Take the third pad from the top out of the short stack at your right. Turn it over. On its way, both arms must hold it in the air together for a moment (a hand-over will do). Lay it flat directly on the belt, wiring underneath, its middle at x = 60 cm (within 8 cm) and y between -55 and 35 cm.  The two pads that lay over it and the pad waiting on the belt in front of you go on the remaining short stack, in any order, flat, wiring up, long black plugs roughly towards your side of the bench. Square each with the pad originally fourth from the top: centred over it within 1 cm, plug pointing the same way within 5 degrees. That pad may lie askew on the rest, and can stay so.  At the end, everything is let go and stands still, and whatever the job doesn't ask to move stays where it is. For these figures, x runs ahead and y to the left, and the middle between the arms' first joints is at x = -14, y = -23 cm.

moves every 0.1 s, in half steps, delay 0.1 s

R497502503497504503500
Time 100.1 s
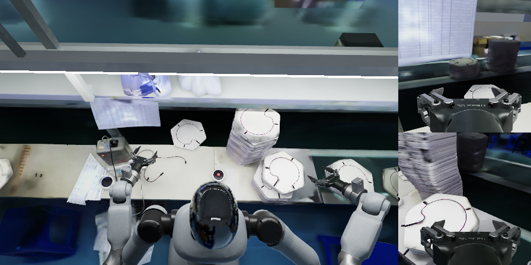C560 R652778355461558571587498549103e630750230 L425777388528528592596499471102e406783233

R494502507497510508500
R484506513492522516487
R479510517486532523487e491480478
R469512524482538529477e491480478
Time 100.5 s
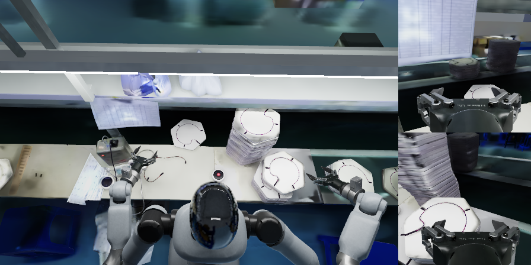C560 R651779357465558573592509537097e629749228 L425777388528528592596499471102e406783233

R466520523477542533484
R461518525480546534476
R465530519473548535484
R458534519470546538477e512384508
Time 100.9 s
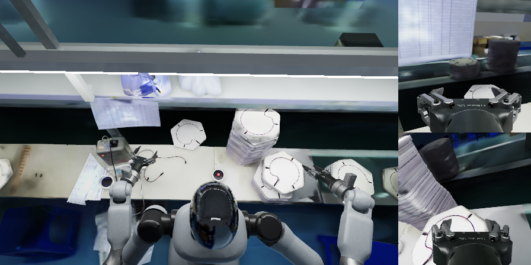C560 R646780363474559577594535505071e629735224 L425777388528528592596499471102e406783233

R457532522472546537484e514426518
R458528524473546535476
R457518526478544535484
R458514530480542534477
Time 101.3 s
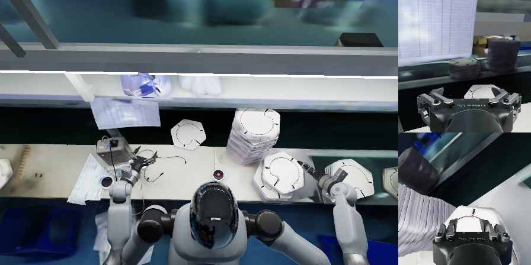C560 R639785368484567573575556465045e631721227 L425777388528528592596499471102e406783233

R460516529478544535484e524526533
R460516529478544535476e527540539
R458510535482544535484
R465510530482540531484
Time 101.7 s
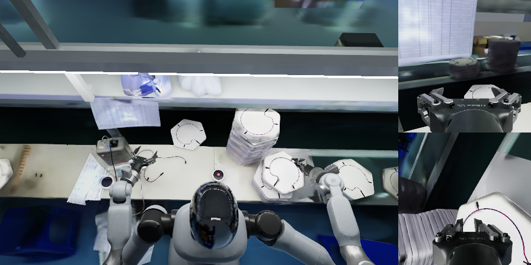C560 R633789373490575566541563434020e635728233 L425777388528528592596499471102e406783233

R464502532488534529491
R468496533493528525489e486680575
R463496530494522522494e488626572
R471490525499510513500e495564545
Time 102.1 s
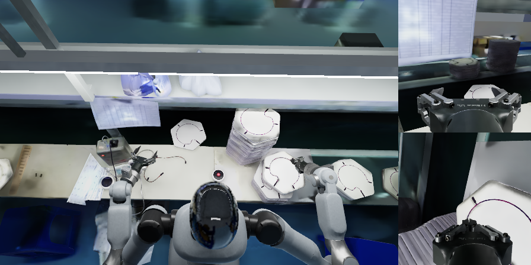C560 R628791377491580560514561422000e635755242 L425777388528528592596499471102e406783233

R487492512
hold
hold
hold
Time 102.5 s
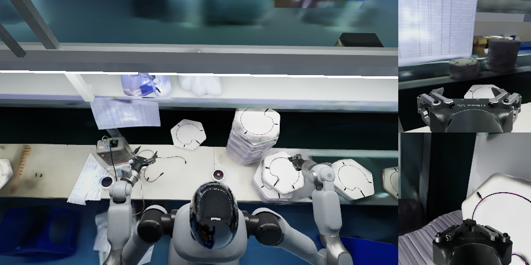C560 R627790378490579561513561422000e635760248 L425777388528528592596499471102e406783233

R509504507497500499500
R519508514496500500500
R542514533490500498500
R560522547484500498500
R579526560481500497500e537478600
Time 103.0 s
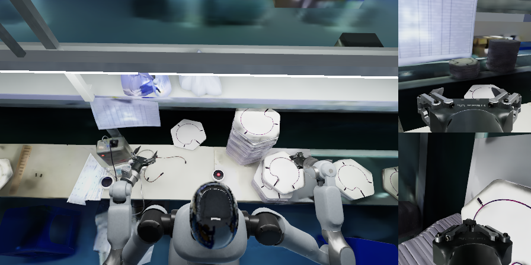C560 R633793384491583555514556418000e639757255 L425777388528528592596499471102e406783233

R589528569480500498500
R575540556483502496500
R555548540490504498500
R528564516495500498500
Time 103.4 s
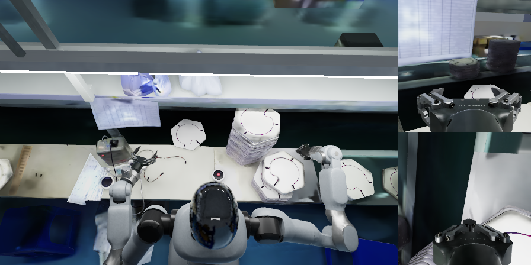C560 R646801395492589546514546413000e643754270 L425777388528528592596499471102e406783233

R516570507e486544512
R495556493e478562498
R478538483
R473512472
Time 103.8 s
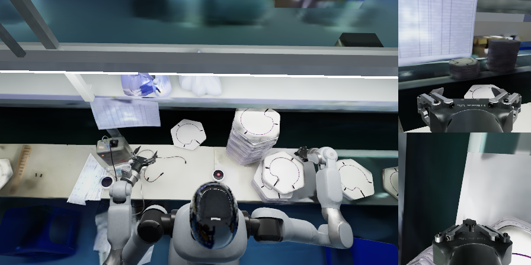C560 R647812394493589545515545412000e641759270 L425777388528528592596499471102e406783233

R470504463
R466500460
R464502459
R463506457
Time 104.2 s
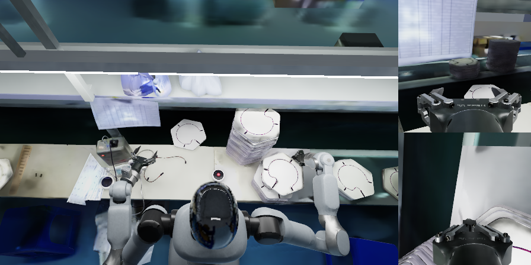C560 R641812387493589546514546413000e638764264 L425777388528528592596499471102e406783233

R462508455
R462508455
R461510453
R474498469e499486472
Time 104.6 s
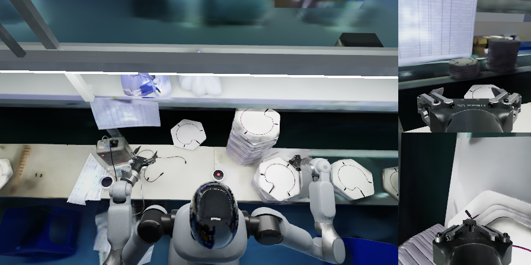C560 R635811380493588546515547413000e635767258 L425777388528528592596499471102e406783233

R487486484e514468488
R489486479
R480490472
R470500463
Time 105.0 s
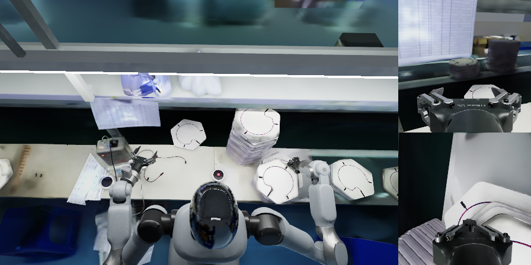C560 R632809376493589545515546412000e635766254 L425777388528528592596499471102e406783233

R466504460e488494461
R476506473e497486473
R489506485
R498504494
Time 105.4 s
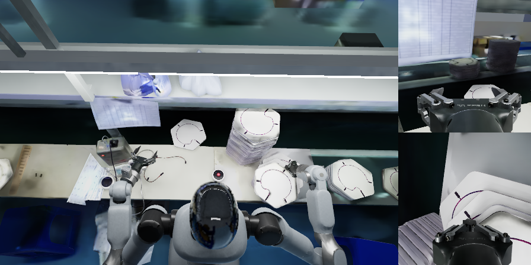C560 R627809371493589546514546413000e633766248 L425777388528528592596499471102e406783233

R498506494
R498506494
R498504494
R498504496
R498504496
R498504496
R498504496
R499504498
R499504498
R499504498
R499504498
R499504498
R499504498
R499504498
R504478505507496497500
R509452511517492495500
R505430491533490491514
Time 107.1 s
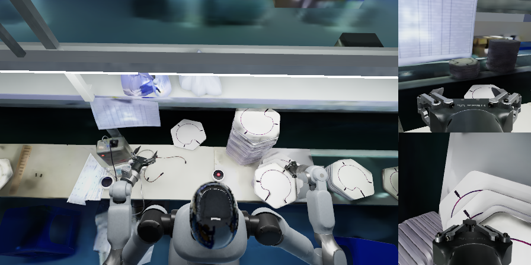C560 R627807370492588547517548414000e630767246 L425777388528528592596499471102e406783233

R497424471544488486508e418536402
R481442428544490486515e372534358
R475458398541492483509
R470466385540494486519
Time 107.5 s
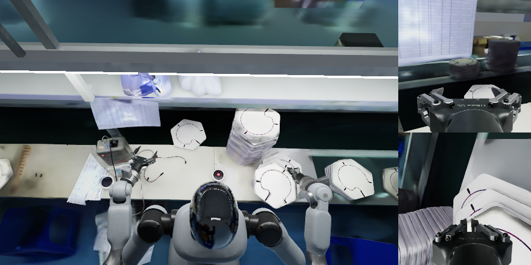C560 R624796358495571571532568434014e609771224 L425777388528528592596499471102e406783233

R469464387542494487514e316380327
R474474383538496487520e339292335
R465482367537494485514e329276369
R456492347538494487514e303310410
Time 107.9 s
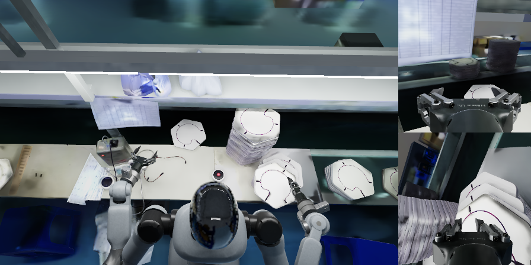C560 R620791342498552585539579453036e579758200 L425777388528528592596499471102e406783233

R449500335541496490508e316312442
R447516325541500494508e371294465
R444528317540502497505e420306483
R444536326534502499506e455352497
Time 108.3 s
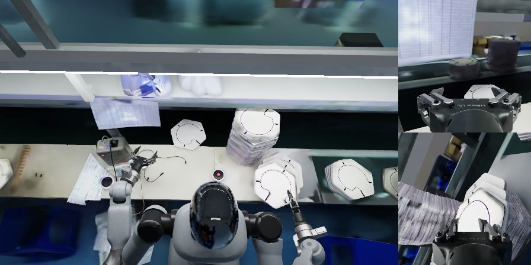C560 R616791321500531595543586472045e560733191 L425777388528528592596499471102e406783233

R450538347526502500500e477408503
R472534401512504502500
R489518453507502501500
R496500484e520486501
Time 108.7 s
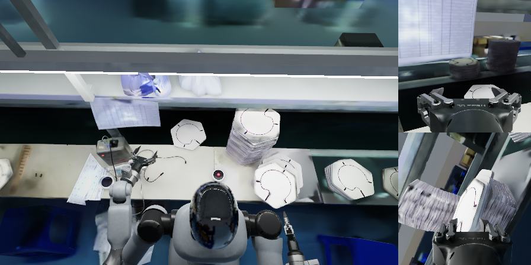C560 R609797301501520598542589482049e556719191 L425777388528528592596499471102e406783233

Re524484501
R497496503
R499494503
R500494504
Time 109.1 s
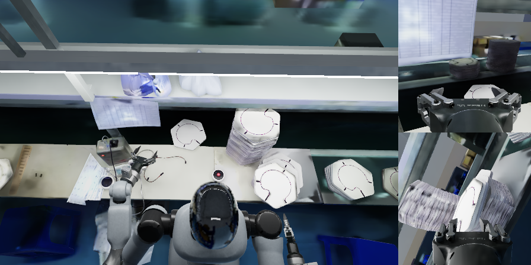C560 R609797299502519598542589482049e558717191 L425777388528528592596499471102e406783233

R500494504
R499496503
hold
hold
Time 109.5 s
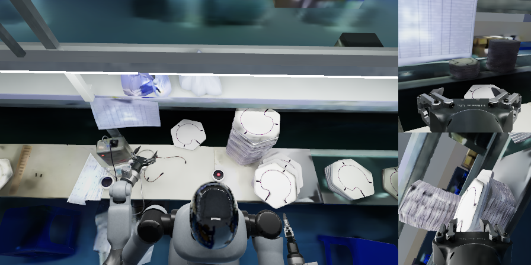C560 R608797299502518598542589483049e559717191 L425777388528528592596499471102e406783233

hold
R502504504502500506500
R500508506504502509500
R499522513509502522500e556514501
R501532517514502535500e576528501
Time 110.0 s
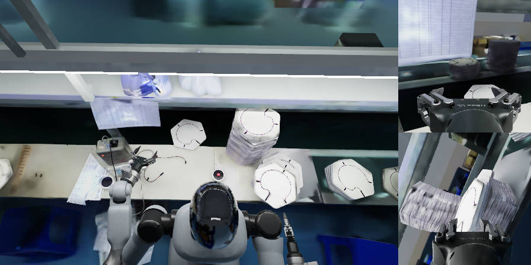C560 R609798301502514599535593486049e563721191 L425777388528528592596499471102e406783233

R497548525517502547500
R500556530521504556500
R499542550516504539500e568568513
R501530565508502518500e564548515
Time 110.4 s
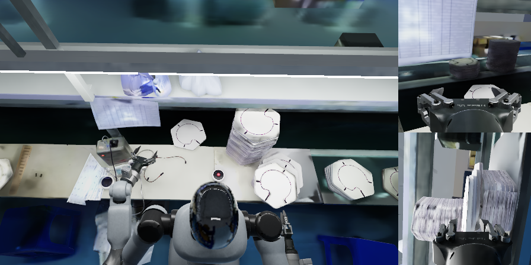C560 R610806308503501600504600499049e575732192 L425777388528528592596499471102e406783233

R494512576501498508500
R496502580
R496496569
R497496555e531524513
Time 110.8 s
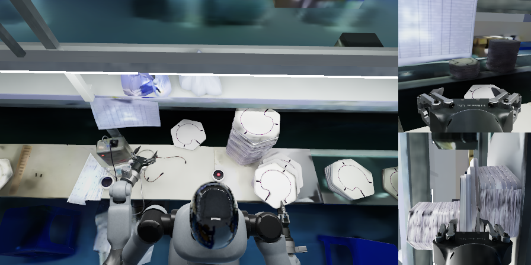C560 R609808322502501600501600499049e583739194 L425777388528528592596499471102e406783233

R499498529503500501460e525508509
R496500510501498502460
R497500499500500500460
R498498501500500500463
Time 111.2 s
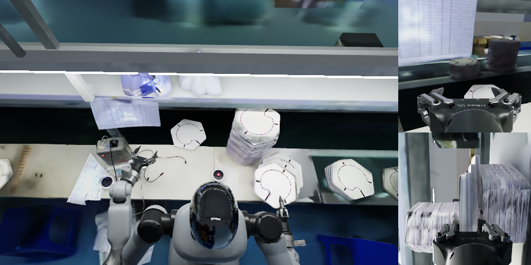C560 R609808326502500600500600500037e586741196 L425777388528528592596499471102e406783233

R498498501500500500463
R500498500501500502463
R500478500
R500458500
R498444501
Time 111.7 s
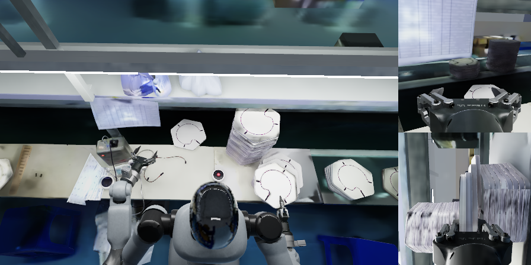C560 R610806325502502600500600498037e586738195 L425777388528528592596499471102e406783233

R497436503
R500458504
R500478504
R501490502
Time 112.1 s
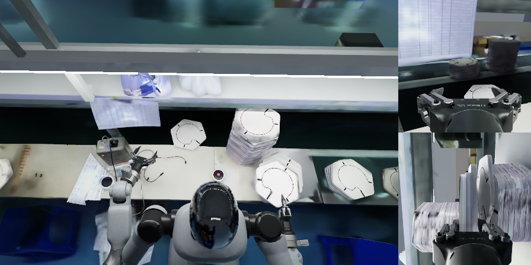C560 R609800325501502600500600498037e585732194 L425777388528528592596499471102e406783233

R501490502
R499488503
R499488503
R501490502
R503494501
hold
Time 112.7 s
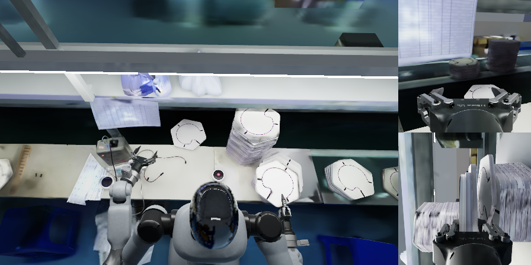C560 R609799325501501600500600499037e585732194 L425777388528528592596499471102e406783233

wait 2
R492496490500494500490 L506502498497502497500
R485492480500490500490 L512504497492506492500
R467490451499476498490 L526504494485512485492e449466512
R451486429497466499490 L533508491476516479492e427446517
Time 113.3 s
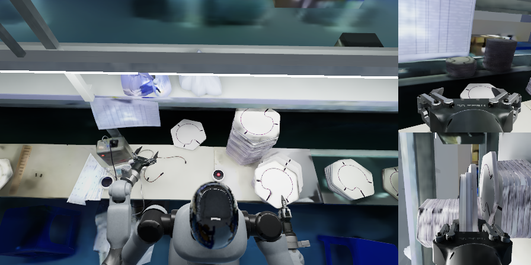C560 R605795321493499600500600501037e586728195 L428777387535530589594490466101e400779235

R426490426496462500490 L543520484468520474485
R409494431497464499490e499456503 L550522484463522468489
R399500459498466501490e498480501 L551524483460524467485e392374549
R406504482498468501490 L550526484460526467490e407380562
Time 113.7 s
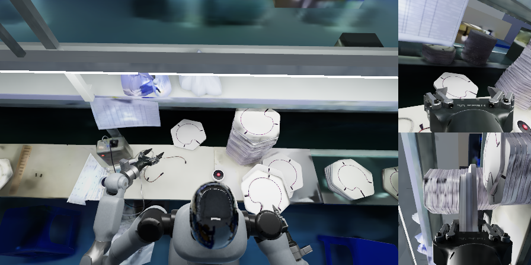C560 R590793309469500595501600500037e590720196 L439779384554539574583464458086e385766240

R400500520498454501490 L548526485460526467485
R398496546501442502490 L549524486460524467489
R409498561502440499490 L550524486460524467484e447412597
R421498565502446499490 L551526483460526467489e454410610
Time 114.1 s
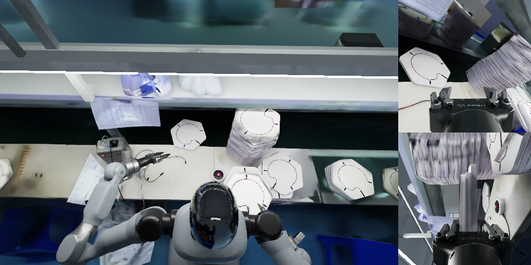C560 R571794314440501580500600499037e602723202 L452782380577539550561433458069e370746256

R428498577500448500490e647544615 L550528484458526466484
R430496592500448500490e661540654 L550528486458524466489
R436500591502452499490 L551528488460524467485
R450504588502458499490 L552528485458526466489
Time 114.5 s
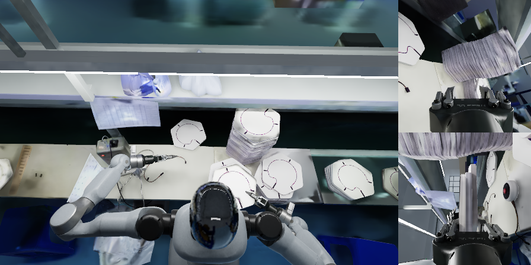C560 R555793332414500550500600500037e631732228 L466785376595524520529408473050e366728288

R471504566499472498490e583492660 L559534485458528466484
R483506542500482496490e559466632 L565540484458528466489
R492510512497492499490 L559542486469520478490
R499508503 L550542495482510488494e557514602
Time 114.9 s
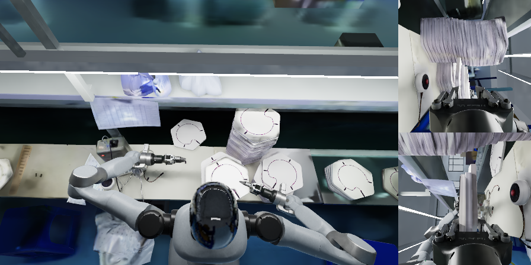C560 R551793342407500537500600501037e644732252 L480790372600503498503400497034e374720321

R502506499 L546530501493504494500e545508572
Re507484523 L545536494
Re509480527 L530526499
L521516498
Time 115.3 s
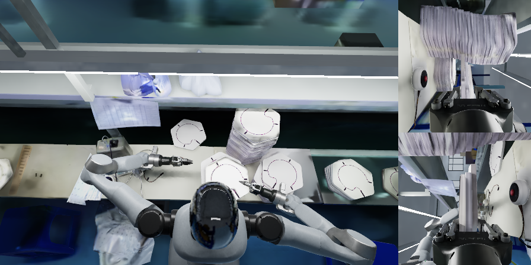C560 R551793342407500538500600500037e645730255 L488796371600500496500400500030e382722334

L538506502e526496531
L560504499e533494538
L572500490
L570498491
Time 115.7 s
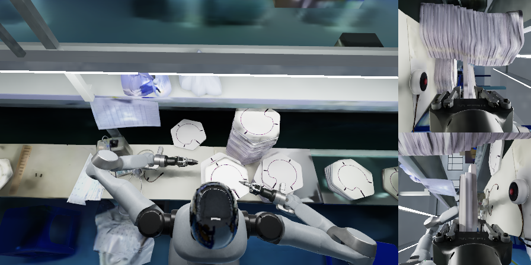C560 R551794342407500538500600500037e645730256 L496797372600501496501400500030e386722339

L557498492
Re503492512 L544498492e529496529
Re503492512 L522500495499500498470e522494521
L508500494500500500470
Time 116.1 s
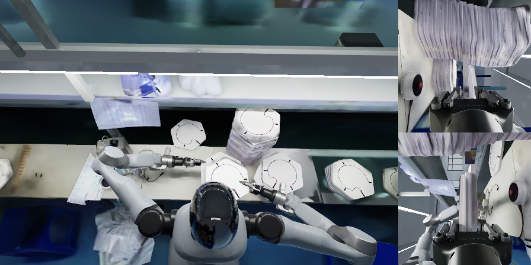C560 R551794342408500538500600500037e646729257 L506797371600500496500400500025e391722343

L500500500500500500480
L501498502500500500488
L500498500500500500488
L500498500500500500488
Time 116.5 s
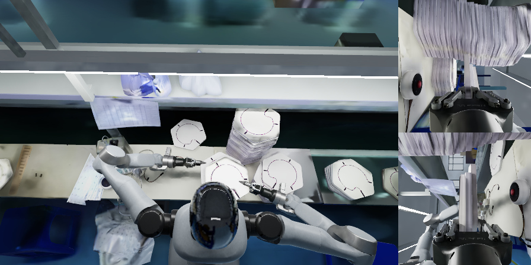C560 R551793342407500538500600500038e646728258 L507797371600500496500400500013e392722344

hold
hold
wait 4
R500502500499500498514
R500502500500500500513
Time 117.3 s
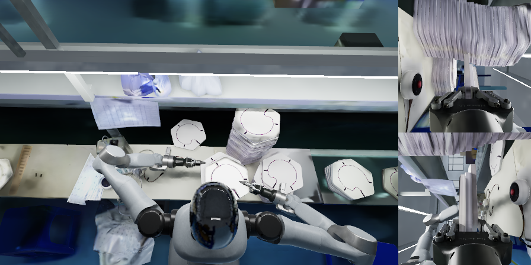C560 R551793342407500538500600500038e646728258 L507797371600500496500400500013e392721344

R500500500500500500512
L501496502
L501496502
L501496502
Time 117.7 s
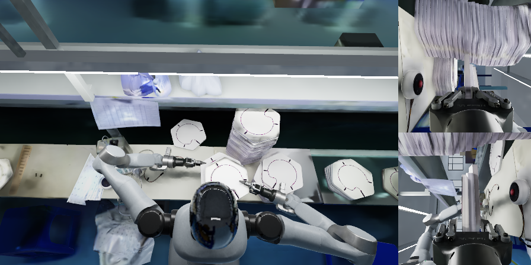C560 R551793342407500538500600500049e646728256 L507797371600501496501400500013e392721344

L501496502
R511498480 L501496502
R522496459
R526492457
R522490465
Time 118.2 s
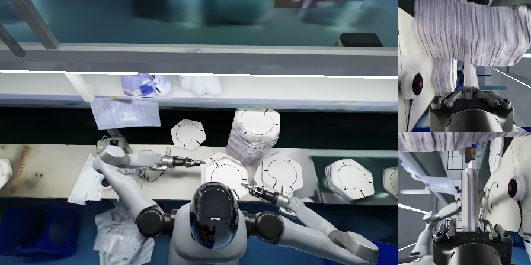C560 R554793337407500537500600500049e644728251 L507797371600501496501400500013e392721344

R511492480502500499460
R504498494500500500460
R500498500501500502460
R500500500500500500476
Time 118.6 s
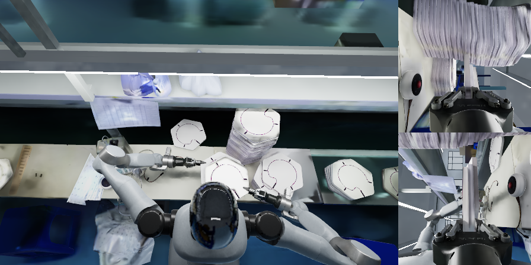C560 R556792333407500538500600500025e642728245 L507797371600500496500400500013e392721344

R500500500500500500476
R500500500500500500476
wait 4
R500490500 L500508500
R500478500 L500514500
R503482492500506500490 L485512500
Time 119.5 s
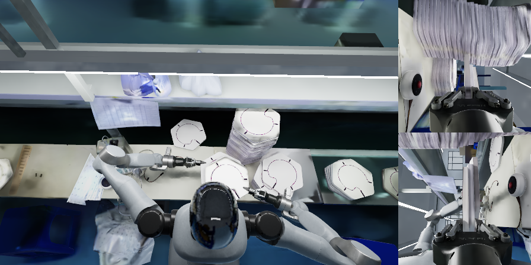C560 R556791333407501538501600500025e641727243 L507797371600500496500400500013e392721344

R507488484501510502490 L468508500
R515496463501524502490 L454504510e493490494
R523496450502534504490 L451500518e495488493
R534498436500546504490 L451498522
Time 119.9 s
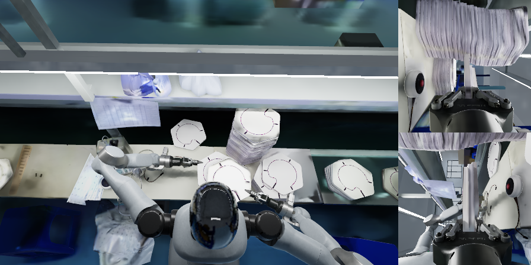C560 R559791327414501551501600500025e632724229 L500797372600500496500400500013e391721343

R542502433501550502490 L447496524
R554500437499554503490 L444496527
R560498447499556503490e357476388 L444492527
R578496459500560500490e337486394 L466496518
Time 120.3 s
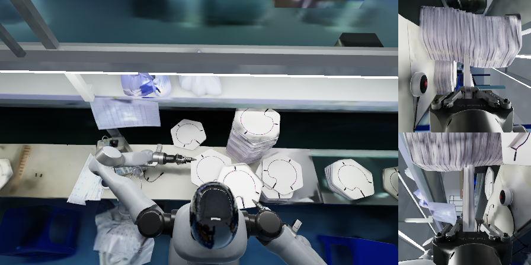C560 R569791314438501578501600500025e612716209 L490796377600500495500400500013e389719342

R596490469500564500490 L487498510
R596486486503552501490
R586486499503538501490e415508468
R594484528503536501490e433528474 L497504499
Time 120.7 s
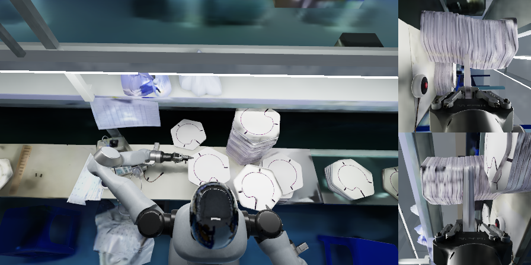C560 R587791311469502595500600498025e590715197 L488795378600500496500400500013e388719341

R612482547504540498490 L497504499
R591476558506538498490 L498504501
R572478559506538498490 L498504501
R542480545504526500490
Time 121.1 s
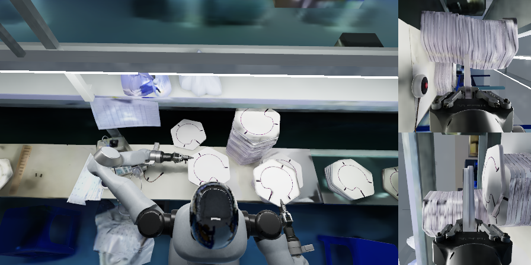C560 R605790319495503600501600497025e582720193 L488795378600500496500400500013e388719341

R524480533504516500490
R509486518504508500490
R501486508
R497488503
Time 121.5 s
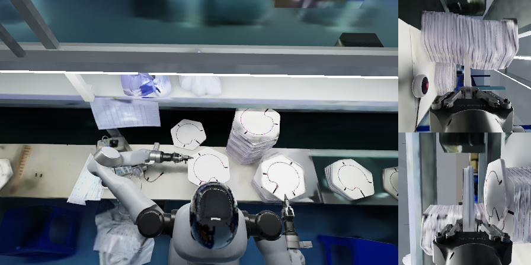C560 R610789324505502600500600498025e579724193 L488795378600500496500400500013e388719341

R500488504
R500488504
R500488504
R499490503
R501494502
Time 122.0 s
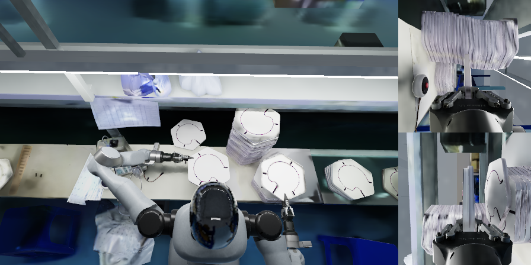C560 R610788324505501600500600499025e578724192 L488795378600500496500400500013e388719341

hold
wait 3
R501510502 L495498498504496500490
R501522502 L490496498510492502490
R500554506 L475488497519484505490
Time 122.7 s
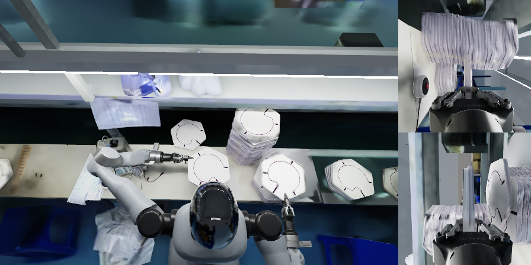C560 R610789324506500600500600500025e579726193 L487796378600501498501400498013e387719339

R502578510500498500490 L468480496529476507490
R504590509e544568517 L458476493537468511490
R505590507e543564519 L456470488541466511490
R500566504 L455464490541466509490e425520334
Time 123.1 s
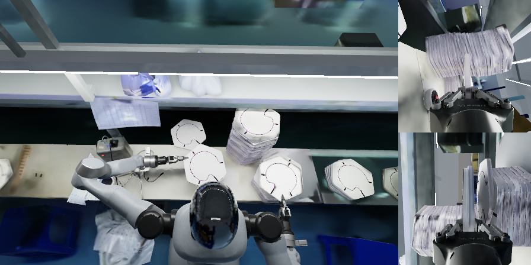C560 R611805326505499600501600501025e584738195 L477793378597508521514405473013e374718316

R498540501 L459466491541466509490e436552314
R498518501498498501516 L464464496542468513490
R498512501498498501516 L471464497542472513490
R498508501498498501514 L477460503545474514490
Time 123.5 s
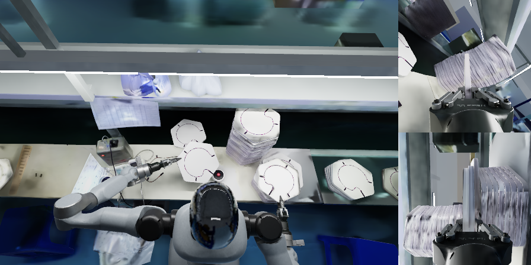C560 R611809327505499600500600501030e586742196 L469790377590509542530416454013e364727284

R499510498497498499505 L480464504545474520490e527578366
R498512496 L487466505545478525490e529550397
R498512496 L493468505544480527490
R499512470e506478498 L499468507543484532490
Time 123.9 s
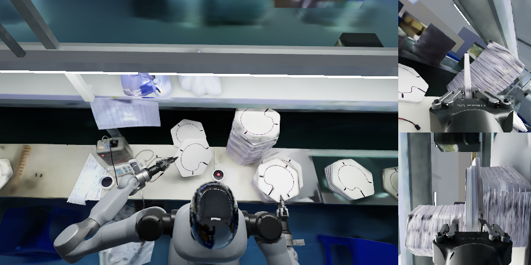C560 R611808327505499600500600501039e586742196 L464785378579508561554445437013e369743257

R496512443e500464494 L504472505542486534490
R494514429 L512472508544488538490
R495512431 L517474510543488541490
R471510462484508502500 L520476511540490540490
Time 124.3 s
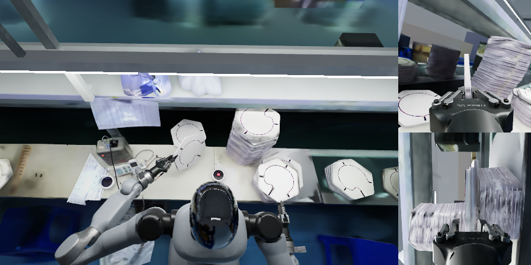C560 R610809316504499600501600501039e585735195 L465782380570511570571483432013e371745251

R445508492469512504500 L521478509539492538490
R427494523468514507489e469418489 L523486508538494540490
R429490538468514507489e483428496 L523486510538494540490
R434490549470512506473 L524490512540496540490
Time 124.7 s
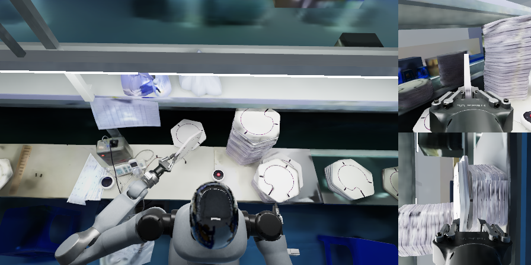C560 R601811317512519597498598481034e580725193 L467781382564512576574519435013e371744252

R445488555472512505479 L523496510538496540490
R482488555486506503486 L522502511539496542490e490508539
R512488551e540524507 L524502512540496544490e491512547
R534498545e550534512 L524508512539498542490
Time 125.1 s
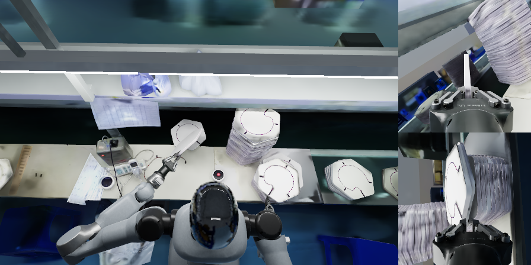C560 R594810327518534592493594466012e579722193 L471783384558510581563558448013e369745259

R532500545 L524510512540500544490
R534498545 L519518514538498545490
R533498543 L518520517537496543490
R526500532 L518518517537498543490
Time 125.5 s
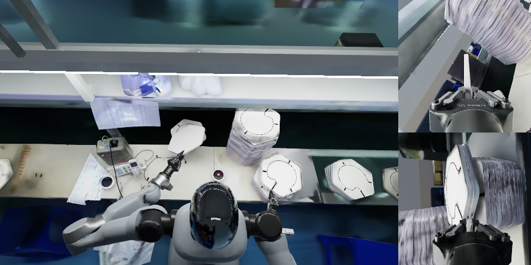C560 R601810335517534592493594467012e587729195 L475788386554507584538587469013e369751267

R521500524 L518520517537498543490
R504486488500500496509 L515518515533498538490
R489472457501498491509e456440483 L516516513529498533490
R501452450503494475510e448428485 L511506511520498522490
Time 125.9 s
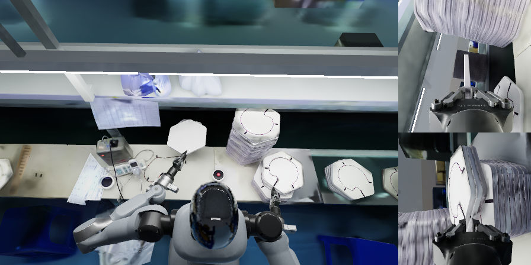C560 R603807337517532593496595468015e588730195 L479793389552503585509599492013e372762268

R522436463508492458505 L507502506513500512490
R528438473510492455505 L503494503509500505490
R524450475507492460500 L502490504
R520468481504494472500 L503488503
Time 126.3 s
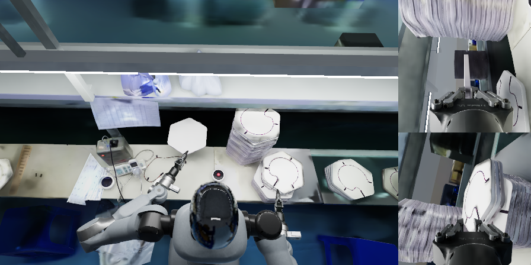C560 R605793331518519596527593476024e580719193 L479795390551502586500600498013e374765269

R515482485501498482500 L504488500
R508494492499500492500 L504488500
R504500494 L503488501
R503502497 L503490501
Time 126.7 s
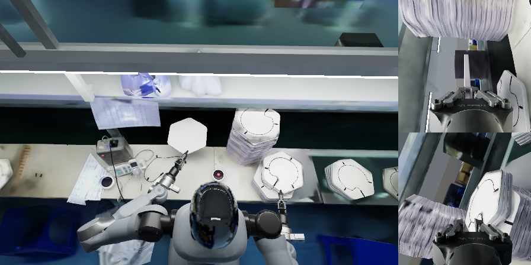C560 R607790329519517597534591477024e578716193 L480795390551501586500600499013e374766269

R501504497 L502492499
R501504497 L502494499
R501504497 L502496499
hold
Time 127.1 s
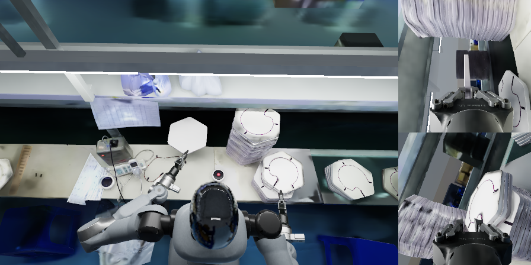C560 R607790329519518597534591477024e578716193 L480794390551500586500600500013e374766269

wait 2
R486500502501496502500
R472500505501494502500
R439494514502486506500
R411490521502480510500
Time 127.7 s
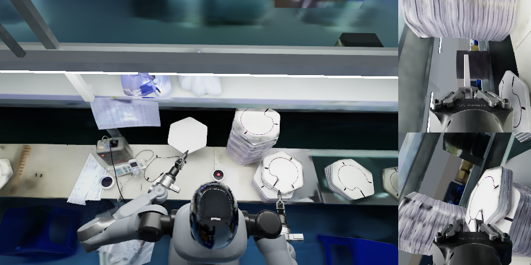C560 R602791330514518597534592478024e579715193 L480794390551500586500600500013e374766269

R384488528503472512500
R370486532503470514500e520514502
R365486534504470516500e522530502
R367484535504470516500
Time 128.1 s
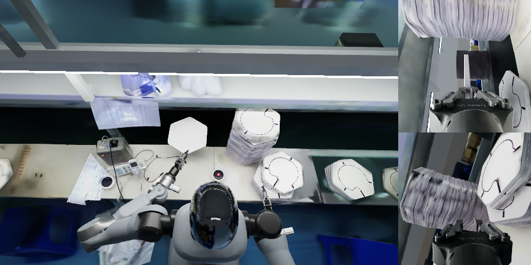C560 R581790334496518598530594484024e583717194 L480794390551500586500600500013e374766269

R371486544504470516500
R374490552504470516500
R380492567506470515505e549634525
R386496575506470515505e548660543
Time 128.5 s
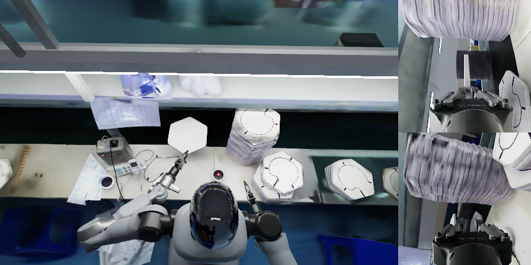C560 R555789343474515595523597491025e592732197 L480794390551500586500600500013e374766269

R392498585507470517507
R394502589505470517500
R397504592506470515505
R400504593506472515500
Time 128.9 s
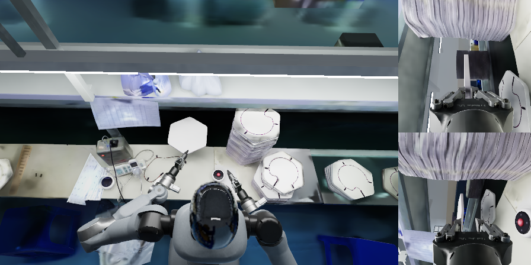C560 R531791361451509587511599496032e599769214 L480794390551500586500600500013e374766269

R397508597504472516505
R394508600504472516500
R403506601505480511500
R413506599502490506500
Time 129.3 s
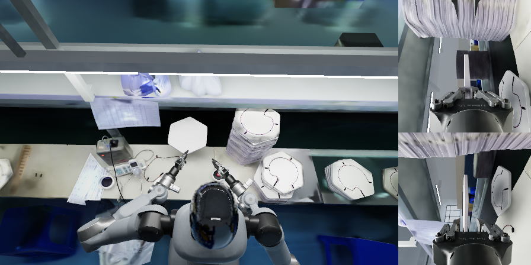C560 R511793380436502577502600499036e596795239 L480794390551500586500600500013e374766269

R425502585
R434498575
R453498558
R464498545
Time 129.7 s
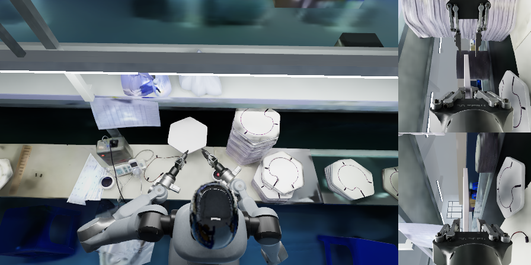C560 R499794393434501575501600500036e587806255 L480794390551500586500600500013e374766269

R482500525500500500464
R493498509501500502464e507502517
R501500502500500500474e512498508
R502504499499500498488
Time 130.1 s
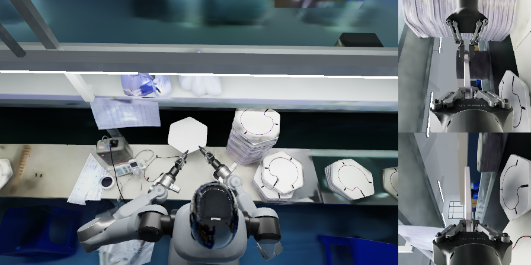C560 R495793398434500575500600500012e584809261 L480794390551500586500600500013e374766269

R503504501499500498488
R503504501500500500488
R502504499
hold
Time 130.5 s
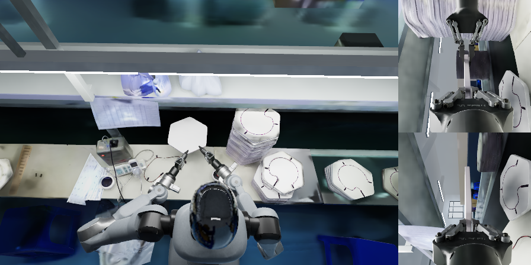C560 R495793398434500575500600500012e585809262 L480794390551500586500600500013e374766269

hold
hold
R500502500500500500522
R500502500500500500522
R500502500500500500520
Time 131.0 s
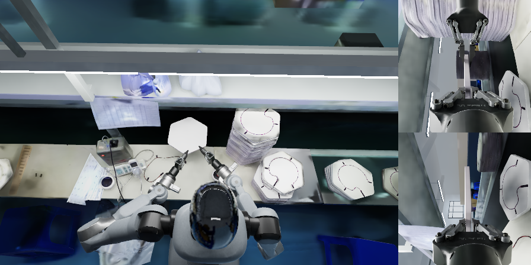C560 R495794398434501575500600500027e585808261 L480793390551500586500600500013e374766269

R500494500502500499507
R498494501
R498494501
R498494501
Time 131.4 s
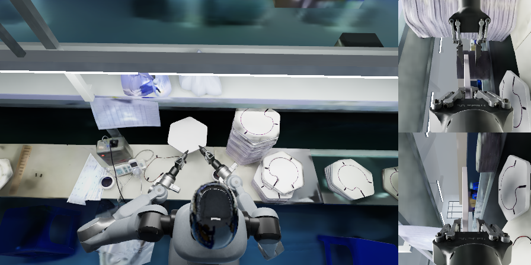C560 R495794398434501575501600500033e585808261 L480793390551500586500600500013e374766269

R500496500
hold
hold
R508500492
R513500484
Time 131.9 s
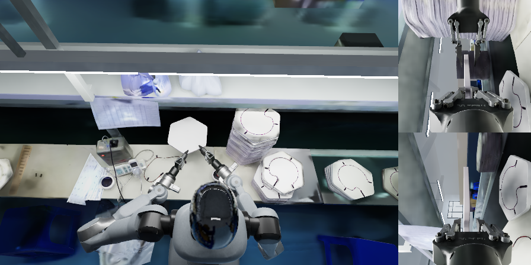C560 R495793397434500575501600500033e586808260 L480794390551500586500600500013e374766269

R529500466 L492504508498498501490
R540500455 L483506516498494501490
R536502461 L460512538496486502490
R523502473 L441520557494480500490
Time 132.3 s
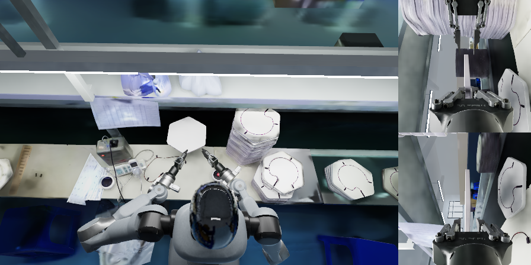C560 R501793391434500575501600500033e590805255 L478794392549501587500600498013e375767269

R512500487 L423526575493474503490
R504500494 L413530583491470504490
L407532588490468502490e534554503
L407532588490468502490e542560507
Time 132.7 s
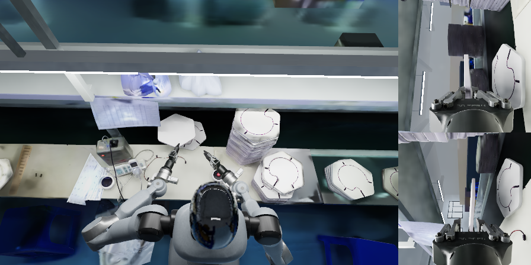C560 R503793389434500575501600500033e592803252 L461801408530509595500600490013e379774271

L405530589491468504490
L405528589491468504490
R492524512489502494500 L405530589491468504490e548556537
R484548524479504485500 L406534586488468503490e555560540
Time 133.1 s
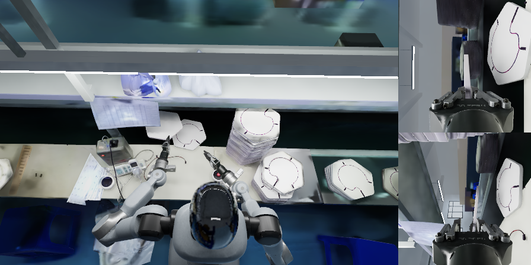C560 R503795389434502575502600499033e592804252 L445806424511516598501599484013e386783276

R478550531475506482500 L402534588490468502490
R476546531475506482500 L400530589491468504490
R476546531477506481500 L413540577491472504490e560544555
R476548531477504481500e481520569 L427546565490476502490e568548545
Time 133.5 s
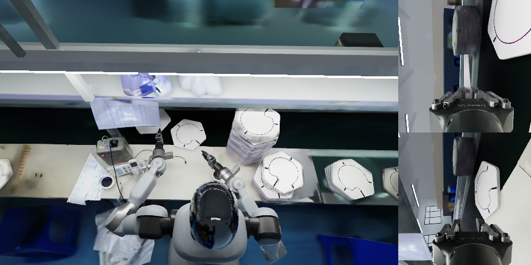C560 R500806395439525576515597480033e587807260 L427812441489523597504597478013e395793286

R476550531475504482495e484516578 L454558536493484499490
R475550534475504482495 L475558517498492501490
R472550533475506482495 L491552504
R474552532475506482500 L496540500e542526487
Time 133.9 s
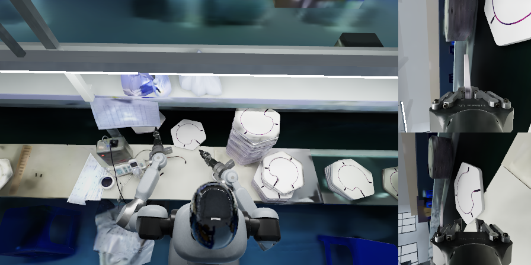C560 R496818401447546571527589462030e582811274 L420822447480526595506597475013e405799290

R474552530475504482500e484500597 L496520500501500502518e543526484
R475552534475504482500e492492607 L495516498497500499518
R486530523488502486500 L491506499498500501516
R491508510 L495504498498500501505e509504496
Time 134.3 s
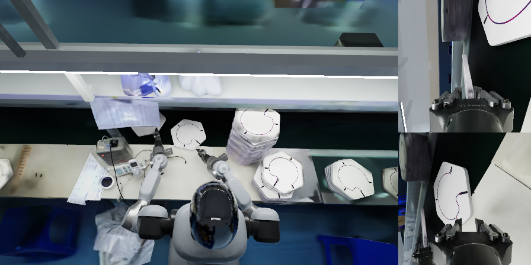C560 R492828407457564564536577447029e578811290 L420825448481526595506597475029e411803289

R497502497 L497522497487500499500e510504504
L500542494474500494500
Re528490521 L501540497469500493506
Re535488527 L499534498470500495506
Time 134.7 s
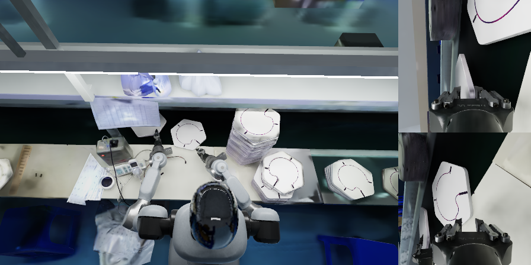C560 R491828406457565563535576446029e578811293 L420832446482541589509591460031e412803290

R503500503 L504524483480500498505e515506505
L504516468488500498500e524516479
L512508452
Re531486524 L513494447
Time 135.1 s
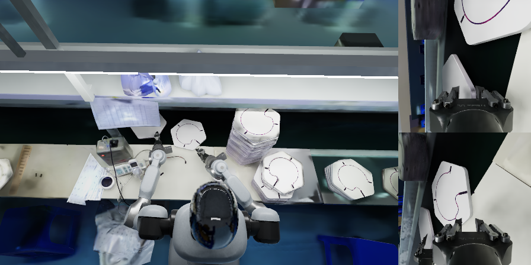C560 R491828407457564563537576447029e581809295 L421836441482550585511586451036e413804290

Re535484527 L527460450
R505500502 L537432454502502499500e523514467
L557416450508512484500e533516443
L569426437509518468500
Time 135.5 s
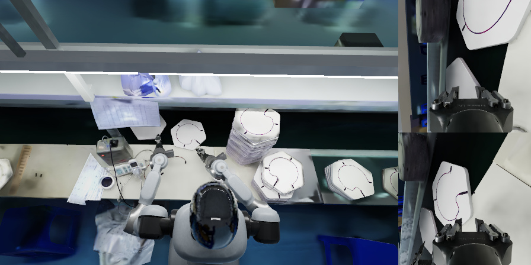C560 R491828407457564564537577447029e585808298 L429825431488549586513587452036e414804280

Re522488517 L558436431513522462500
Re525488520 L561442434516524459500
L554452430514524460500
L557450433516526459500
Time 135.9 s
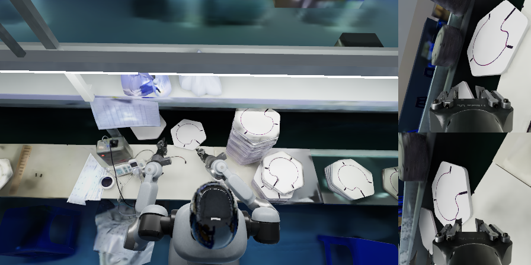C560 R491828407457564564537576447029e587807299 L443813418517540590531584456036e417804264

L545458440513522462500
L537468448509518468500
Re516490513 L524478464507512480500
Re517490515 L516490476504506488500
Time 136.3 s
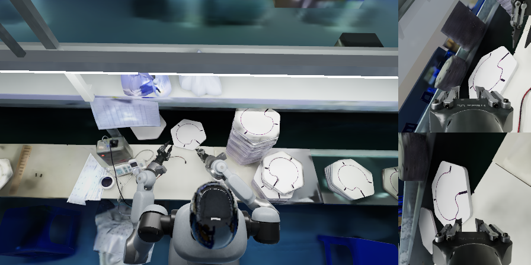C560 R491828407457564563536576447029e587807300 L452805408537527589544579458036e419802252

L506498489502504495500
L502502495e494496496
L497506499
L499510498
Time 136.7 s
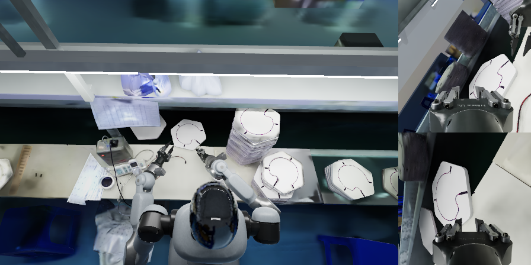C560 R491828407457564563536576447029e589806301 L453804407539524589546579459036e420801250

L499508498
L497508499
L497506499
L499506498
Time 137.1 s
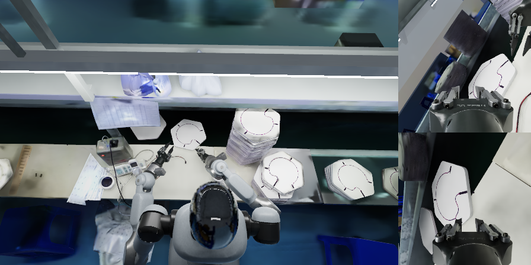C560 R491828407457564563536576447029e589806301 L453804407539524589546579458036e419801250

hold
hold
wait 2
R490520517
R480542534
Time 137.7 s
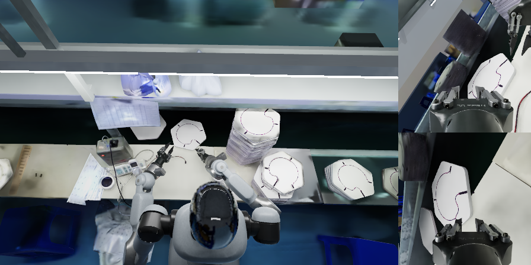C560 R491829407457564564536577447029e588806302 L453805407539525589546578458036e419801250

R476552536
R478548531
R483538522
R487530516
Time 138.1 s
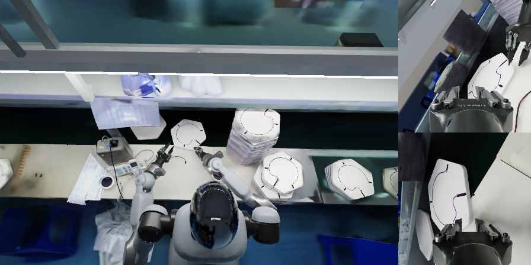C560 R487837414457564564536577447029e584806305 L453805407539525589546578458036e419801250

R489516515e499492524
R489512515e501488530
R498516505497500499489
R505518496497500499489
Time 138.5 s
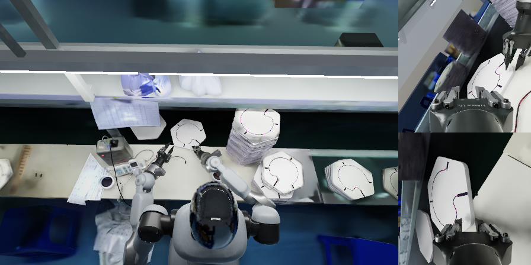C560 R484838417457564564536577447025e584805308 L453805407539525589546578458036e419801250

R506516493497500499475
R505512496499500498481 Le491496499
R503510497499500498484 Le491496499
R503510497499500498484
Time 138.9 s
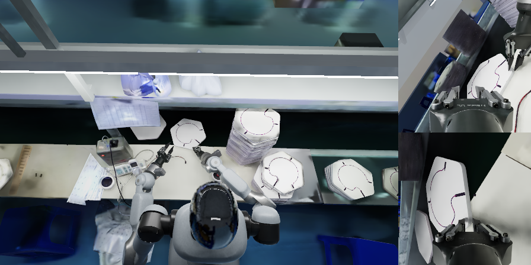C560 R485839417457564564536577447016e584805308 L452805406539525589545579458036e419801250

R503510497497500499484
R503510497
R503510497
R501498497
R501486497
R500470500e511488521
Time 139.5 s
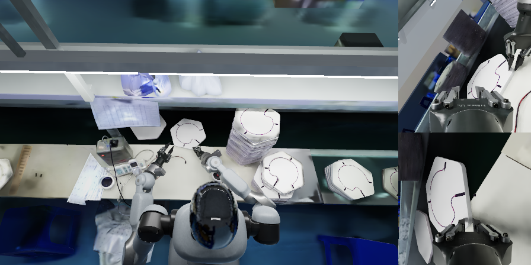C560 R485839416457565563536576446016e584804309 L453805407539525589546578458036e418801250

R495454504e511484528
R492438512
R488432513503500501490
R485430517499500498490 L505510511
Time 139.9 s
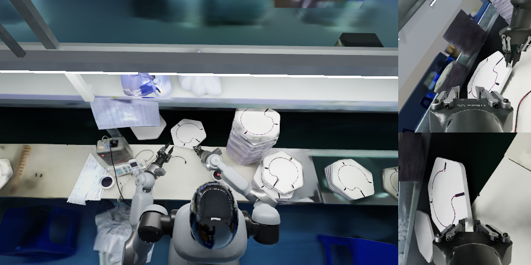C560 R486834416458567562537575445015e585803313 L452805407539525589545578458036e418801250

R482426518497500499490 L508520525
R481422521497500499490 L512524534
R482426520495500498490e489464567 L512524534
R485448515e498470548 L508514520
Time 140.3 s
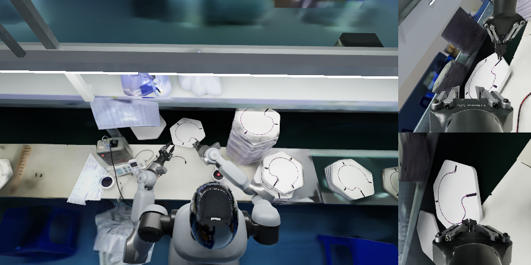C560 R484822419461572558539570440000e582799321 L454810412539525589545578458036e419802254

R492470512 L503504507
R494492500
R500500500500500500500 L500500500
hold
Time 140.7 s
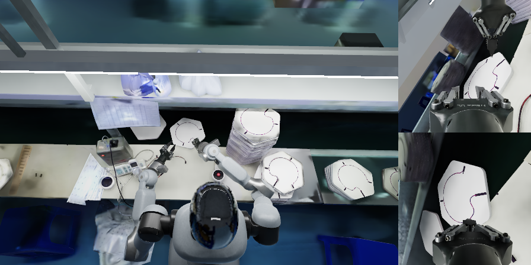C560 R483820420461572558540570440000e582796326 L455810413539525589545578458036e419803255

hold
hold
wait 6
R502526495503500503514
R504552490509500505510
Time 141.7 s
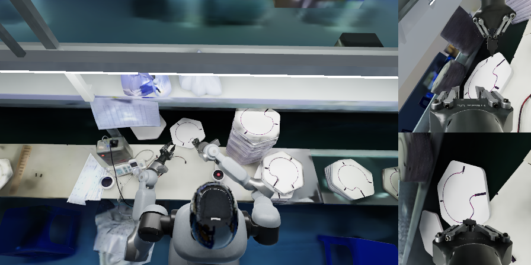C560 R483820420461571559539570441001e582797325 L455810413539525589545578458036e419803255

R509576481508500503519
R508576482506502504512
R505566487506502504514
R502558490503500503509
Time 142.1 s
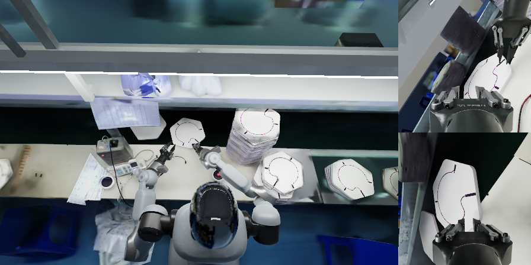C560 R484833418458565564535576446021e586801316 L455810413539525589545578458036e419803255

R498542501501500502506e503502492
R495530509
R493516516
R490510517
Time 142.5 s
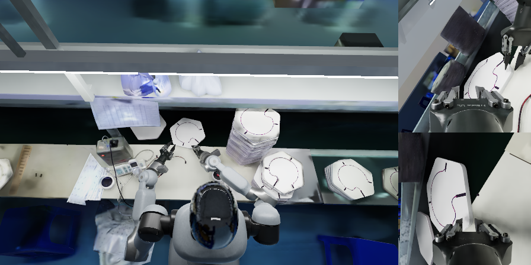C560 R484838419458564565534577446026e586802314 L455810413539525589545578458036e419803255

R492510508
R498510501
R498510496
R498510496
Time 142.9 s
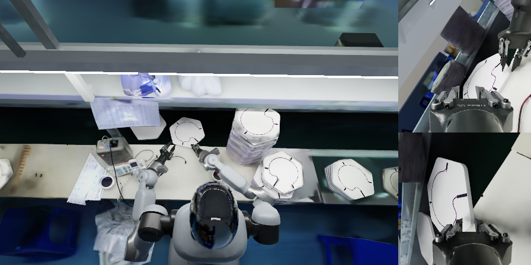C560 R482838421458563565534577447026e584802315 L455810413539525589545578458036e419803255

R499510498
R501508497
R500508496
R500508496
R500508496
R501508497
R501508497
R500508496
R500508496
R504512494499500498496
R505516491
R504518490499500498492
R506520489497500499494
R506518489497500499480e512496502
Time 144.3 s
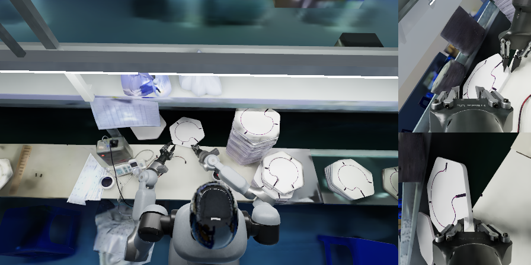C560 R482839421458563565534578447018e584802315 L455810413539525589545578458036e419803255

R505516491497500499483e512494504
R505514491497498497484
R505514491497498497484
R505514491497500497484
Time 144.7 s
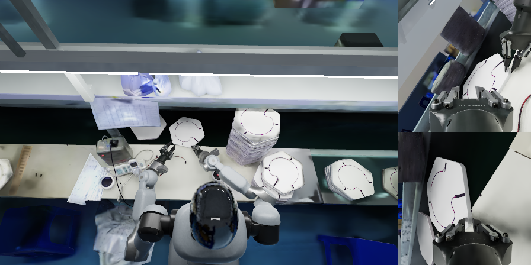C560 R482839420458563565534578447016e586801316 L455810413539525589545578458036e419803255

R505514491
R505514491
R503514492
R503514492
R503514492
R505514491
R505514491
R503514492
R503514492
R503514492
R503514492
R503514492
R503514492
R505514491
R505514491
R503506492501500502490
R503496492505500502490
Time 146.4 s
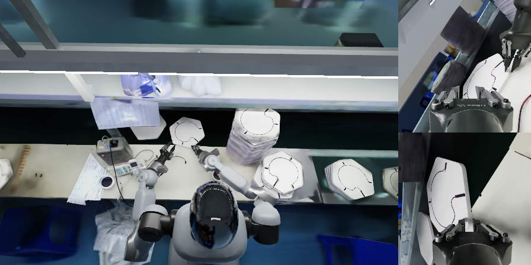C560 R482839420457562566534578448016e586801315 L455810413539525589545578458036e419803255

R502488495509500505490
R500480500509498507490
R499472503509498505490
R499464507508500503490
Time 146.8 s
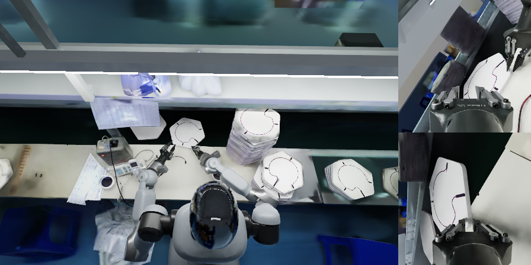C560 R483839419456559567533581451016e588802312 L455810413539525589545578458036e419803255

R495466509506500504490
R497474508
R498480510
R498480510
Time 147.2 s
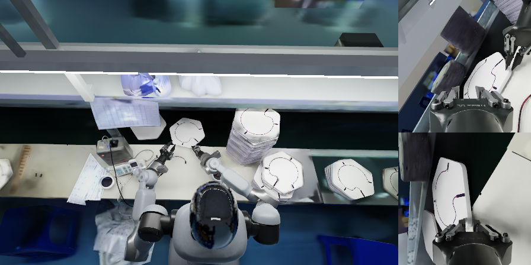C560 R483837419455558568532581451015e588802312 L455810413539525589545578458036e419803255

R498480510
R498480510
R497482508
R497488503
R498494501
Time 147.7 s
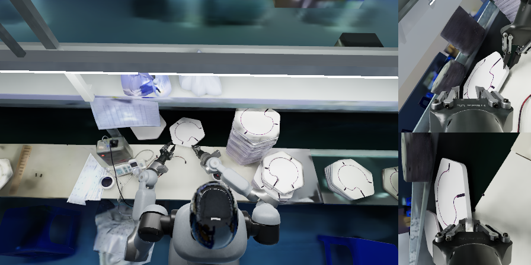C560 R483836419455557569531582452014e588802312 L455810413539525589545578458036e419803255

hold
hold
hold
R498482505497502499490
R497466508494502496490
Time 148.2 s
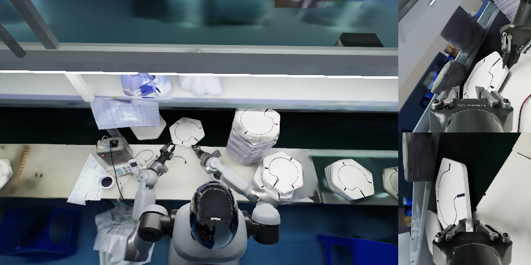C560 R483835420455557569531582452014e588801313 L455810413539525589545578458036e419803255

R494454511493500494490
R491452510494500496490
R489452511491500495490
R487454512489500494490
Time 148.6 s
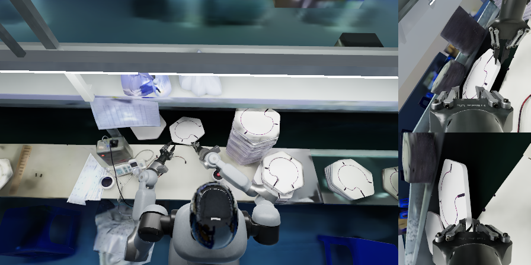C560 R482827421458563565535577447014e585798321 L455810413539525589545578458036e419803255

R488452513489500494490
R488456513489500494490
R493474509494500496490e494474539
R496488506e502484521
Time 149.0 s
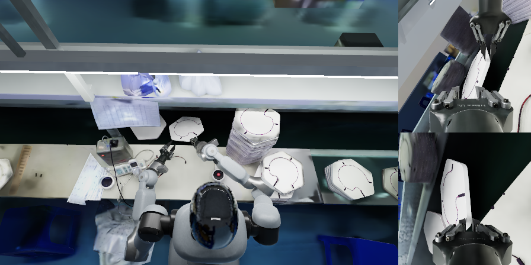C560 R480819423461569561538572442013e582794328 L455810413539525589545578458036e419803255

R502504499
R504506498
R504506498
R504506498
R502506499
R502504499
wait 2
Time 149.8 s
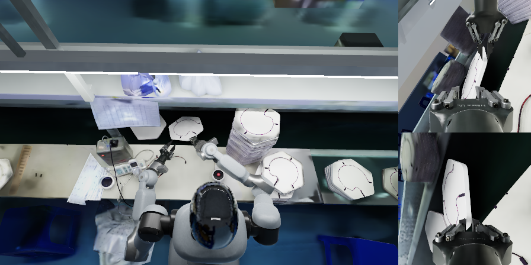C560 R480818424461569561538572442013e582793331 L455810413539525589545578458036e419803255

hold
L502506506502502504500
L502512510506502508500
L505528524512506519500
L509544533518508527500
L511554543521508530500
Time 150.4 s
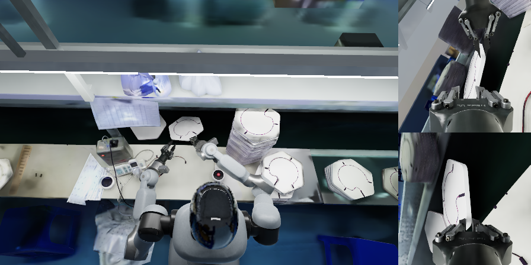C560 R480818424461569561538572442013e582793331 L455814416539522589536585463036e419804258

L515560548521510530500
L519546557510506520500
L524532564500502506500
L524514557
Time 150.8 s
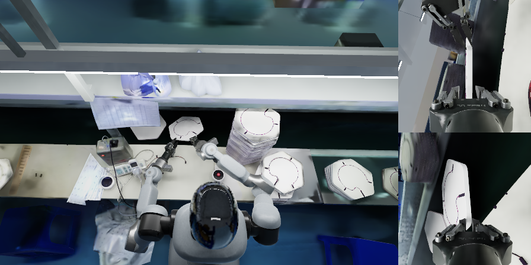C560 R480818424461569561538572442013e582793331 L459823426540519590519594471036e418805266

L518514544
L509510522500500500464
L504502509500500500464
L501502502500500500475
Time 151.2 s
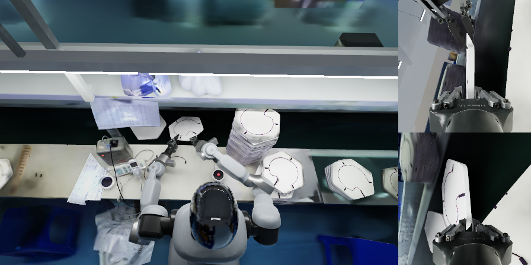C560 R480818424461569561538572442013e582793331 L462825433540519589519594471019e421807274

L499490503502500499488
L499490503502500499488
L499492503502500499488
L499492503
L499492503
L499492503
L499492503
L499494503
L499494503
L499494503
L499494503
L499496503
L499496503
L498496501
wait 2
R500502500500500500518
R500502500500500500518
R502504499498502501516
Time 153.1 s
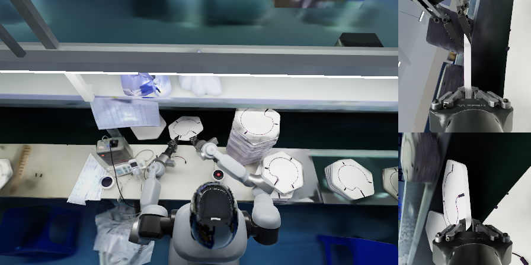C560 R480818424461569561538572442019e582793331 L462825433540519590519594471013e421807274

R502502499500502500505 L506504498
L507506497
L506506498
L506504498
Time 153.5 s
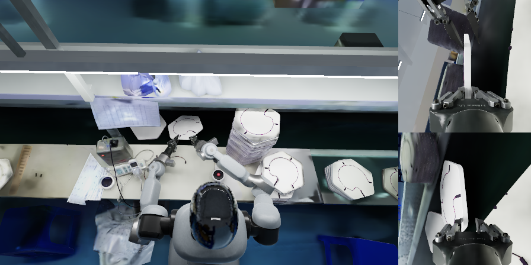C560 R480818424461569561538572442030e582793330 L461825433540519590520594472013e420807274

L504504498
L504504498
R503490492 L502504499
R507482486
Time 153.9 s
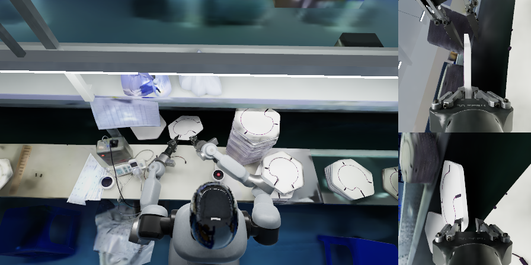C560 R481818424462569561538572442030e583793330 L462825433540519589519594471013e421807274

R518462469
R527442456 L497504499
R548438439512496508500 L497504499
R565444426522494512500 L497504499
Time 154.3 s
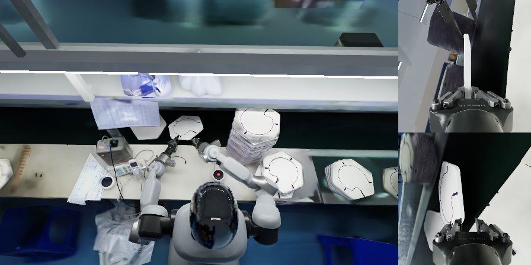C560 R485812416461569561538572442030e589792326 L462824433541519589519594472013e420807274

R580468411527494513500 L497498488502500504490
R579468407529492514500 L498492475503502507490
R584474405529492514500 L497476445510508513490
R586474404529492514500 L494460422514512518490
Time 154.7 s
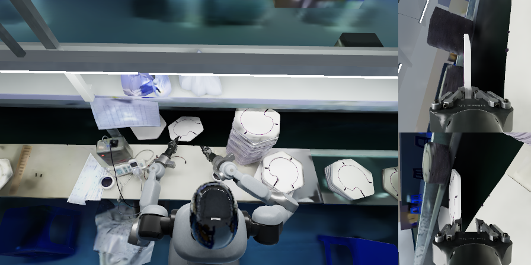C560 R501806400453553570533585458030e612791303 L462823430541518589516595473013e419806270

R585478402528492515500e611416333 L500452400517516521490
R586478404527492513500e602384348 L507442391520520522490
R586480404526494511500 L521444388518522517490e436436418
R584480405525492509500 L532446389515524511490e442432427
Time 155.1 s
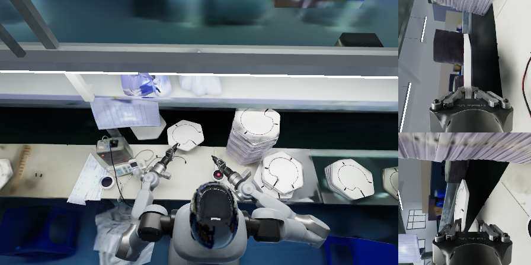C560 R518801382444531577524595479030e634772274 L462814410549514586500599484013e409798255

R576478402521490504500 L555454387512530504490
R572474401520490501500 L566456386511532500490
R561466397516490498500 L574460385509534496490
R559466396513488495500 L576458384508534492490
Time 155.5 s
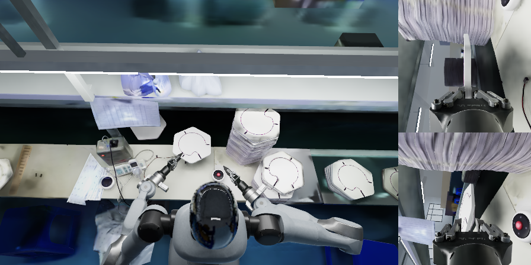C560 R534795363439516578521598497030e646736271 L473804388565507575496600494013e399785243

R553460392512486493500 L577460388506536493490e446438490
R553460392513488490500 L579462392507538495490e431434511
R552458394511488491500e466398579 L579464398503542497490
R552458396510488494500e467420552 L579468403499542498490
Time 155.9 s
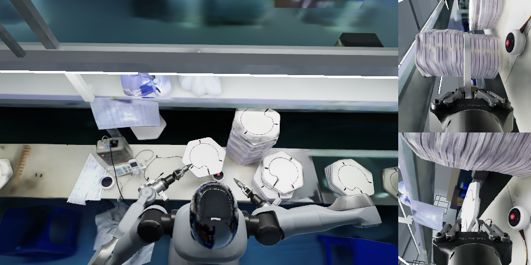C560 R547785339433510574526596510030e644704290 L490796363585501553499600500013e388773243

R549464409510490494500 L570466417500538500490e436452561
R544470423510494494500 L568466424500536500490e432450578
R529478449507496495500 L547478446500526500490
R519486468505496496500e496476474 L530486464499516498490
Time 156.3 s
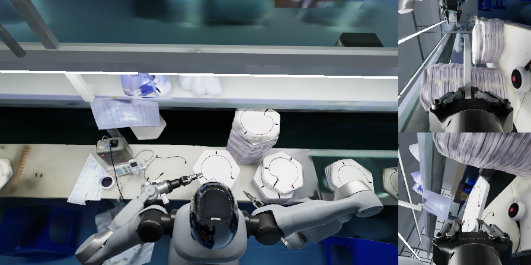C560 R555779324430508571529594518030e640694295 L503789349595501531499600500013e378765253

R508490488e499482470 L513494484499508498490e479478533
R504494500 L506498493e479478528
R497494503
R496494502
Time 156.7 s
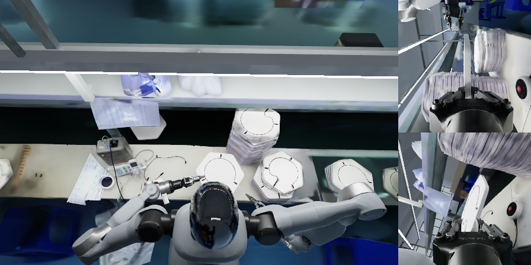C560 R557778322429509570530593519030e640691293 L504788347596500528500600500013e376763257

R496494502
R496494502
R496494502
R498494501
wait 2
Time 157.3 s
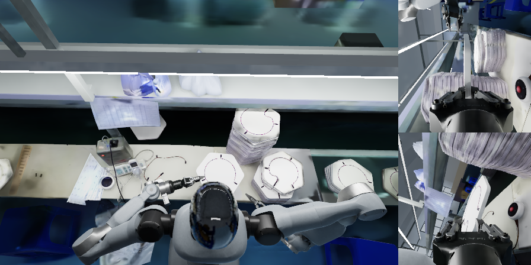C560 R556778322429508570529594520030e640692293 L504789347596500528500600500013e376763257

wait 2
R497506503496500506500
R494512507493500509500
R487528516486500519500
R481540523480500530500e528560447
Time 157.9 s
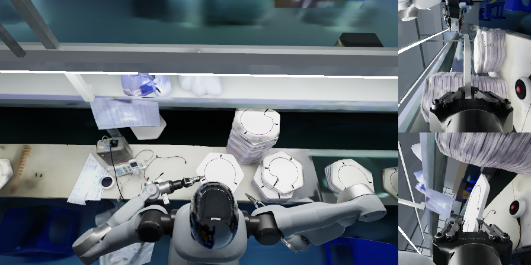C560 R555779323429506570524596516030e641695291 L504789347596500528500600500013e376763257

R474546532479500533500e532578437
R470544538479502533500
R461526546489502520500
R453510550497500508500
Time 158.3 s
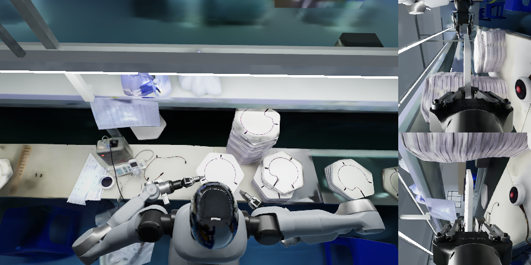C560 R549788329428502569503600500030e646708282 L504789347596500528500600500013e376763257

R456498544
R462496535
R480496519501500502470
R494496507501500502470
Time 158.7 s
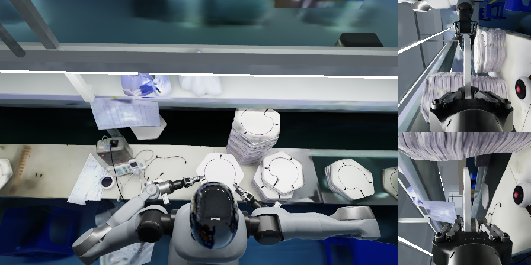C560 R541788337428500569500600500021e648715278 L504789347596500528500600500013e376763257

R500500500500500500480
R500500500500502500488
R500502500500502500488
R500502500500500500488
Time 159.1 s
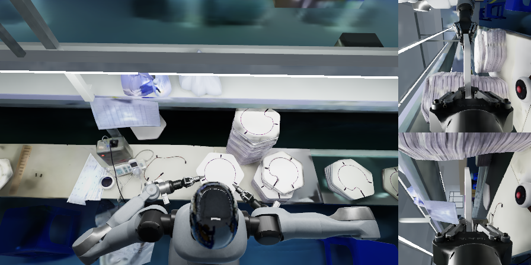C560 R541788337428500569500600500013e648716278 L504789347596500528500600500013e376763257

hold
hold
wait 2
L500500500501500502518
L500500500501500502518
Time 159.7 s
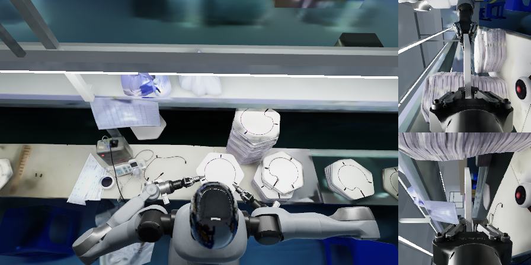C560 R541788337428500569500600500013e648716278 L504789347596500528500600500014e376763257

L500500500500500500515
L500502500500500500505
hold
hold
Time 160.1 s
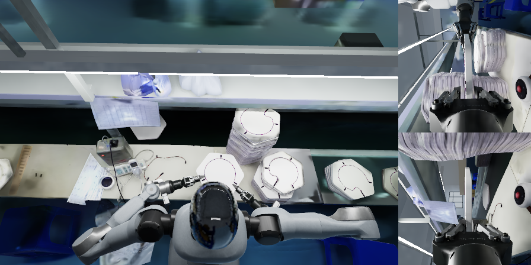C560 R542789337428501569500600500013e648716278 L504788347596500528500600500029e375762257

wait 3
L488500496
L477500492
R510498492 L451504486e462414513
R519498483 L430502481499498503500e455386516
R546502464 L414496501496482510519
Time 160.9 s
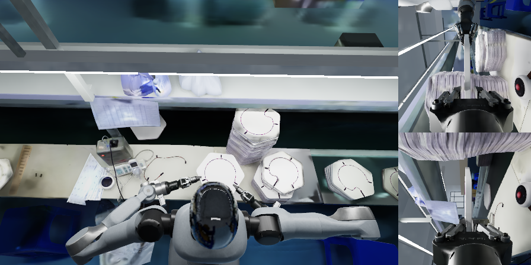C560 R542788336428499569499600500013e648715279 L497788345596499528501600501030e372753255

R567504448499502498490 L409484520491468515519
R593508431498506496490 L422470526493464514530
R606506422497510497490 L437468526495466513520e541454401
R614508425496516495490 L462476518498476510518e524462447
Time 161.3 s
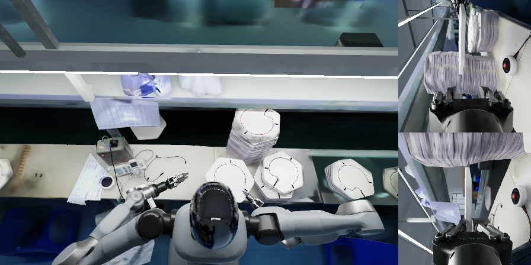C560 R559786323431498572498600501013e646707280 L478785350585511551491599494061e375738240

R614508436496522495490 L480482510499488507509
R620502455498528496490 L493492503499494503505
R634494464502536499490e448454275 L500494500
R659492478502540499490e435460274 L504498498
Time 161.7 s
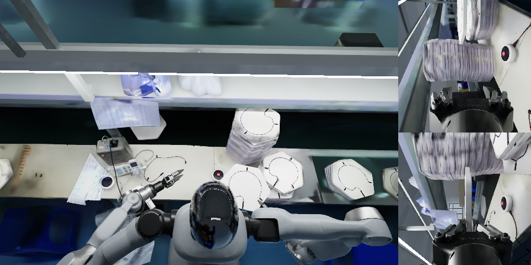C560 R576786315438501579501600499013e642700266 L475783352582514556488599493070e378734233

R679494487503542501490e426476284
R687496512503540503490e437496331
R676496533503532501490e459510396
R642496552503524497490
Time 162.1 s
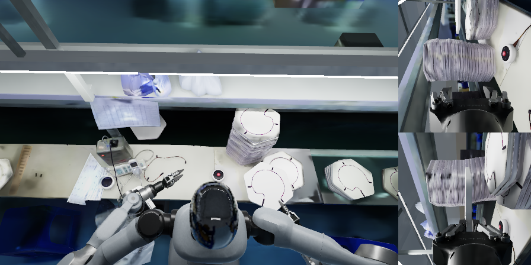C560 R603785316455501589499600499013e635696243 L475782352582514556488599493070e378734233

R618494560502522495490
R601496560501522497490e489516468
R586496557499520498490e487520462
R564492541501516497490
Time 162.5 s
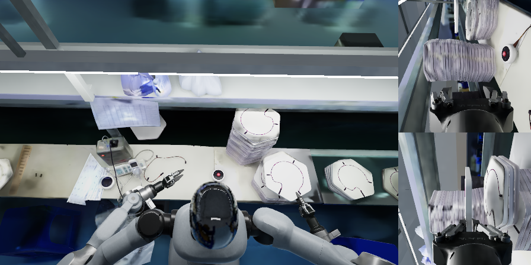C560 R628784329471501596499600499013e632698236 L475782352582514556488599493070e378734233

R541492526501510497490
R520498511e491512478
R510498504e491512478
R508498499
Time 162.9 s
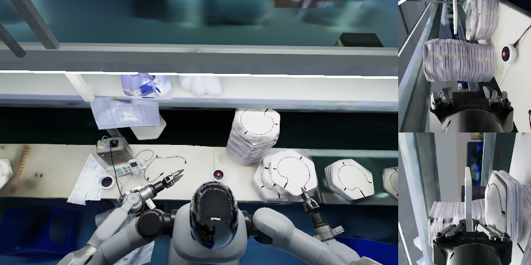C560 R632783332475501597500600499013e631700233 L475782352582514556488599493070e378734233

R506500500
R506502500
R504500500
hold
hold
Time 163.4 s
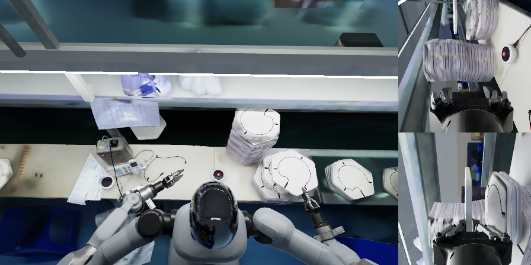C560 R633783332475501597500600499013e631701232 L475782352582514556488599493070e378734233

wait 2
R500512500
R499522498
R496552500e514552498
R494574500e521572504
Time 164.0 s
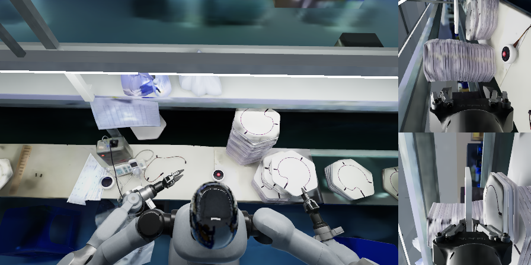C560 R633787332476501597500600499013e632703233 L475782352582514556488599493070e378734233

R494584500
R496582500
R498560501e510560504
R498536501e493546479
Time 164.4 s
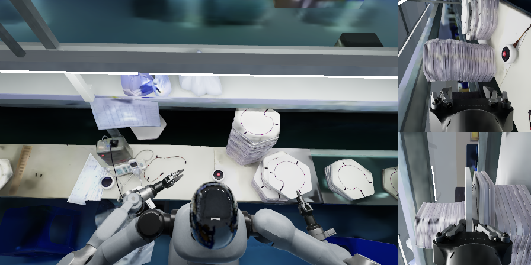C560 R632802332475501597500600499013e636716235 L475782352582514556488599493070e378734233

R504514500502502499516
R502508499502500499516
R512506482502492499514e490520480
R523508467500484500505e490524480
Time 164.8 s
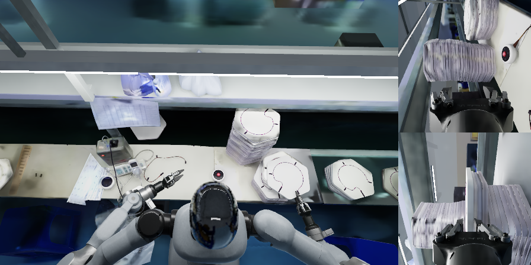C560 R631805331472499596500600500026e635722233 L475782352582514556488599493070e378734233

R543508456499486498500
R541510457498484496500
R524508475497490497473e495516493
R512504493497496499473e484514476
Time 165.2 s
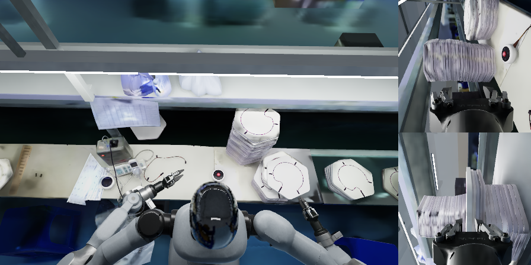C560 R637805324464499593500600501023e635725232 L475782352582514556488599493070e378734233

R495498519500500500482
R485502543
R477500550
R478500546e500510500
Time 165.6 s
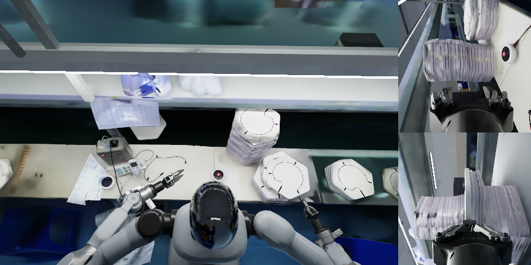C560 R637805330463500593500600500000e634727230 L475782352582514556488599493070e378734233

R482500535e497510497
R487500527
R498486490498500494523
R504472457498500490523
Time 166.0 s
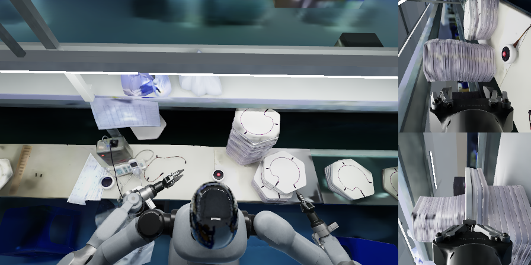C560 R634803334462500593501600500003e632725227 L475782352582514556488599493070e378734233

R489456453497504471538
R465442467496506454525
R453434480496506454529
R455440484497504460518
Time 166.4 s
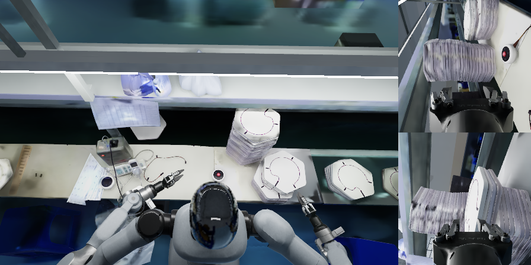C560 R630794327468512594527596497044e622714218 L475782352582514556488599493070e378734233

R466458490497502473516
R478474494498502484508
R490492496499500492505
R497500497
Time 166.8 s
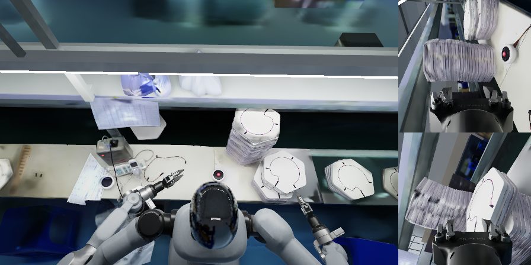C560 R626787326471517594540592496059e614705212 L475782352582514556488599493070e378734233

hold
hold
hold
hold
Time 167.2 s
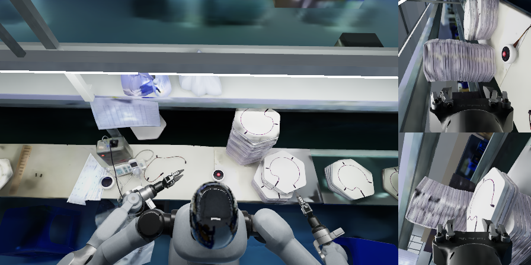C560 R625787325471517594540591496059e613704211 L475782352582514556488599493070e378734233

hold
hold
hold
hold
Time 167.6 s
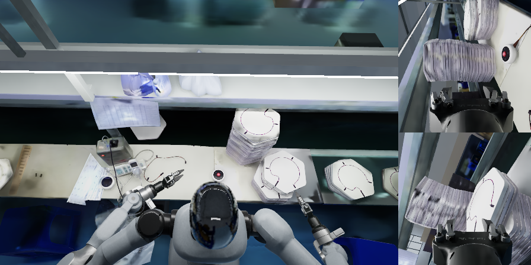C560 R625787325471517594541591496059e613704211 L475782352582514556488599493070e378734233

hold
hold
hold
hold
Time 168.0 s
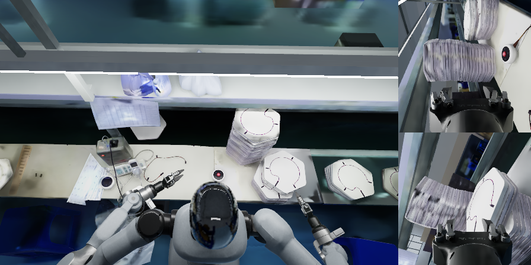C560 R625788325471517594541591496059e613704211 L475782352582514556488599493070e378734233

done
